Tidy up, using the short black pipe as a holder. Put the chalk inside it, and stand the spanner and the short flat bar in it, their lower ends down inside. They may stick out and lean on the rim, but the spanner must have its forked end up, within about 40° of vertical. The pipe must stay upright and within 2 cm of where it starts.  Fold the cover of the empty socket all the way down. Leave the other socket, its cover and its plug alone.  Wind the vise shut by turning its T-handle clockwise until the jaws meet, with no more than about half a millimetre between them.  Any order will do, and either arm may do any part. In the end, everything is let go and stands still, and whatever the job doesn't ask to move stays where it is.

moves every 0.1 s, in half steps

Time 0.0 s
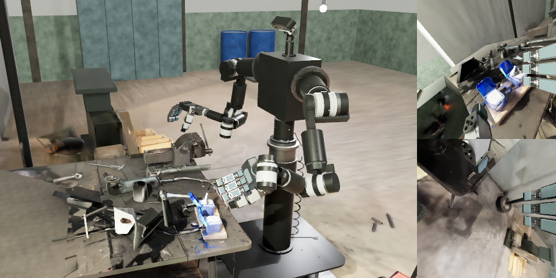C520 R459689822473595488533498406114e549685858 L517687600412534466464501593114e590671592

L498456504
L495408511
L493432507e480470472
L494478502e507486478
hold
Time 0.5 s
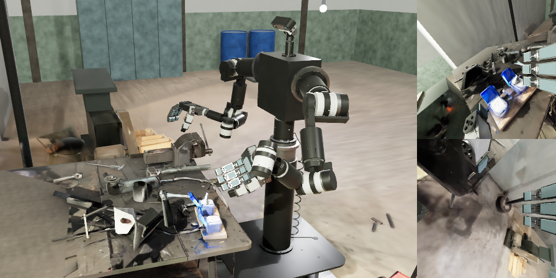C520 R459689822473595488533498406114e549685858 L517676601412533466464501593114e587667589

hold
hold
L498498501e499498498
L493498505501500502500e498500501
L487496512504498502500e498500501
L480494517505498504500e497500502
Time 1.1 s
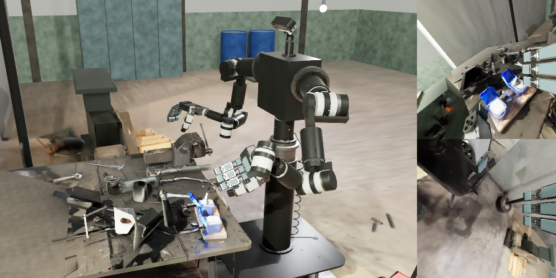C520 R459689822473595488533498406114e549685858 L516676602412534466464500593114e587667589

L475492523506498505500e496502505
L468490528508496504500e495502506
L464488533511496505500e495502506
L459486539515494507500e494504509
L455484544515494507500e493504510
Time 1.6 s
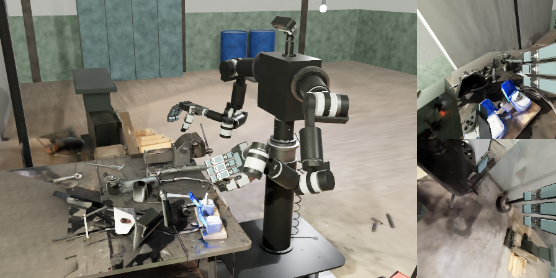C520 R459689822473595488533498406114e549685858 L506673611412533465460488591114e585668591

L453480548515494507500e493504510
L449476553517494507500e491504511
L449474559522494507500e492504513
L448470562523492505500e492504513
L449468563523492505500e492504513
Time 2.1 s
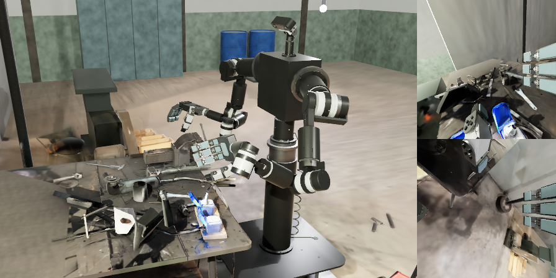C520 R459689822473595488533498406114e549685858 L494667624412534466456472585114e583669594

L450466568525492504500e492504516
L449462570527490503500e490504517
L451460572530490504500e490504517
L453458572531490502500e492504516
L457458575533490498500e489502515
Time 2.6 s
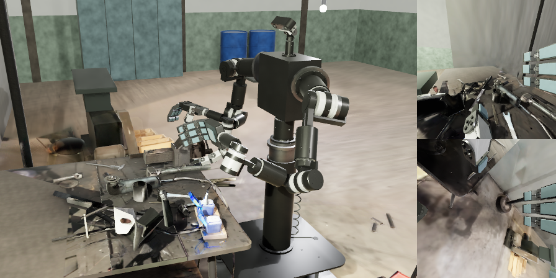C520 R459689822473595488533498406114e549685858 L480657644415541468449449569114e581670598

L459458573534490496500e486500515
L462458574533490494500e484500516
L465460572534490493500e484500516
L469464571535492490500e486500515
L471468570535492487500e486498515
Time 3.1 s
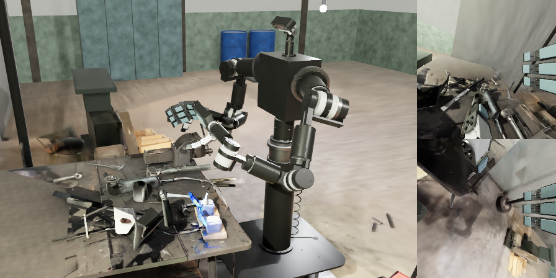C520 R459689822473595488533498406114e549685858 L471648661420555474440436548114e578671602

L473470569534490486500e486498515
L479476567534490483500e486498515
L482482564533490481500e486496515
L485488562531490478500e485496513
L488496563530490476500e485494513
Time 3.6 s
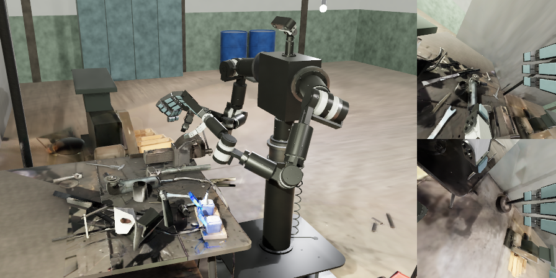C520 R459689822473595488533498406114e549685858 L465643680435575489424437519114e574670606

L491502560529490475500e484494512
L497512558526490471500e484494512
L502518555524490471500e485494510
L504526551520490473500e485492510
L508532549517490473500e484492509
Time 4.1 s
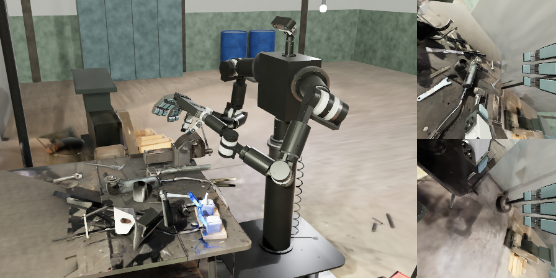C520 R459689822473595488533498406114e549685858 L465648695457590502410457499114e570668609

L516540550518490467500e483490507
L519544543512488469500e483490507
L521550537509488471500e485490506
L529554534509490471500e486490505
L530558525505488472500e486490505
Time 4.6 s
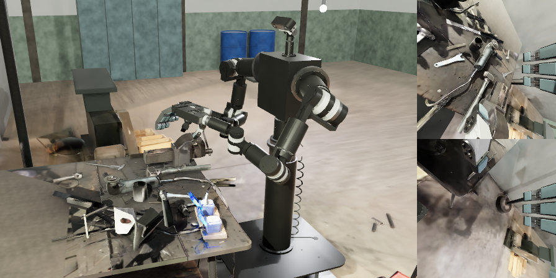C520 R459689822473595488533498406114e549685858 L471661705482598509402484486114e566666611

L532560521502488472500e485490506
L536560516500488473500e485488506
L537560510499488474500e485488503
L540560504497486475500e485488503
L540558498495486479500e485488503
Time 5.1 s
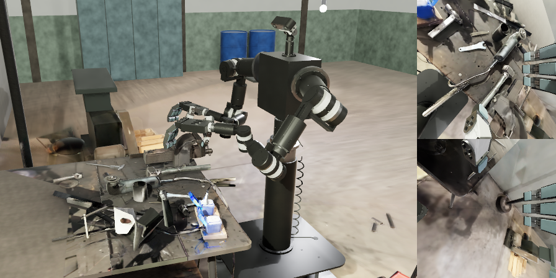C520 R459689822473595488533498406114e549685858 L481677708505600507404507474114e562663612

L539556492493488480500e487488502
L538554488493488483500e488490501
L536550484491488484500e487490502
L535546480490488485500e487490502
L532540480491488487500e488490501
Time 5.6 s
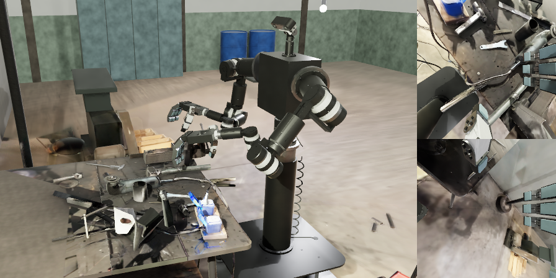C520 R459689822473595488533498406114e549685858 L491690704520598501409519463114e559660613

L531538478492490489500e490490500
L527532479491492491500e492492499
L524528478493492493500e493492500
L520522480493492493500e493494500
L516518481494494495500e494494502
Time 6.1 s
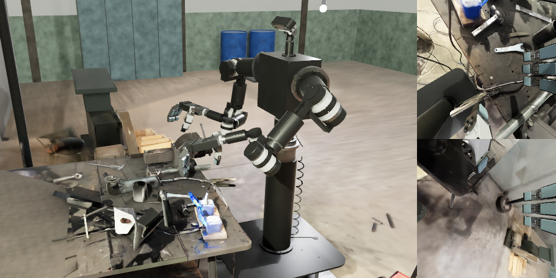C520 R459689822473595488533498406114e549685858 L497698699527596497414523454114e557659613

L514514485495496496500e494496499
L509510489e497496500
L505506494e498498501
L502502496e498500501
hold
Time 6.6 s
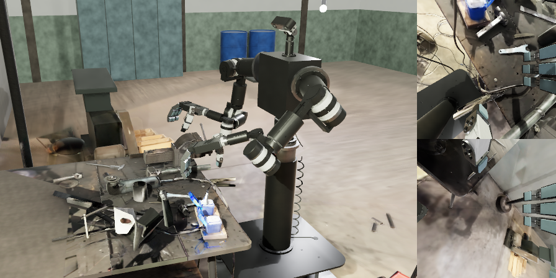C520 R459689822473595488533498406114e549685858 L499699698529596495415523453114e557658613

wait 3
L500520500499498498485
L500540500499498498485
L500548500498500501490
L500546500498500501485
L500548497499500498489e525524504
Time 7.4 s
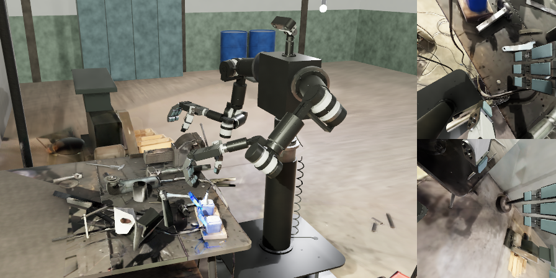C520 R459689822473595488533498406114e549685858 L499709697529596495415523452077e559661613

L499546498499500498485e525524504
L501528502
L502508499
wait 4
L500502500
L500504500
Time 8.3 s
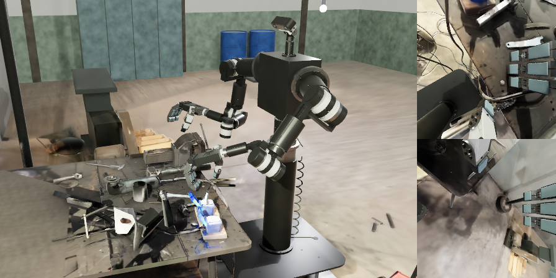C520 R459689822473595488533498406114e549685858 L499714697530595494415523452071e562664614

L500504500
L500506500
L500506500
L500506500
L500504500
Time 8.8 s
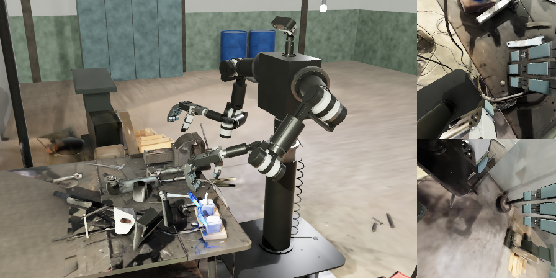C520 R459689822473595488533498406114e549685858 L499715697530595494416523452071e562664614

L500506500
L500506500e511510502
L500504500e511510502
L501506502
L500506500
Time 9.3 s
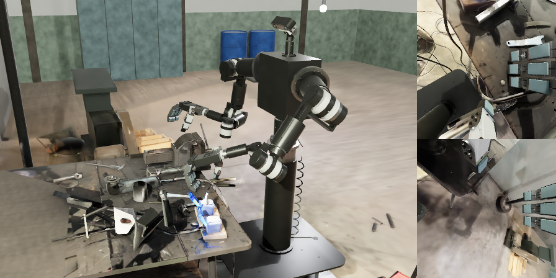C520 R459689822473595488533498406114e549685858 L499716697529596494415523452071e564665615

L500500500
L500500500
hold
hold
L510504497
L519506496501500502500
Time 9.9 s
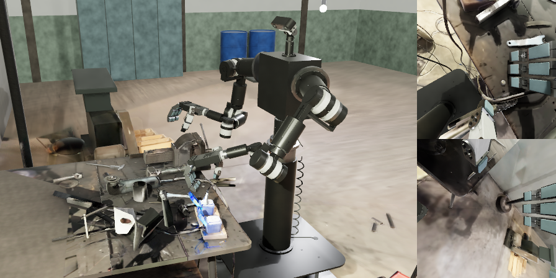C520 R459689822473595488533498406114e549685858 L499716697529596494415523452071e564666614

L520504490501514502500
L522502487500528500500
L520502480500532500500
L519502479500532500500
L518502477500532500500
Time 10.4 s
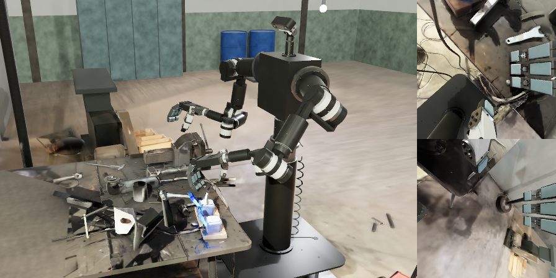C520 R459689822473595488533498406114e549685858 L505716694526596489406522474071e566659599

L517500478500532500500
L515500477498526501500
L517502478498518501500
L519502482499510498500
L522502482
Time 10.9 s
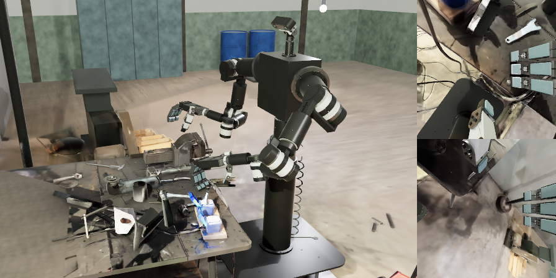C520 R459689822473595488533498406114e549685858 L509716689524596484403523491071e569652589

L513500491
L505502497
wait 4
L503500498
L507500495
L508500494
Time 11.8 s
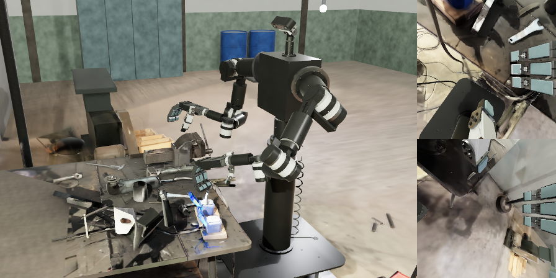C520 R459689822473595488533498406114e549685858 L511716688524596484403523491071e571651588

L508500494
L510502493
L510502493
L505500497
hold
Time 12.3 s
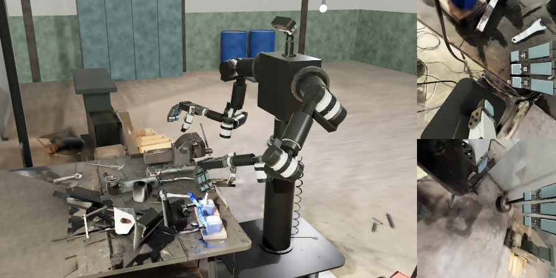C520 R459689822473595488533498406114e549685858 L513716687524596484403523491071e572651586

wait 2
L493496505
L486494508
L484484509502498506500
L486476508504496509500
L482488506507492520488
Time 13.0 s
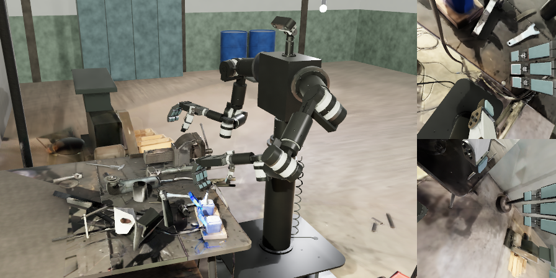C520 R459689822473595488533498406114e549685858 L510714688520597487402518489064e572653588

L480502507511488529488
L481510504510488532494
L479510505510488532490
L480510507510488532494
L480508507510488532490
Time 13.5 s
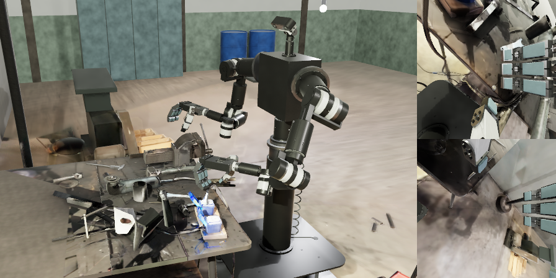C520 R459689822473595488533498406114e549685858 L505716689493600499403493478040e581663593

L480506507513488532493
L479506508513488532490
L484510509510490527496
L486510508508492521493
L493514505504496512500
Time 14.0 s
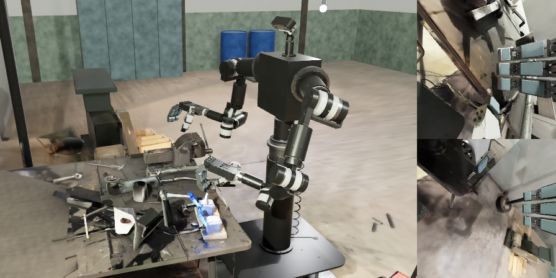C520 R459689822473595488533498406114e549685858 L501719691470595507409474468025e583672604

L497516502
L498510501
hold
hold
hold
L500506500
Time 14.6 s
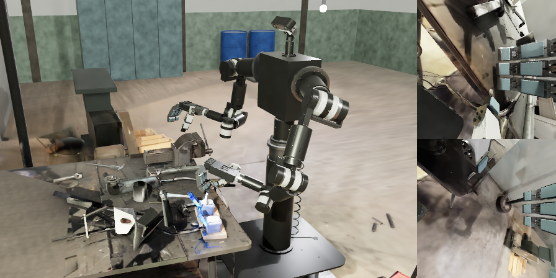C520 R459689822473595488533498406114e549685858 L500720691469595507409473468025e583673605

L501514502
L501510502
hold
hold
hold
L500504500500498500494
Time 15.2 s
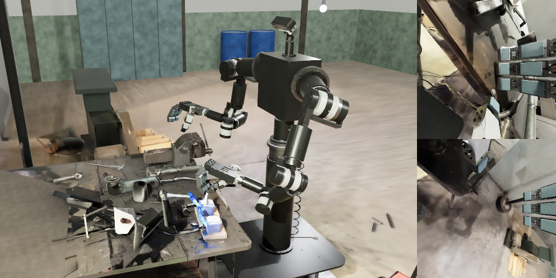C520 R459689822473595488533498406114e549685858 L500722691469595507410473467021e583673607

L500510500500498500494
L500508500
hold
hold
hold
hold
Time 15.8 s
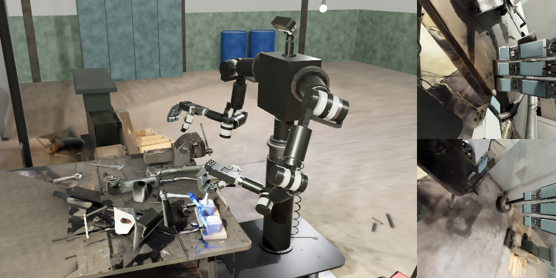C520 R459689822473595488533498406114e549685858 L500723691468595506410472467019e583674608

L500502500500500500495
L500502500500500500495
hold
hold
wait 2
L500502500500500500495
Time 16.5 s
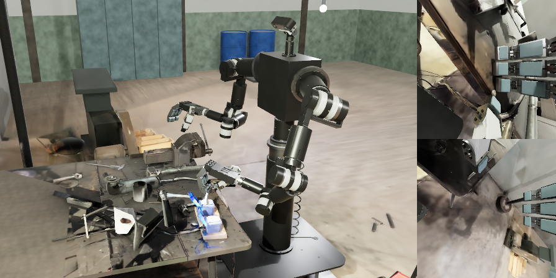C520 R459689822473595488533498406114e549685858 L500723691469595507410473467009e583674608

L500502500500500500495
L499500498500500500505
hold
L500500500500500500505
hold
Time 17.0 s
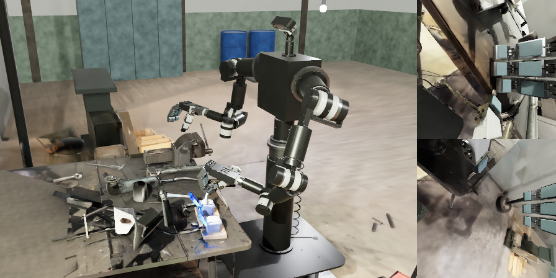C520 R459689822473595488533498406114e549685858 L500723691469595507410473467006e583674608

hold
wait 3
L500488500
L500476500
L500470500
L500472500
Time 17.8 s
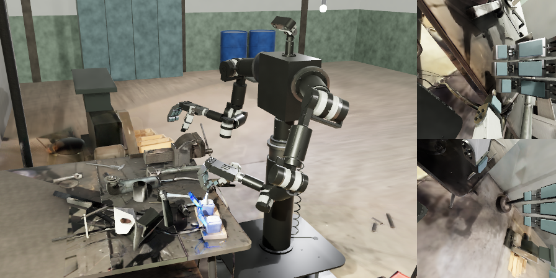C520 R459689822473595488533498406114e549685858 L500719691469595507410473467006e583673606

L489480495
L477486492
L466490490
L462494488
L477496492
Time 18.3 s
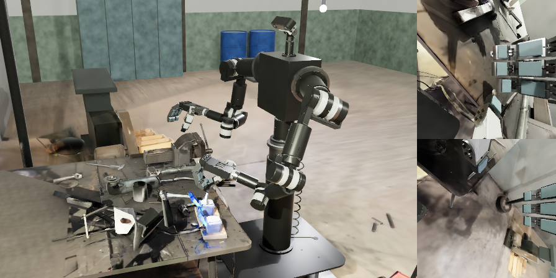C520 R459689822473595488533498406114e549685858 L495716690469595507410473467006e580671604

L493498497
hold
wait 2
L487464495
L474428491499498496500
L462420488499496496500
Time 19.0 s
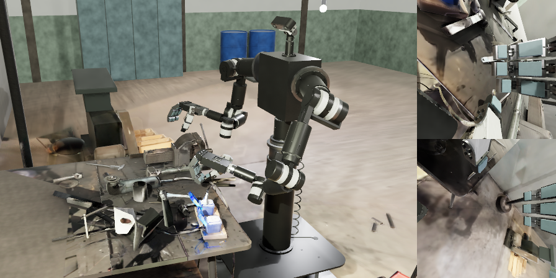C520 R459689822473595488533498406114e549685858 L490707688470595506410474466006e578667600

L459428487500496493500
L448446483499494491500
L437460481499494491500
L425478477497492490500
L418488475497492490500
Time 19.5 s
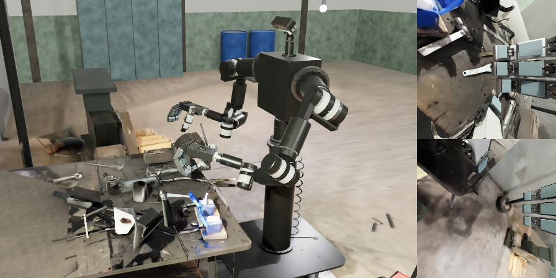C520 R459689822473595488533498406114e549685858 L476696683477597502410480462006e572662598

L414496473497490490500
L413498474496490488500
L414498476498492487500
L413496474499492488500
L411498472497490490500
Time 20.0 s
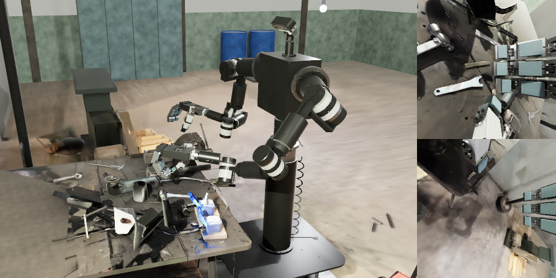C520 R459689822473595488533498406114e549685858 L451696675489599497412489454006e561657605

L411496475496490488500
L412496477498490487500
L412496477499490488500
L415496477497492490500
L415496477496492488500
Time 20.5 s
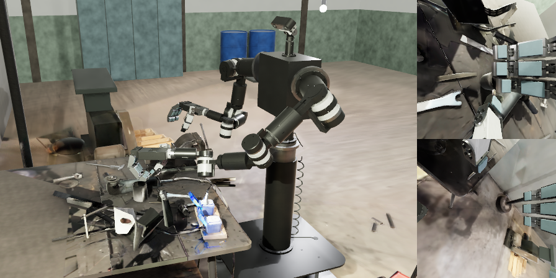C520 R459689822473595488533498406114e549685858 L430697668500600494415497447006e550652616

L433506482499494491500
L451514490498496494500
L475520493495498496500
L493518500
L500510500
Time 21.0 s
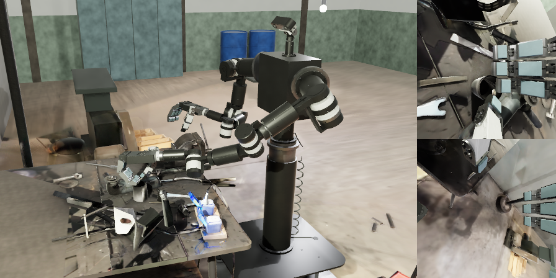C520 R459689822473595488533498406114e549685858 L420701666506600493417501444006e542645627

hold
hold
hold
hold
L500498500500500500524
L500500500500500500524
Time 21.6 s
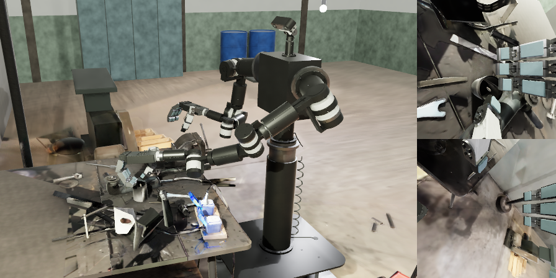C520 R459689822473595488533498406114e549685858 L420701666506600493417501444026e542645627

L500500500500500500507
hold
hold
hold
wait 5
L540482504498494497500
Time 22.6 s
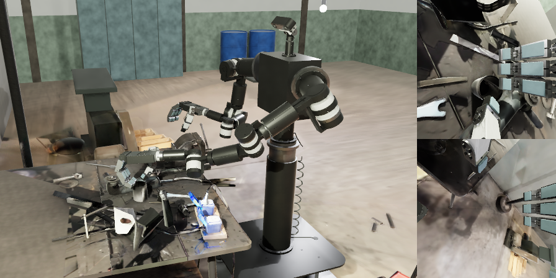C520 R459689822473595488533498406114e549685858 L420700665505599491417499444029e543646627

L577462509494488492500
L613472513498484487516e539538445
L636494511496482481516e534528451
L634512515498482480518
L614506512494484485512
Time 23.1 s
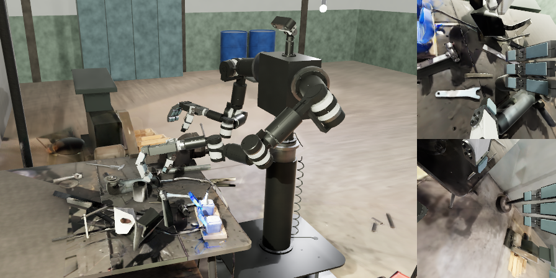C520 R459689822473595488533498406114e549685858 L446694669516598486425503434056e550654618

L607504509491484487517
L606502511492484489513
L606502511492484489518
L607502512492486489513e526540536
L607502512492486489518e529544544
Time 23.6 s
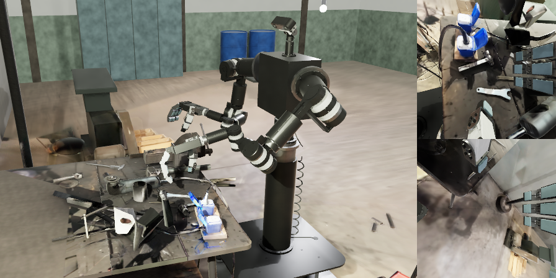C520 R459689822473595488533498406114e549685858 L474695670529594480436504424091e555660623

L607502512494484487512
L597508512495486489517
L587514512493488490513
L565528508494490492507
L546542506497494495500
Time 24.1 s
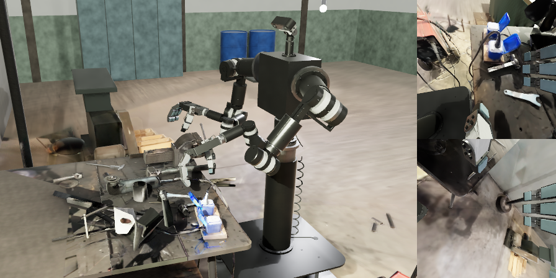C520 R459689822473595488533498406114e549685858 L496699673539590479445505417114e560667632

L524556503
L510566500
L503564500
L502558499
L502538499
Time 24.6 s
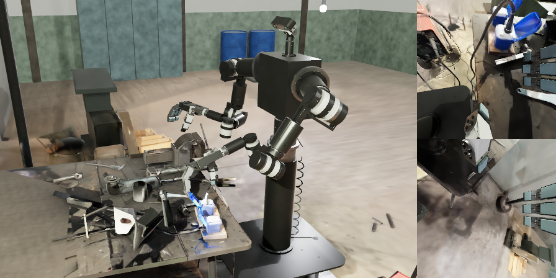C520 R459689822473595488533498406114e549685858 L498713674540589479445505416114e565671632

L502522499
L500510500
L500504500
hold
hold
L504500517502496499500
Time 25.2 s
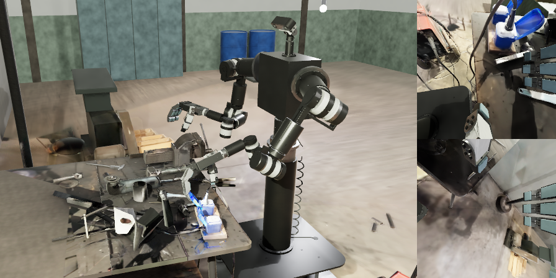C520 R459689822473595488533498406114e549685858 L498715673539589479446504416114e566672633

L506500533502494499500
L506500540
L506500543500496500500
L505500541
L503500542
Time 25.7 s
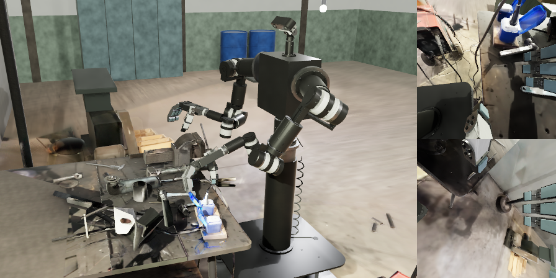C520 R459689822473595488533498406114e549685858 L499715683541589480449504414114e566672644

L501500543
L500500542
L498500538503504500500
L497500537502506499500
L495500531500506500500
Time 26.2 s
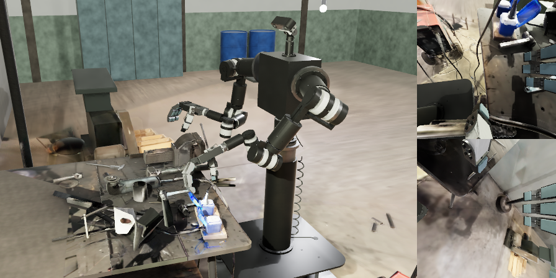C520 R459689822473595488533498406114e549685858 L499715691540589479448504415114e566671651

L494500529500506500500
L493502527500506500500
L490500527500508500500
L494500516
L499502506
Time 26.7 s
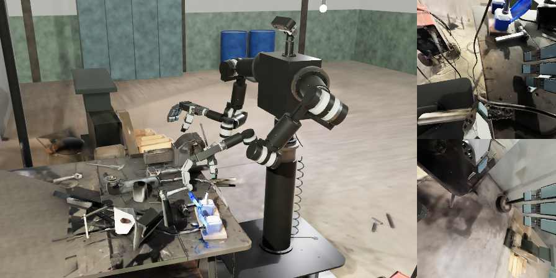C520 R459689822473595488533498406114e549685858 L497715698539589477443504418114e565670655

hold
hold
L500476493504510499500
L500452486509518499500
L491464477513524498500
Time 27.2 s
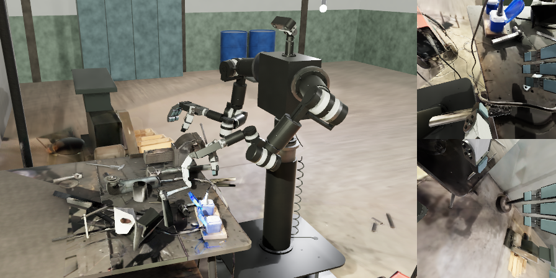C520 R459689822473595488533498406114e549685858 L498711698538590477437507423114e564670649

L481480477513528498500
L479494473513532498500
L475498476513534498500
L476500473513534498495
L474500474515532497495e512480403
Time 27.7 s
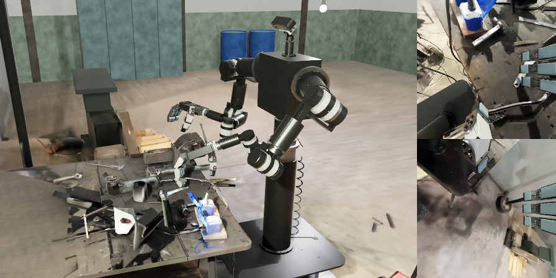C520 R459689822473595488533498406114e549685858 L491708691533592479416518449110e561665620

L476502473515532497500e514476409
L474500474513534498500
L477500475513534498500
L474500474515534497500
L475502471513534498500e468394424
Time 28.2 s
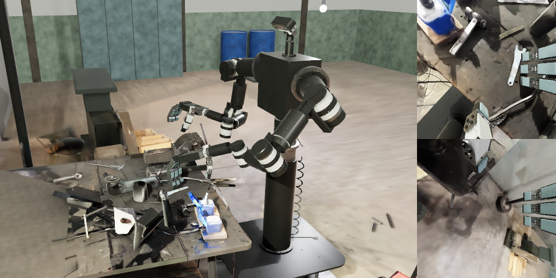C520 R459689822473595488533498406114e549685858 L485709686530594483405526481110e560651598

L467496464510534500500
L473498473512534499494
L475498476513534498494
L475498476515534497500
L475498476515534497500
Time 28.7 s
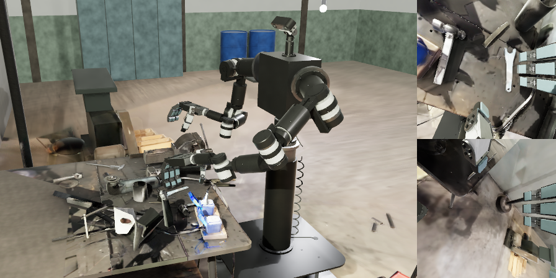C520 R459689822473595488533498406114e549685858 L479709680527595485405528511103e559642591

L477506482513530498500
L479512488512526499500e481528546
L485528496507514500500e491538546
L494544502
L499534506
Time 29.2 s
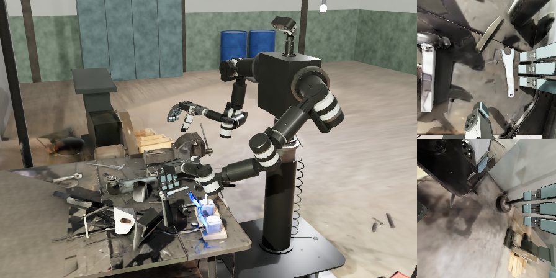C520 R459689822473595488533498406114e549685858 L474714677525596489408527529103e555648601

L500524503
L500512500
L500504500e506514505
Le505512504
L502506499
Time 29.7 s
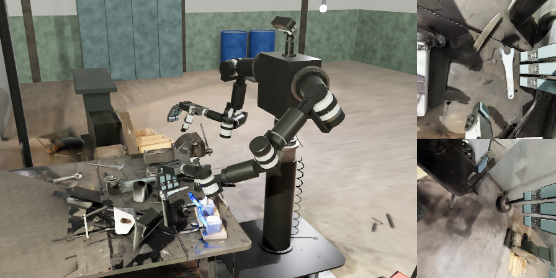C520 R459689822473595488533498406114e549685858 L473716678525596489408527530103e555650603

L502502499
hold
L511502492497492500500
L522500487496484501500
L525504487498474501500
L525504494500466500500e566536465
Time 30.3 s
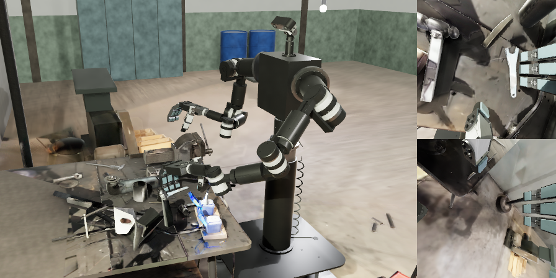C520 R459689822473595488533498406114e549685858 L478716677526596492405527516103e563653596

L527506500499462498500e564538476
L526508501496462501500
L525506504497462500500
L523504505500462500500
L526504509500462500500
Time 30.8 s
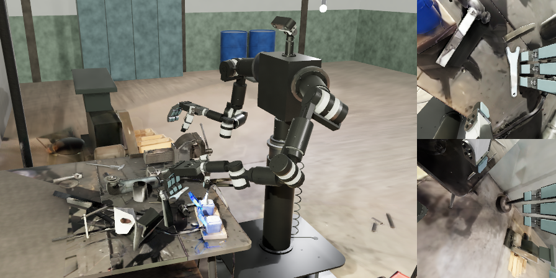C520 R459689822473595488533498406114e549685858 L484716678527596501405527482103e576662594

L527506510499464498500
L526504513499464498500e515530528
L527502517500462500500
L528502519500462500500
L530504521500464500500
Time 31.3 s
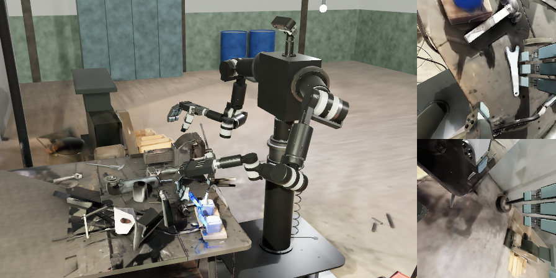C520 R459689822473595488533498406114e549685858 L489716681526596509415527454104e581670602

L531502522500464500500
L535502524499464498500
L536502526499466498500
L536502526502470499500
L537502520500478500500
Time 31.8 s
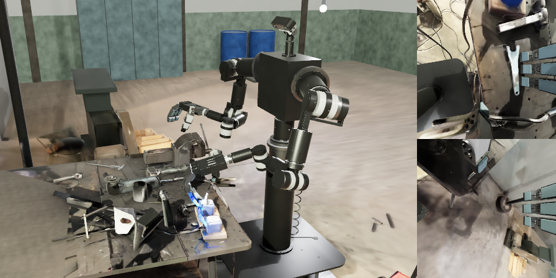C520 R459689822473595488533498406114e549685858 L499716688522596517435527429104e588681624

L539502517500486500500
L538502515500494500500
L536502513
L533502511
L531502510
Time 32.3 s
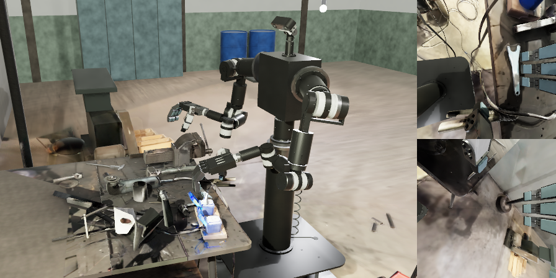C520 R459689822473595488533498406114e549685858 L507716691521596517438527426103e593683629

L529502509
L527502507e506502501
L516502506
L506502501
hold
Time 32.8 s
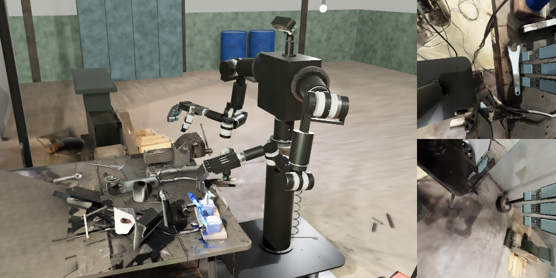C520 R459689822473595488533498406114e549685858 L511716692521596517438527426103e595684629

hold
L510502503
L518502504
L522502504
L524502503
L524502503
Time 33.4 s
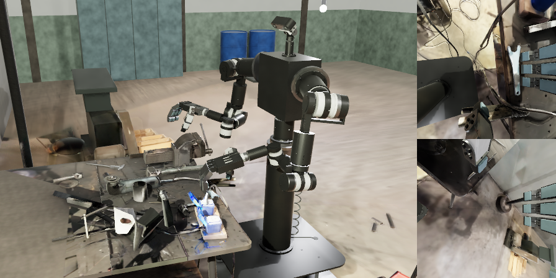C520 R459689822473595488533498406114e549685858 L516716693520596518438527426104e598684629

L523502505
L514502502
L506502501
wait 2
L504502499
L507502500
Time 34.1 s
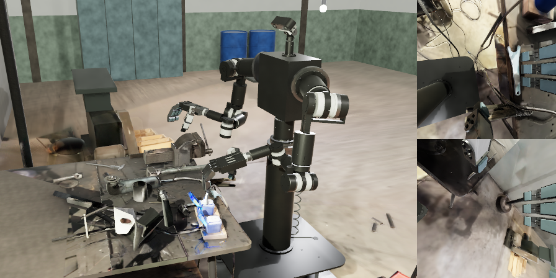C520 R459689822473595488533498406114e549685858 L518716694520596518438527426103e599684630

L506502501
hold
L493496497
L485492496
L485482496
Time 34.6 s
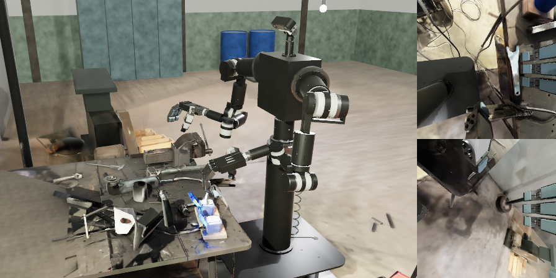C520 R459689822473595488533498406114e549685858 L518715693522596518438528426103e598684629

L487472495498502501500
L485484486494510512488
L483500480487518519488
L483508473483522522494
L483510473485524523490
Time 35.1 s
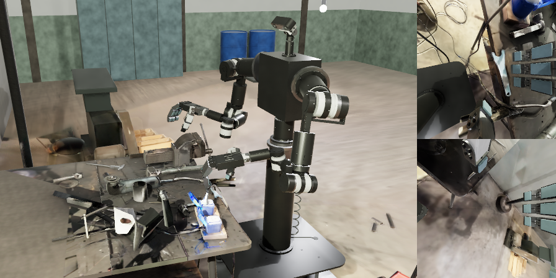C520 R459689822473595488533498406114e549685858 L514713690512599510428516432080e596682621

L484512470482522523493
L484510470482522523490
L482510471483522522494
L482510471482522523490
L482510471482524523494
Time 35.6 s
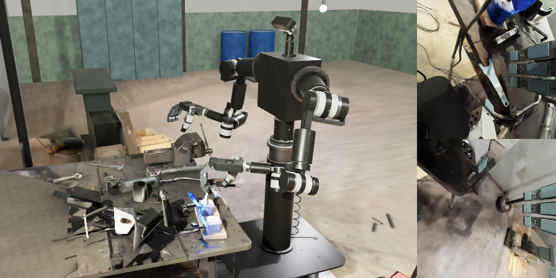C520 R459689822473595488533498406114e549685858 L510716683492600495415490448064e593676605

L482510471482524523490
L482510471482522523494
L482508471483522524490
L487510478488516518500
L490514485491510511495
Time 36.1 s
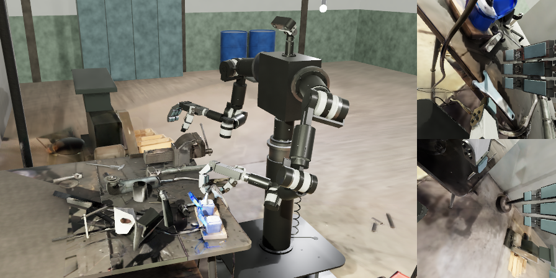C520 R459689822473595488533498406114e549685858 L505720677470594485411467469042e589669596

L495518493495506506500
L498518497
L500510500
hold
hold
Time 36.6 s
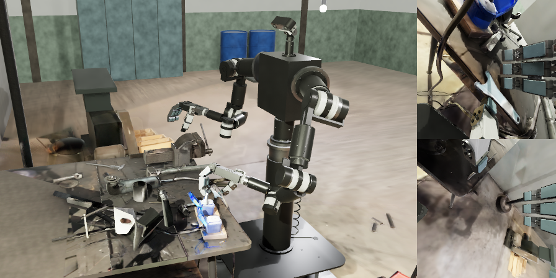C520 R459689822473595488533498406114e549685858 L505722676468593484411464471041e588669596

hold
L500502500500500500491
L500506500500500500491
L500508500500500500492
L500506500500500500489
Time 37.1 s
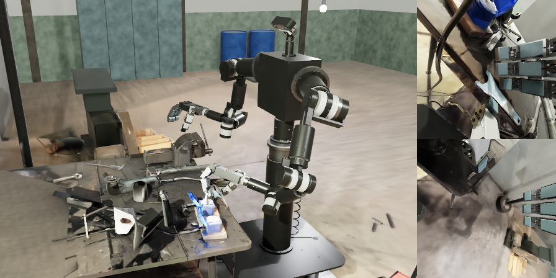C520 R459689822473595488533498406114e549685858 L504722676467593484411464471021e588669596

L500504500500500500493
L500504500500500500490
hold
hold
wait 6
L500490500
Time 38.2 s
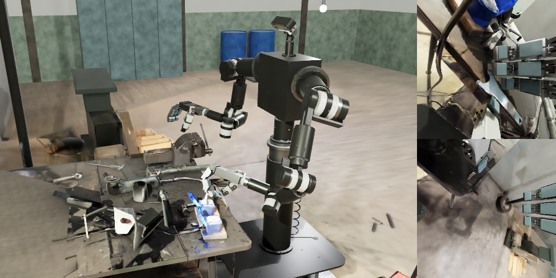C520 R459689822473595488533498406114e549685858 L505723676467593484411464471011e588669596

L500480500
L498470501
L499466498
L487468495
L471474491
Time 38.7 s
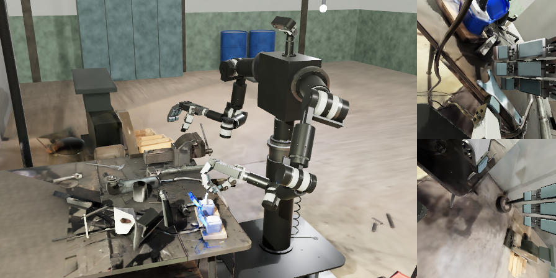C520 R459689822473595488533498406114e549685858 L503716676468593484411465471011e587667593

L481486494
L493494497
hold
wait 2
L486464498487508502500
L474428494475518503500
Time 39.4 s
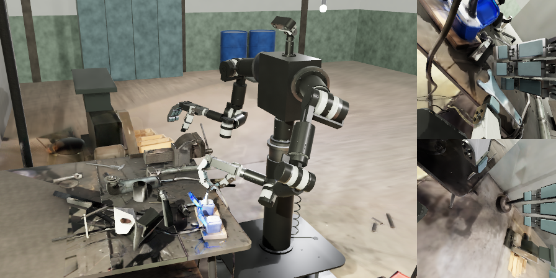C520 R459689822473595488533498406114e549685858 L500710675467592480410462478011e585663590

L467414492471522504500
L466414490471520504500
L461422491471520504500
L456430490471518504500
L446440487469514505500
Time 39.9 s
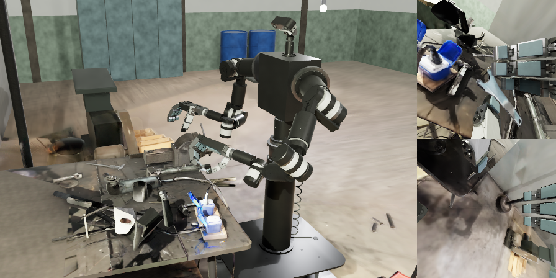C520 R459689822473595488533498406114e549685858 L490690673458582462410456506011e577647580

L442446487471512504500
L434458486471510504500
L428466485469510505500
L421478482468508503500
L417482483468504503500
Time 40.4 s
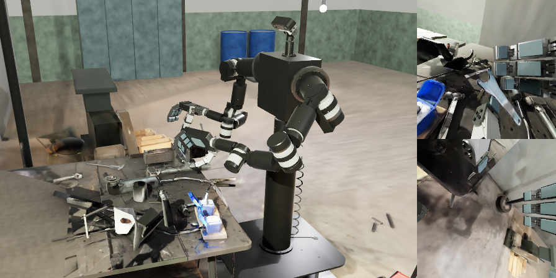C520 R459689822473595488533498406114e549685858 L471682668451566443413458526011e568639581

L415486484469504505500
L415488487471504504500
L412488484467504506500
L412486484467504506500
L414488486466504504500
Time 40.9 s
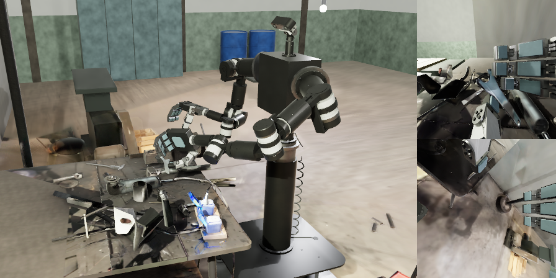C520 R459689822473595488533498406114e549685858 L448680663446545428416464541011e554632591

L414490486466504504500e454488553
L412486484467504506500
L416490486471504504500
L422494487472502503500
L429498489474502501500
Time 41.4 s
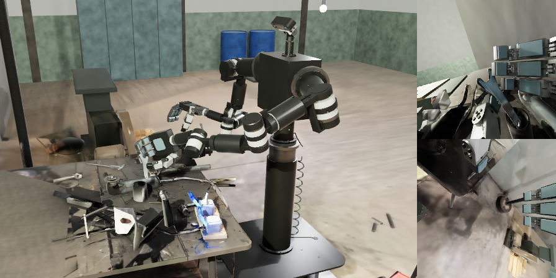C520 R459689822473595488533498406114e549685858 L426677658443519420419475553011e544632605

L456508497484502502500e484520550
L484520502496502501500e499530530
L497518500
L500508500
hold
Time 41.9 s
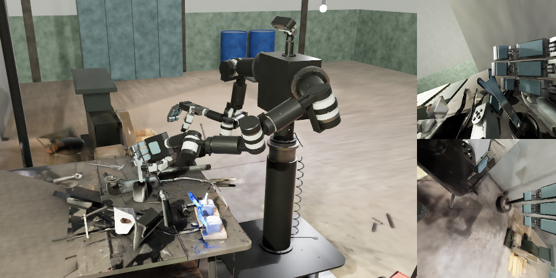C520 R459689822473595488533498406114e549685858 L422680658441515420420477555011e542635612

hold
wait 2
L498514501
L498526501
L500534503
L500536503
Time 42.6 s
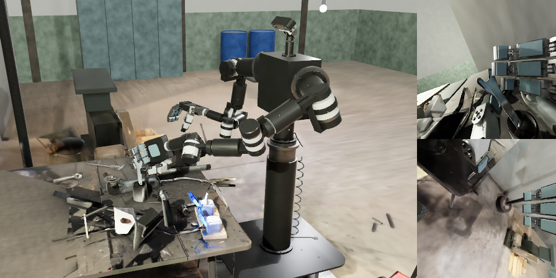C520 R459689822473595488533498406114e549685858 L421684658441514420420476555011e542638614

L498534504
L498534504
L498534504
L498534504
L500534503
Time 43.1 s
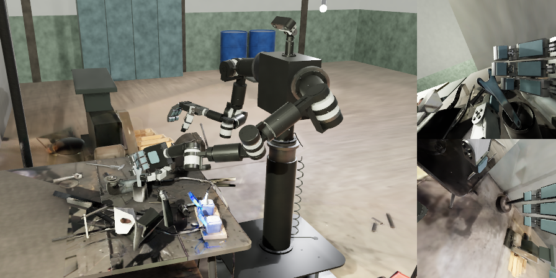C520 R459689822473595488533498406114e549685858 L420692659441514420420476555011e543644619

L500534503
L498536504
L498534504
L501520504
L501508502
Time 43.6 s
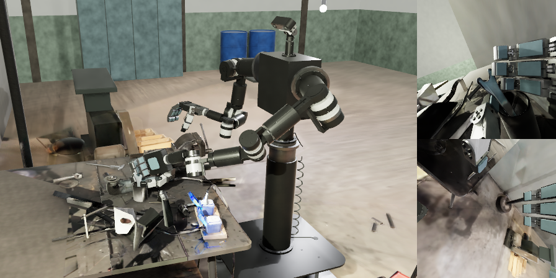C520 R459689822473595488533498406114e549685858 L420700659441515420420477555011e544648625

hold
hold
hold
hold
L500500500500500500531
L500500500499500498531
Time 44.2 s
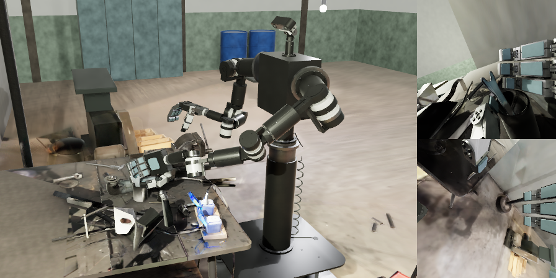C520 R459689822473595488533498406114e549685858 L420700659441515420420477555031e544648625

L500500500500500500510
hold
hold
hold
hold
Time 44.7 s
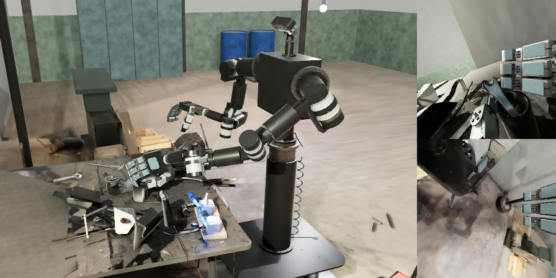C520 R459689822473595488533498406114e549685858 L420700659442514420420476555041e544648624

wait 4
L510484515500500500509
L521470529500500500509
L524456537497500502509
L524452537497500502507
L524440537495502503506
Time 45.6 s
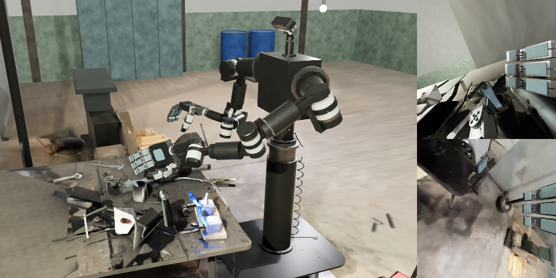C520 R459689822473595488533498406114e549685858 L427692669442517420419477554059e542641618

L527434537
L511454522496502505500
L497480502496502505500e499494498
hold
hold
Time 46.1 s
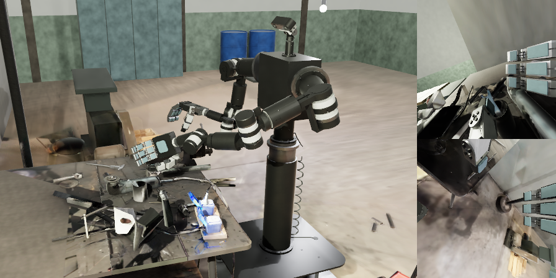C520 R459689822473595488533498406114e549685858 L429684672442515420420476555061e540632615

hold
hold
L501498504e500500500
L500494514508498501500e501504502
L501490526520496503500e502510503
L504484537530494504500e504514502
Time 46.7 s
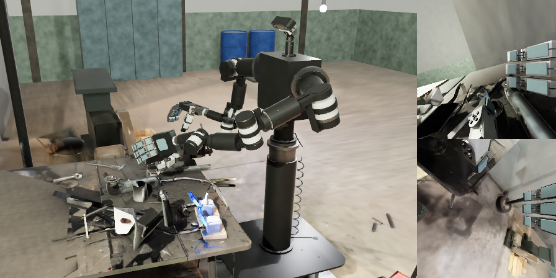C520 R459689822473595488533498406114e549685858 L429683676443521421419470550061e540633615

L504480544538492505500e505518504
L504474547545488505500e507522507
L506474543553482502500e506522508
L507470537557480501500e509524509
L506466525558476503500e510530507
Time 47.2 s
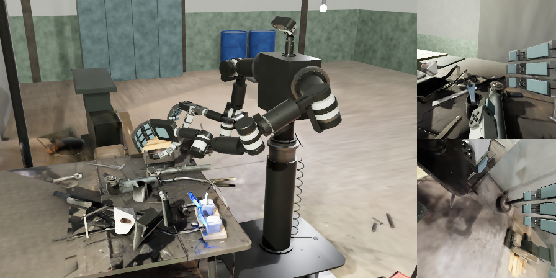C520 R459689822473595488533498406114e549685858 L430675686453554430415451519061e542639617

L508472511563472499500e513532508
L509484496565468495500e514532510
L510492483563464495500e515532511
L514506471562460490500e515532511
L518520460560458487500e516532513
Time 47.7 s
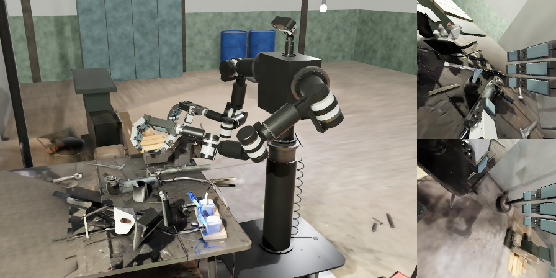C520 R459689822473595488533498406114e549685858 L433672682475589461416460463061e546647620

L525534453557456484500e518532512
L533548450553456482500e520532510
L540558449548456481500e519530509
L547566449543456477500e517528510
L552568456538460478500e517524510
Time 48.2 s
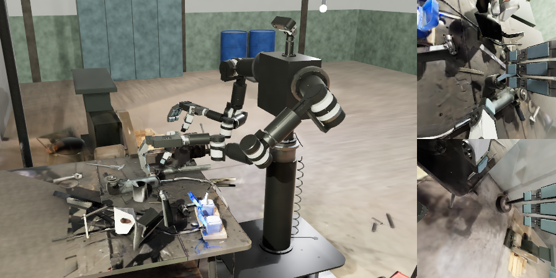C520 R459689822473595488533498406114e549685858 L443686669500600499436500423061e550655622

L554568462532462480500e517522507
L554564466525466480500e515520507
L552556473520472480500e513516505
L545546480516478484500e512514503
L533534488512484489500e510510503
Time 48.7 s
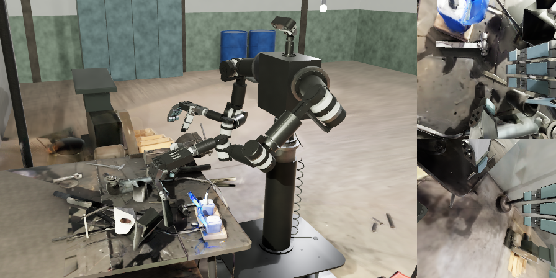C520 R459689822473595488533498406114e549685858 L455700662513597521460524412061e553659624

L520520493507492493500e506506501
L508506497e503502500
hold
hold
hold
hold
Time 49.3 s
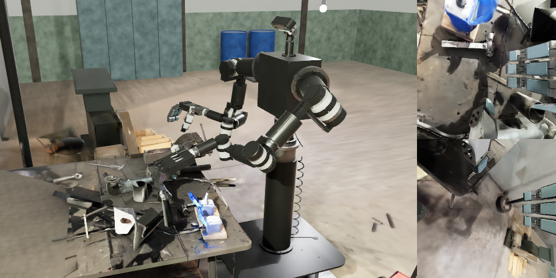C520 R459689822473595488533498406114e549685858 L457702662515596524463528411061e554660624

L489522495498498501528
L481542491498498501528
L484552492500500500521
L489552495500500500511
L495542496
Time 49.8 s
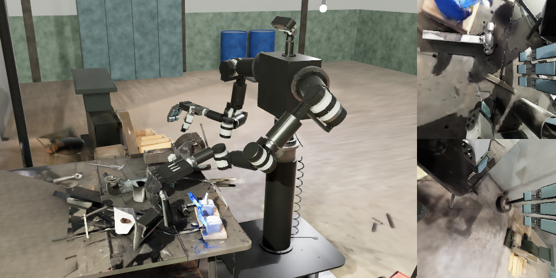C520 R459689822473595488533498406114e549685858 L454712660514596524464527411101e555662626

L500532500
L501522504
L501514509
L503508518500502500500
L501504526
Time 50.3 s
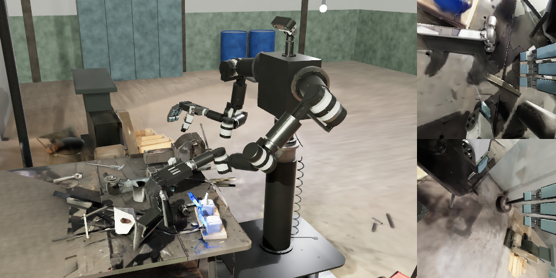C520 R459689822473595488533498406114e549685858 L454716660514597521464525410101e555663629

L503504532503504500500
L506502535
L507500537502504499500
L509502543
L500500500500500500500
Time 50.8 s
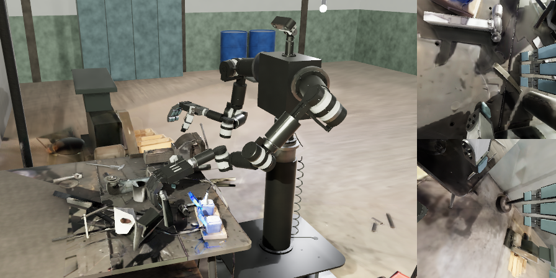C520 R459689822473595488533498406114e549685858 L455716668515596522461526412101e555663633

L500500500500500500500
L502500513
L501500509
hold
hold
L500498507
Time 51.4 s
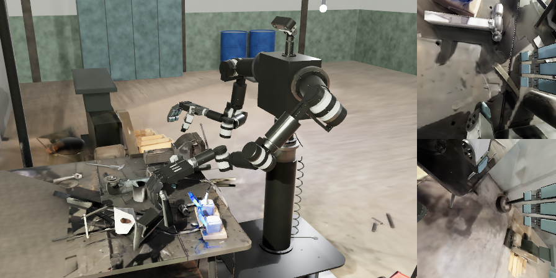C520 R459689822473595488533498406114e549685858 L455716668515596522462526411101e555663634

L499494513502498499500
L500496520502496499500
L500498524503494500500
L504498527
L506500525
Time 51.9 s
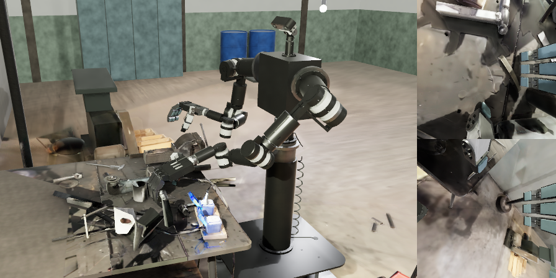C520 R459689822473595488533498406114e549685858 L455715674514596524464528411101e555663639

L509502526
L510502527500502500500
L515502528500506500500
L521502529500506500500
L526502526500508500500
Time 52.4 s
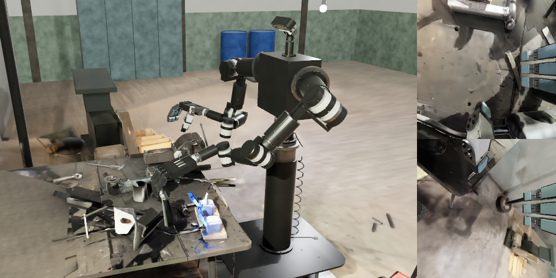C520 R459689822473595488533498406114e549685858 L459715681515596523461527412101e556664641

L529504524500510500500
L532504521502510499500
L532502514500510500500
L533502511500510500500
L534502510500510500500
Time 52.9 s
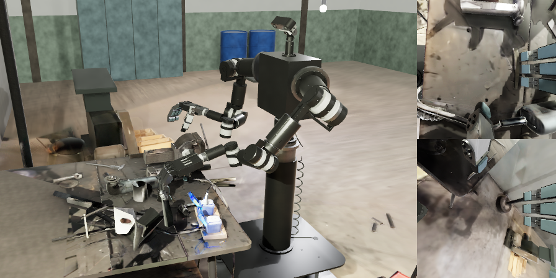C520 R459689822473595488533498406114e549685858 L467716686517596522453527416101e559667637

L535502507500510500500
L535502507500510500500
L535502504499508498500
L537502503499508498500
L521502502
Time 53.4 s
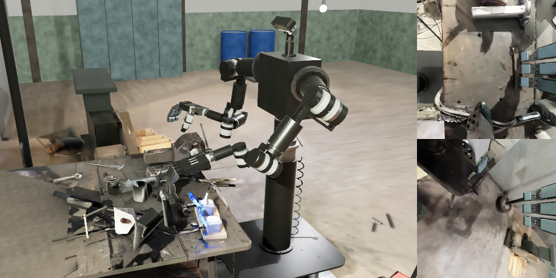C520 R459689822473595488533498406114e549685858 L476716688519596520446527420101e563669631

L507502500
hold
hold
L520502498500506500500
L540502498502510499500
L550504498500510500500
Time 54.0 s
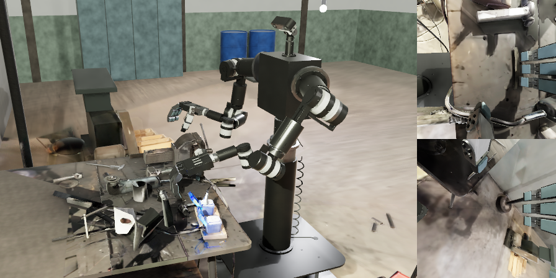C520 R459689822473595488533498406114e549685858 L482715688520596520442528423101e565670627

L550502498500508500500
L550502501500508500500
L548502502500506500500
L548502505
L550502508
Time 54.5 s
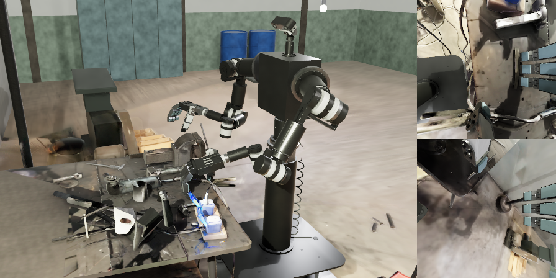C520 R459689822473595488533498406114e549685858 L494716689520596519439527426101e570672622

L550502511
L548502512500498500500
L546502514500496500500
L548502515499494498500
L540502515
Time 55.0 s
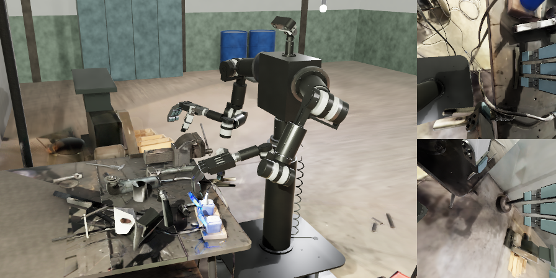C520 R459689822473595488533498406114e549685858 L506716691520596519441527424101e575676625

L532502514
L527502510502498499500
L529502509
L529502509500498500500
L527502510
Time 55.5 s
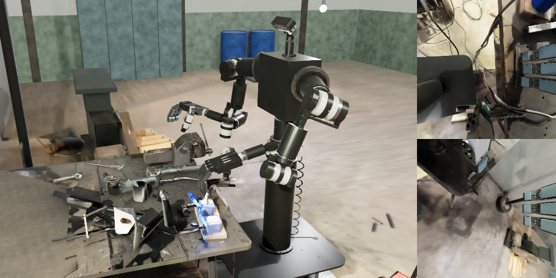C520 R459689822473595488533498406114e549685858 L513716694520596519442527423101e578678628

L527502510500498500500
L526502509
L516500506
L507502503
L501502502
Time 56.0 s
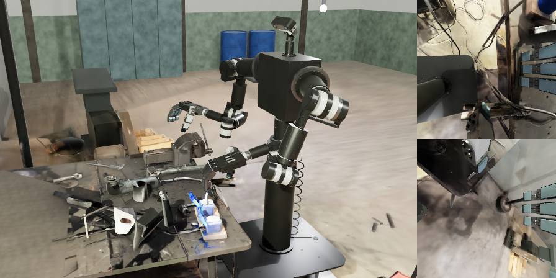C520 R459689822473595488533498406114e549685858 L517716695519596519443527422101e580679630

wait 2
L502500503502496499500
L505500507502492499500
L506500508500490500500
L507500510500490500500
L505500507
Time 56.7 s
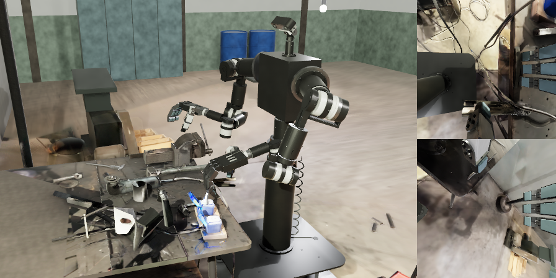C520 R459689822473595488533498406114e549685858 L518716697518596521448527419101e581680636

hold
hold
hold
L493496497
L484490494
L484480492498504501500
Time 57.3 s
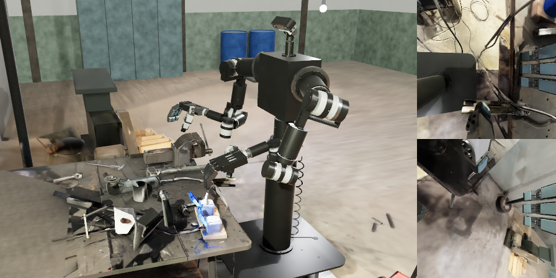C520 R459689822473595488533498406114e549685858 L517715697519596521448528419100e581680635

L487472492498506504500
L484486484492514513490
L484502477486522518489
L485508472482526520493
L483508473483528522491
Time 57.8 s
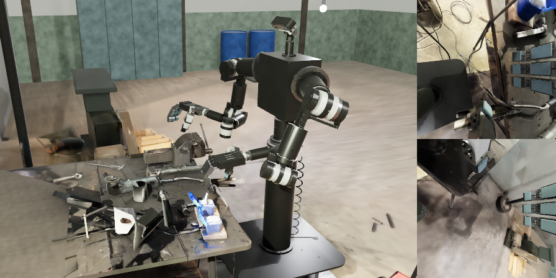C520 R459689822473595488533498406114e549685858 L514713693510599511435515426079e578677626

L482510471483528522494
L482510471482526520490
L482510471481526521494
L482508471483526522490
L483510473483526522494
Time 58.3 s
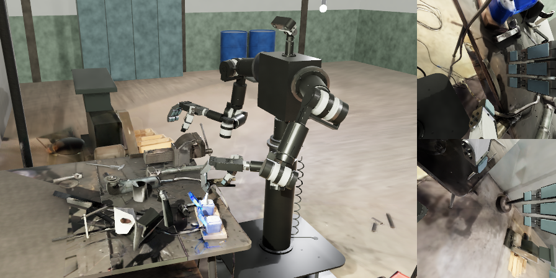C520 R459689822473595488533498406114e549685858 L509716685489599494417488446058e575670609

L483510473481528521491
L483508473481528521494
L482508471483526522490
L485512476487520516496
L488514484489516513495
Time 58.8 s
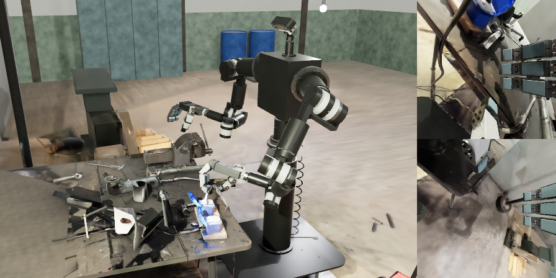C520 R459689822473595488533498406114e549685858 L505719679470594486411467468038e572663600

L495516493495508506506
L498518497
L500510500
hold
hold
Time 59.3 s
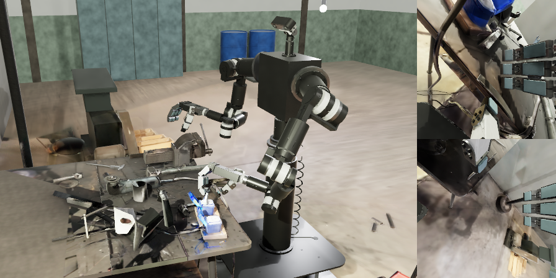C520 R459689822473595488533498406114e549685858 L504722677468594484411465470041e572663600

hold
L500504500500500500490
L500508500500500500490
L500508500500500500493
L500508500500500500489
L500506500500500500493
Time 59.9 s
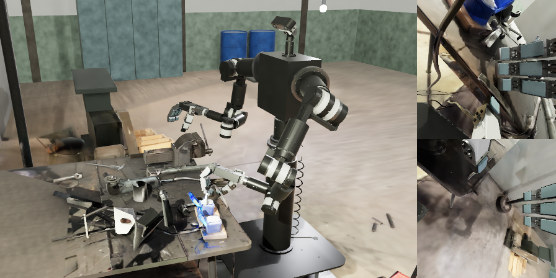C520 R459689822473595488533498406114e549685858 L504723678468593485411465471016e572664601

L501504502500500500490
hold
hold
hold
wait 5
L500494500
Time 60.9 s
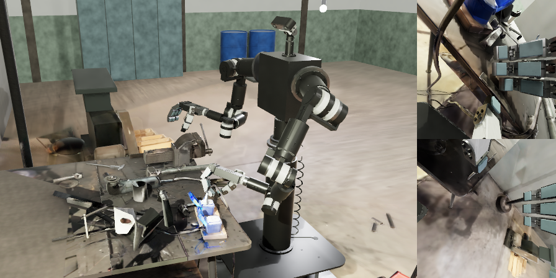C520 R459689822473595488533498406114e549685858 L504723678468593485411464471011e572664601

L499490498
L500488500
L500488500
L498492501
hold
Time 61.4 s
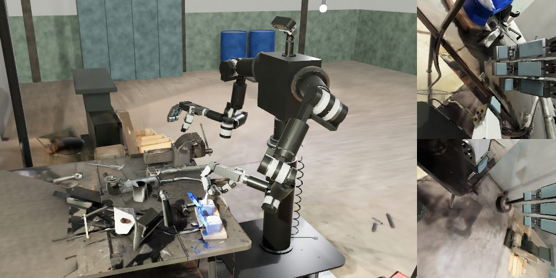C520 R459689822473595488533498406114e549685858 L504721678468594485411465471011e572663600

hold
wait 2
L500480500
L499460498
L482434496494502502500
L467416494488504501500
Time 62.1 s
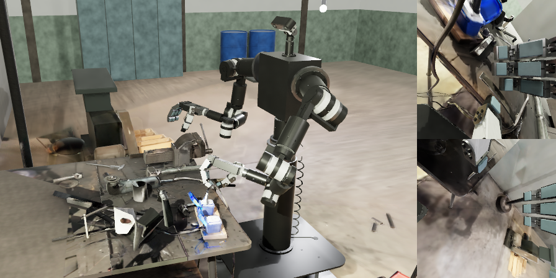C520 R459689822473595488533498406114e549685858 L502711678468593482411464473011e569658596

L458408493488504501500
L456412490488504501500
L450426492484504502500
L444438491478506501500
L439452490474508501500
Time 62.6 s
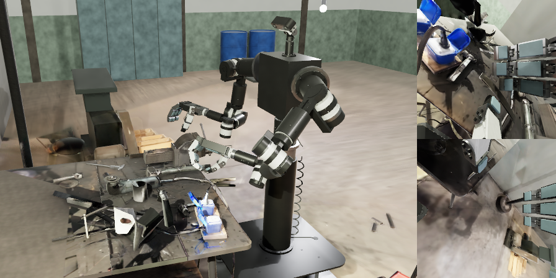C520 R459689822473595488533498406114e549685858 L489692676466588468410459484011e562644589

L435460488472508503500
L433472489470508502500
L430478488468508503500
L427484491466510504500
L426488489465510503500e483484510
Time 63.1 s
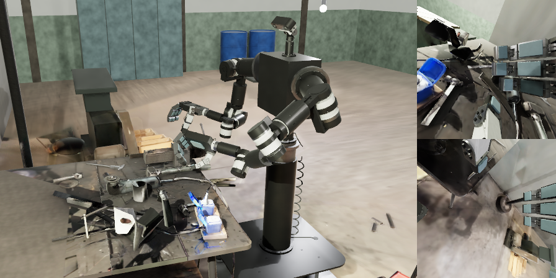C520 R459689822473595488533498406114e549685858 L471686672459574446411454504011e555633589

L425490487464510501500e487492512
L426492486464510501500
L427494488465510503500
L424488490465510503500
L424488490463510504500e476498532
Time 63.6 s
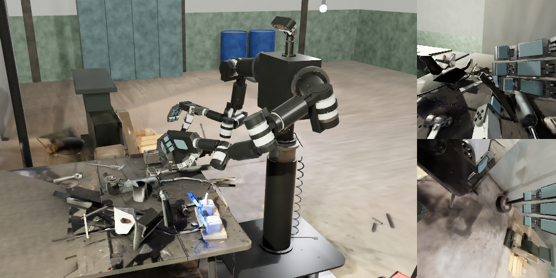C520 R459689822473595488533498406114e549685858 L453685669453555430413458525011e549628594

L426490489463510504500e478506535
L429496489466508500500
L427494491464510501500
L425490492465510503500e478514548
L426492489463510504500
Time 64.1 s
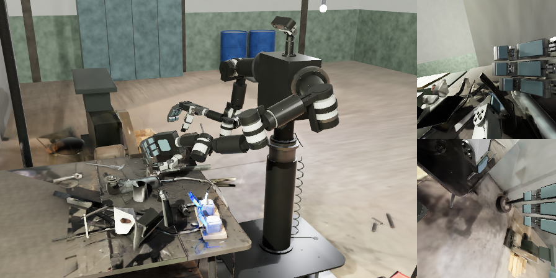C520 R459689822473595488533498406114e549685858 L431682665445524420418468548011e542629606

L434498493467510502500
L438500493470508499500
L463510497483504500500
L484520502493502500500
L496516501
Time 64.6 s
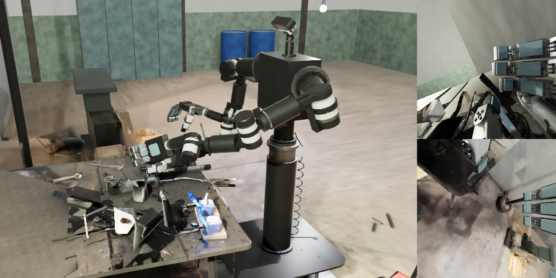C520 R459689822473595488533498406114e549685858 L420684663440508420421478557011e539633617

L501506502
hold
hold
hold
L494512502
L490526507
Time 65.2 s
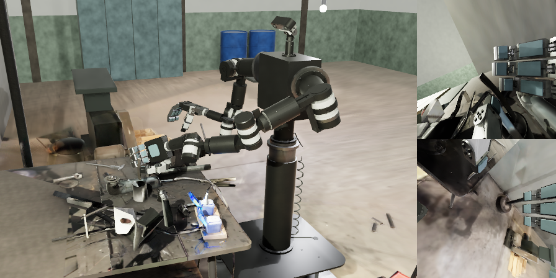C520 R459689822473595488533498406114e549685858 L419685664440507420421477557011e539635619

L494536509
L497540507
L498540504
L501540504
L499540506
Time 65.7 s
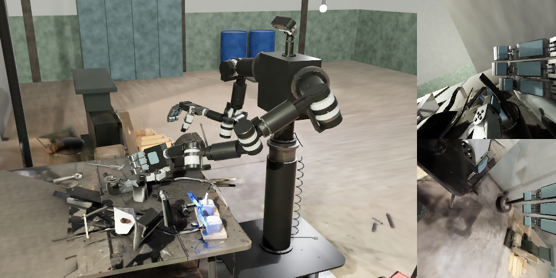C520 R459689822473595488533498406114e549685858 L418694665440507420421478557011e541642626

L498540504
L501526504
L501508502
hold
hold
hold
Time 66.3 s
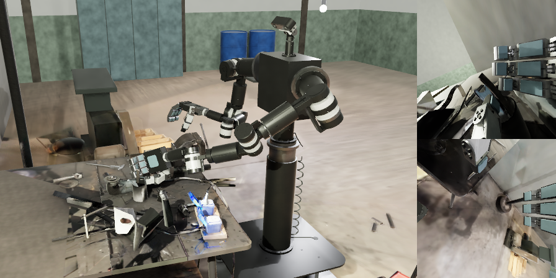C520 R459689822473595488533498406114e549685858 L418698665440507420421477557011e542645630

L501502502502500499531
L501502502502500499531
L500500500500500500509
hold
hold
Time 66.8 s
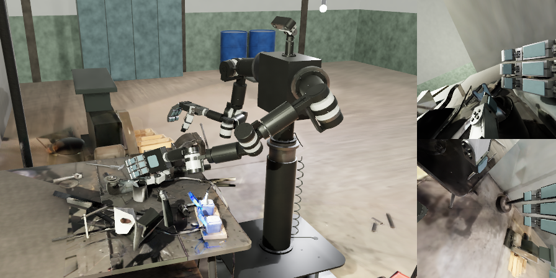C520 R459689822473595488533498406114e549685858 L418698665440508420421477557040e542645630

hold
hold
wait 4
L512486513500500500510
L524472530500500500510
L526458536497502502510
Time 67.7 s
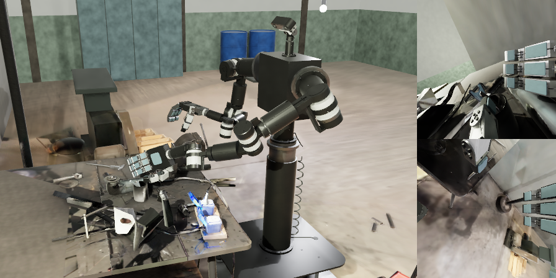C520 R459689822473595488533498406114e549685858 L422698670441511420420478556051e541643627

L524450537497502502506
L524440537497502502505
L526432540496502505500
L511452526495504506500
L499470508495504506500
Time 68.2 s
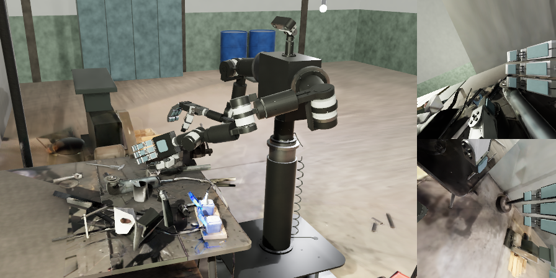C520 R459689822473595488533498406114e549685858 L428685678440510420421478557061e534621623

L498492501
Le502510496
Le502510496
hold
hold
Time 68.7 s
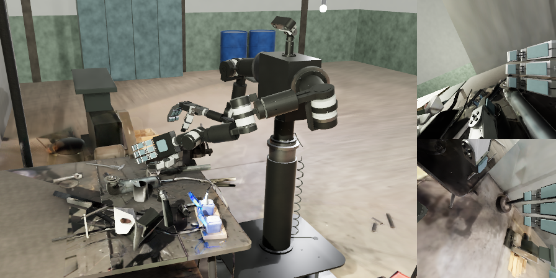C520 R459689822473595488533498406114e549685858 L428684678440509420421477557061e534621622

hold
hold
hold
hold
hold
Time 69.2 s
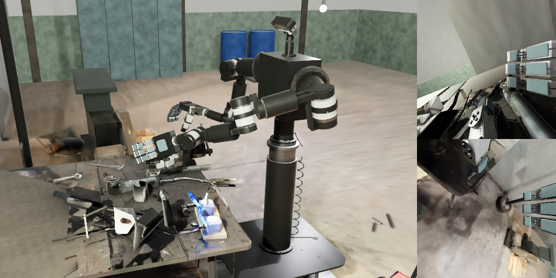C520 R459689822473595488533498406114e549685858 L427684678440509420421477557061e535621622

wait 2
L503502498502500499500e502500496
L513508494510498497500e504504482
L525518487523492494500e512512465
L535522477535488490500e522520448
L543518467543486491500e532526431
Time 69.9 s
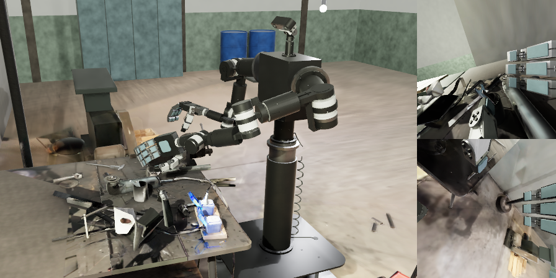C520 R459689822473595488533498406114e549685858 L434688675446529421416472547061e538624613

L552516453552480490500e541528419
L559508441556474489500e551526412
L565500426561466486500e561524410
L569492411564460484500e575522405
L573484399564456486500e585516405
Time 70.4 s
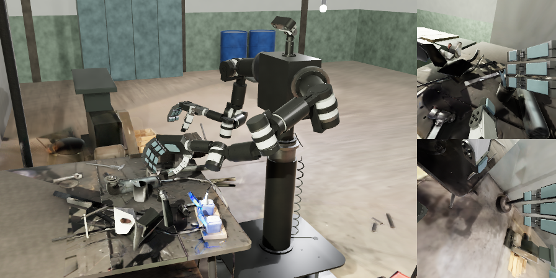C520 R459689822473595488533498406114e549685858 L450687658472573438406467504061e554630590

L576476389562454488500e593506409
L581474383557452487500e597496416
L585470378552450487500e601488425
L588470383548452488500e603482434
L590472392541454488500e600476444
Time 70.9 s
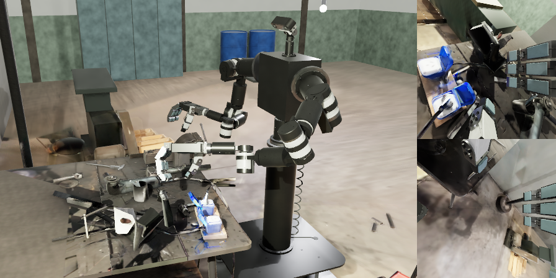C520 R459689822473595488533498406114e549685858 L470680632499596472412486456061e576628571

L590474402535458490500e592470457
L584478415529462489500e583468465
L577482428523468491500e572470473
L565486446517474493500e558472481
L548490461511480495500e541478488
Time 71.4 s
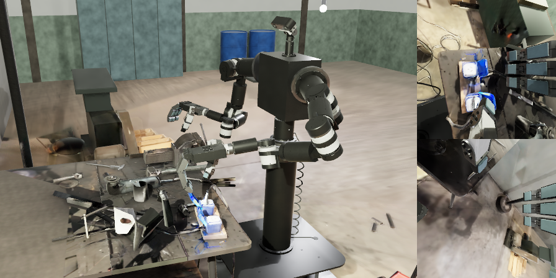C520 R459689822473595488533498406114e549685858 L491674610512599500431508428061e597621562

L528494477507488495500e523488494
L511498492e510496497
hold
hold
hold
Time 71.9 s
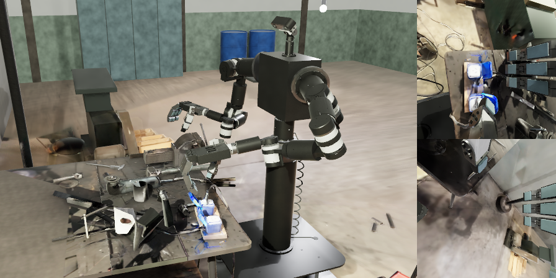C520 R459689822473595488533498406114e549685858 L494673609514599502434511426061e599620562

hold
L497528492503500493507
L496554483504502485507
L497562485502502486505
L496560491502500489500
L498556497
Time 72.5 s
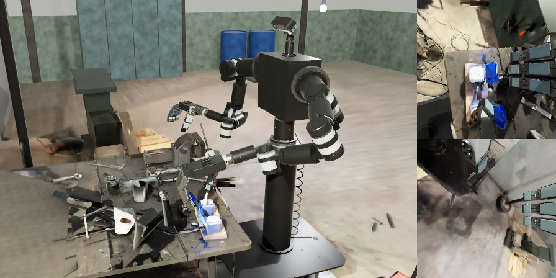C520 R459689822473595488533498406114e549685858 L493686605523597504435518426071e597621562

L500550500
L502538499
L503526500
L521514505
L537506508
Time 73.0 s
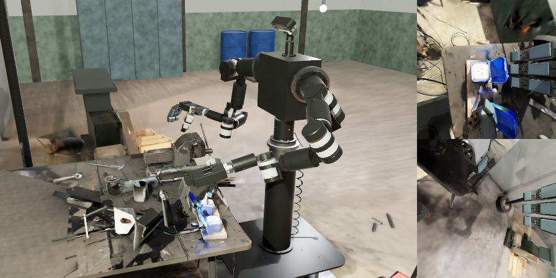C520 R459689822473595488533498406114e549685858 L496694606524597504435519426071e597623563

L545500507
L546496506
L546496506
L546498506
L545508507
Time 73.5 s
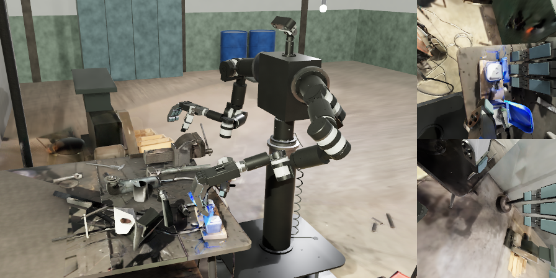C520 R459689822473595488533498406114e549685858 L507693608524597504435519426071e602619561

L545516507
L536522506
L530526504
L517516503
L506504501
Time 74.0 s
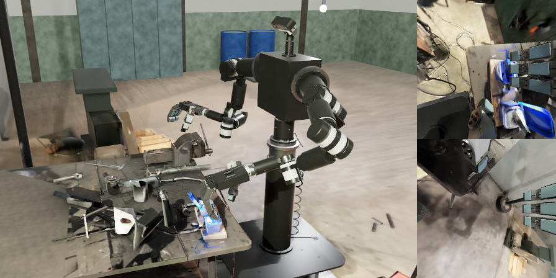C520 R459689822473595488533498406114e549685858 L515698609524597504435519426071e604619561

L500500500
hold
L500502500
L500504500
L500504500
L500504500
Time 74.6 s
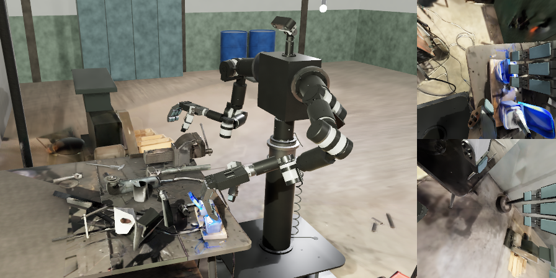C520 R459689822473595488533498406114e549685858 L515699609524597504435519426071e604619561

L500506500
L500506500
hold
L500504500
L500504500
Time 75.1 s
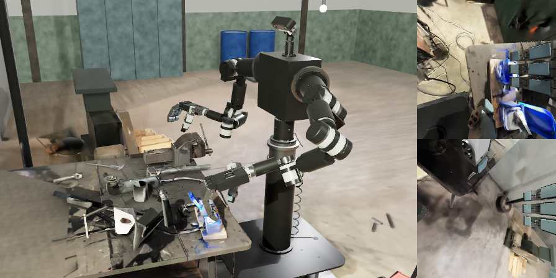C520 R459689822473595488533498406114e549685858 L515699609524597504435519426071e603619561

L500506500
L500506500
L500506500
L502506499
L500500500
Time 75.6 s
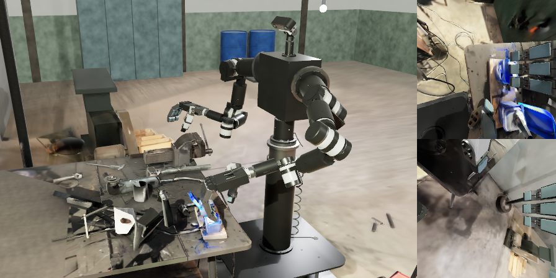C520 R459689822473595488533498406114e549685858 L514700609523597504435518426071e603620561

L500500500
hold
hold
L494484502
L485466503
L483458504
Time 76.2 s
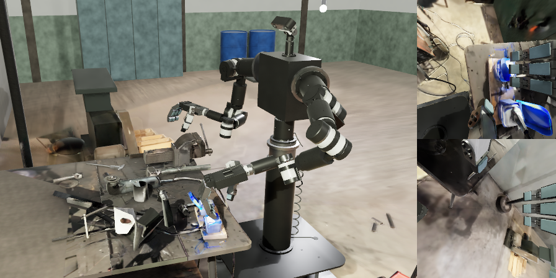C520 R459689822473595488533498406114e549685858 L513697610524597504435519426071e603619561

L482456503
L490474503
L497492502
hold
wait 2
R504466502510492510500
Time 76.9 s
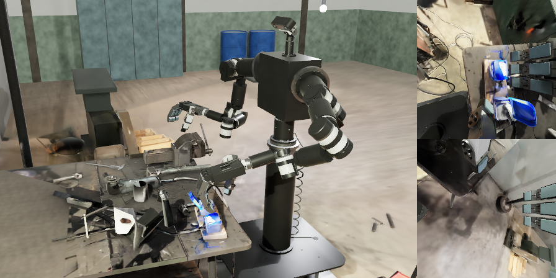C520 R459688822471595489534499406114e549685860 L511692610523597504435519426071e604618561

R508432504520484520500
R512424503524482527500
R516432501524482527500
R524446500523482525500
R530458498523480525500
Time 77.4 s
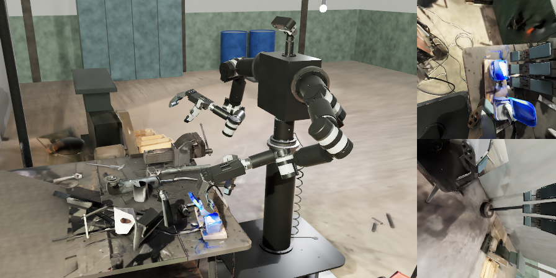C520 R463671822451587501545527415114e547680873 L511692610524597504435519426071e604618561

R538470495523480525500
R543478494524482527500
R545486495526482526500
R548490495525482524500
R550492494523482525500
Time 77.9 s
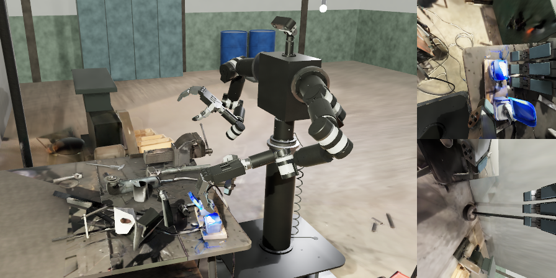C520 R475667821431572509549555432114e545674886 L511692610524597504435519426071e604618561

R549492492523482525500
R549490492523480525500
R551490493523480525500
R551492493524482527500
R549492492524482527500
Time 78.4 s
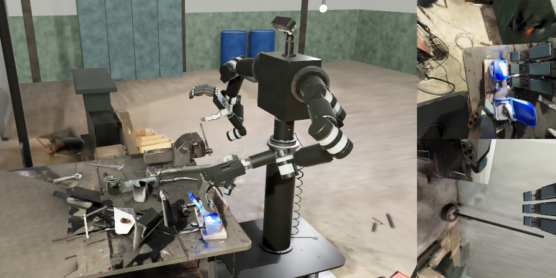C520 R488664819415552509543578454114e541668895 L511692610524597504435519426071e604618561

R547492491523480525500
R549492490523480525500
R547494486523482525500
R544498483523482525500
R541502478523482525500
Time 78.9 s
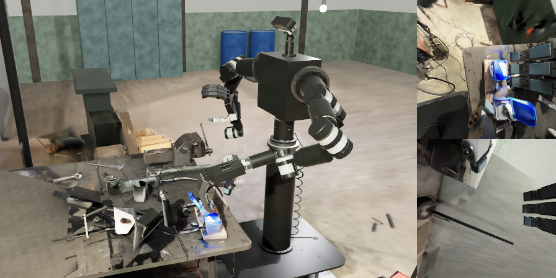C520 R500663815404529502528593478114e537662900 L511692610524597504435519426071e604618561

R539506475523480525500
R534512468523480525500
R532514462524482527500
R526520454524482527500
R522526448523480525500
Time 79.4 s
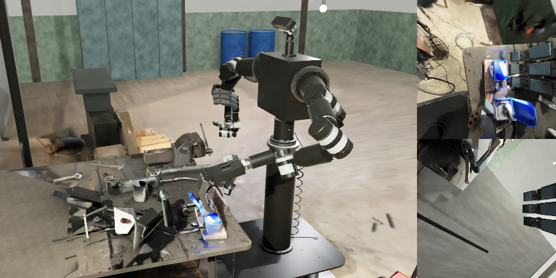C520 R508667805401507489507600503114e530660902 L511692610524597504435519426071e604618561

R517532441523482525500
R516534437523482525500
R515534435523482525500
R515534435521482527500
R504530443519484523500
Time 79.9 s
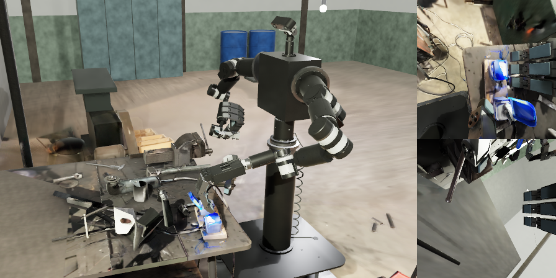C520 R512676790404490474485596521114e524662899 L511692610524597504435519426071e604618561

R494524450517486520500
R474512464511492512500
R458504476503498505500
R447500481
R444500483
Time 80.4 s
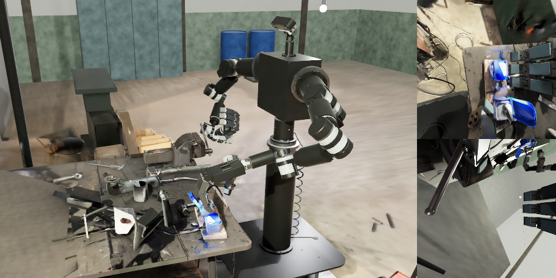C520 R504679781407485466475593528114e517663896 L511692610524597504435519426071e604618561

R467498492
R490498497
hold
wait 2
R495518521
R489534540
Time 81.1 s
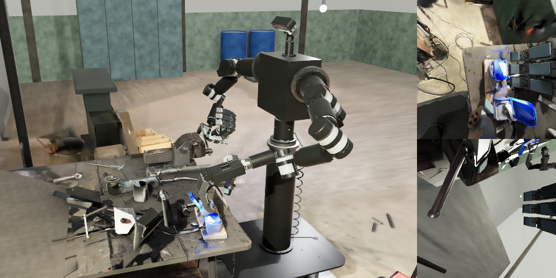C520 R500681783407484467474593527114e516665894 L511692610524597504435519426071e604618561

R489546543
R490550537
R493556525
R494560516
R498562504
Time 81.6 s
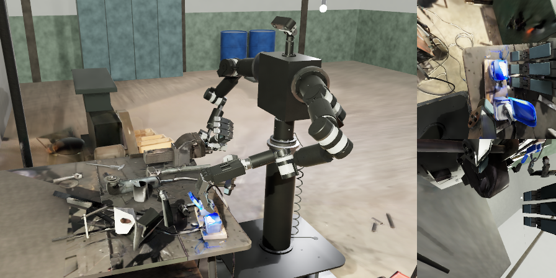C520 R497696790407484467475593528114e517670888 L511692610524597504435519426071e604618561

R500562497
R505560487
R508558477
R510552466
R513548459
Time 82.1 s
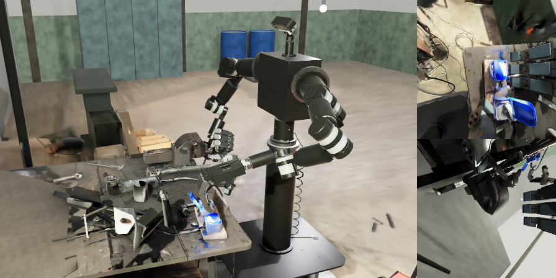C520 R499711786407484467474592528114e520680872 L511692610524597504435519426071e604618561

R515540452
R516534447
R517524441
R519516437
R521506436
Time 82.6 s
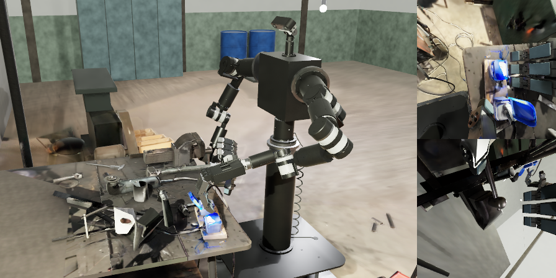C520 R503718772407484467474593527114e523686856 L511692610524597504435519426071e604618561

R521496436e518508470
R519486440e519504492
R517478441
R514468448
R514460454
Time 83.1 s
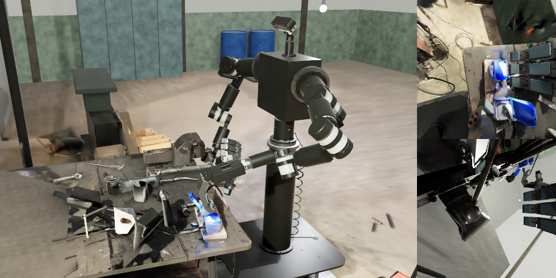C520 R507712756407484467474593527114e525687855 L511692610524597504435519426071e604618561

R510454463
R510448469
R507442478
R505438487
R500438497
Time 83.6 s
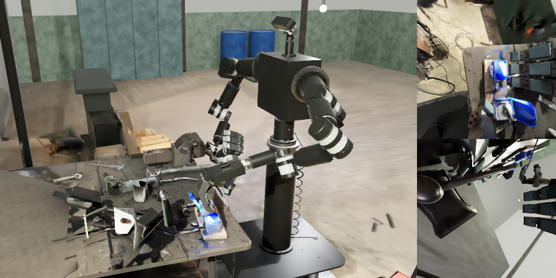C520 R509700749407484466474593528114e525684864 L511692610524597504435519426071e604618561

R496438505
R493440517
R493440525
R490446534
R486452542
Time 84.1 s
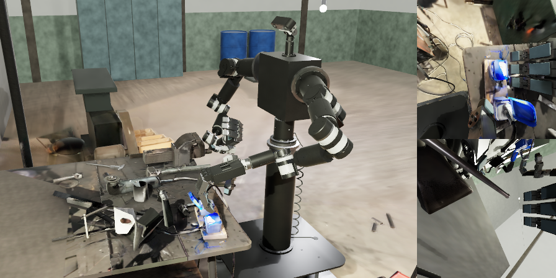C520 R507683755407485466475593528114e522678878 L511692610524597504435519426071e604618561

R483462549
R481468553
R480478558
R480486561
R481498563
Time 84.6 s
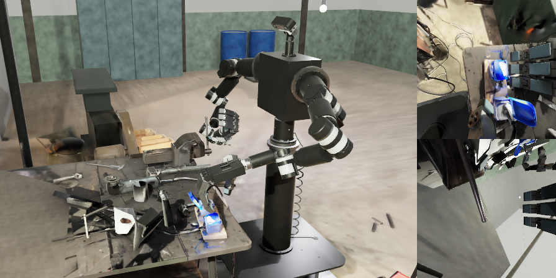C520 R503677770407485466475593527114e520669890 L511692610524597504435519426071e604618561

R480504561
R480516558
R482526557
R484536550
R485542545
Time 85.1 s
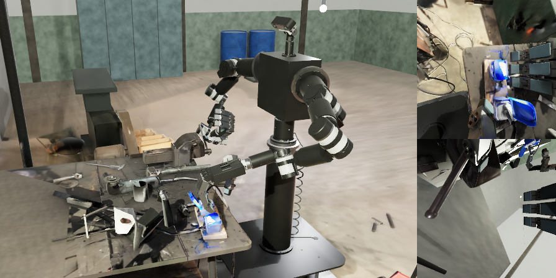C520 R498683784407484466474593527114e519666894 L511692610524597504435519426071e604618561

R487550536
R491556529
R496558518
R497560510
R500534503
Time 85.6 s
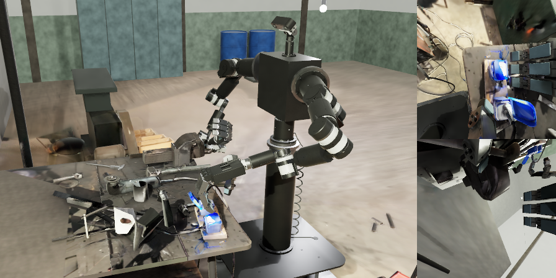C520 R496697790407484467475593528114e520671888 L511692610524597504435519426071e604618561

R500508500
hold
hold
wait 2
R500502497
R502504499
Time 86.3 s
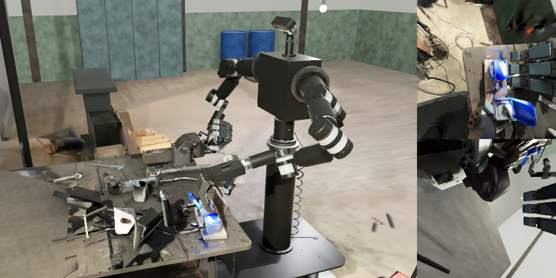C520 R496698790407484467474593528114e520672886 L511692610524597504435519426071e604618561

R500506500
R500504500
R500504497
R502504499
R500504500
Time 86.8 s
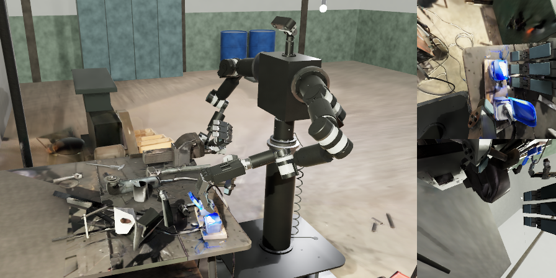C520 R496699790407484467475593528114e521673885 L511692610524597504435519426071e604618561

R500506500
R500506497
R500504497
R500504500
R500504500
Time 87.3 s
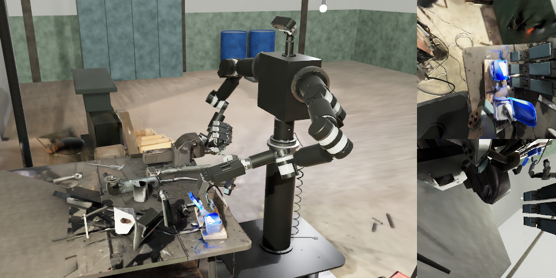C520 R496701790407484467475593528114e521674884 L511692610524597504435519426071e604618561

R502504499
R502504499
R500506497
R499506498
R500504500
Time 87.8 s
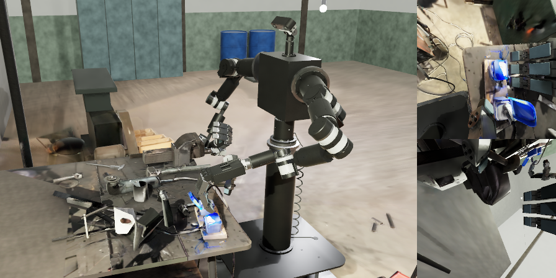C520 R496702790407484467474593527114e521675883 L511692610524597504435519426071e604618561

R502504499
R502504499
R500504497
R500506497
R502506499
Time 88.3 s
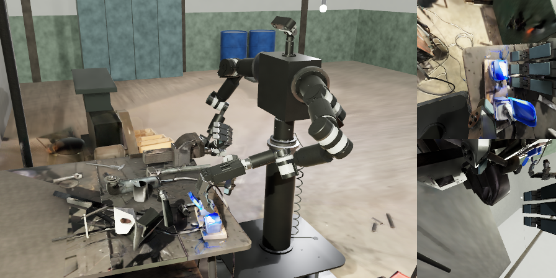C520 R497702790407483467474593527114e521675882 L511692610524597504435519426071e604618561

R500506500
R500500500
R500500500
hold
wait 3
R508492504
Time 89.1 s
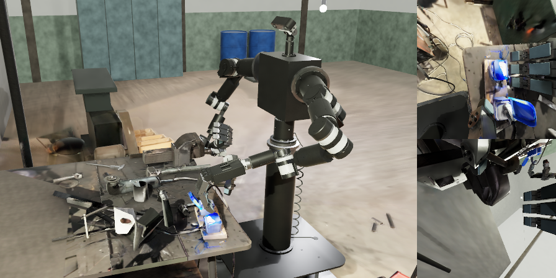C520 R497702790407483467474593527114e521675882 L511692610524597504435519426071e604618561

R516480508
R538484515
R557492521
R569496522
R572496522
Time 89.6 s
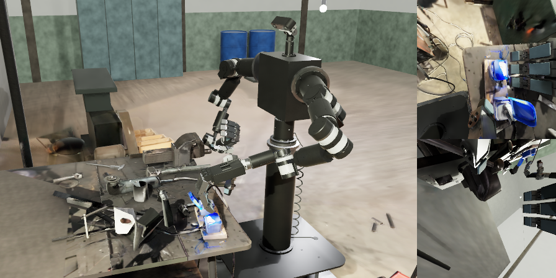C520 R509699794407483467474593527114e525672889 L511692610524597504435519426071e604618561

R544500513
R513500505
hold
hold
hold
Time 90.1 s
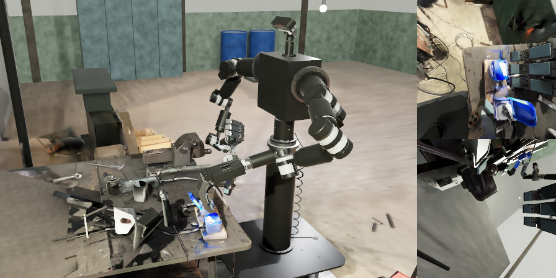C520 R513700795407484466474593527114e528671890 L511692610524597504435519426071e604618561

hold
hold
hold
hold
hold
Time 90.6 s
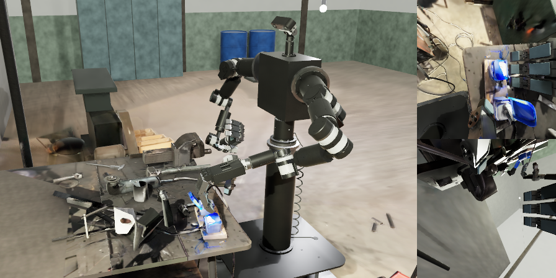C520 R513699795407484466474593527114e527671890 L511692610524597504435519426071e604618561

hold
hold
hold
hold
hold
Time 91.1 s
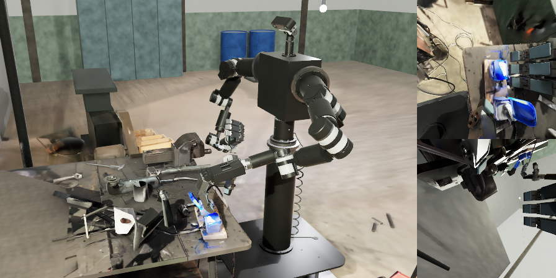C520 R513699795407484466474593527114e527671890 L511692610524597504435519426071e604618561

done
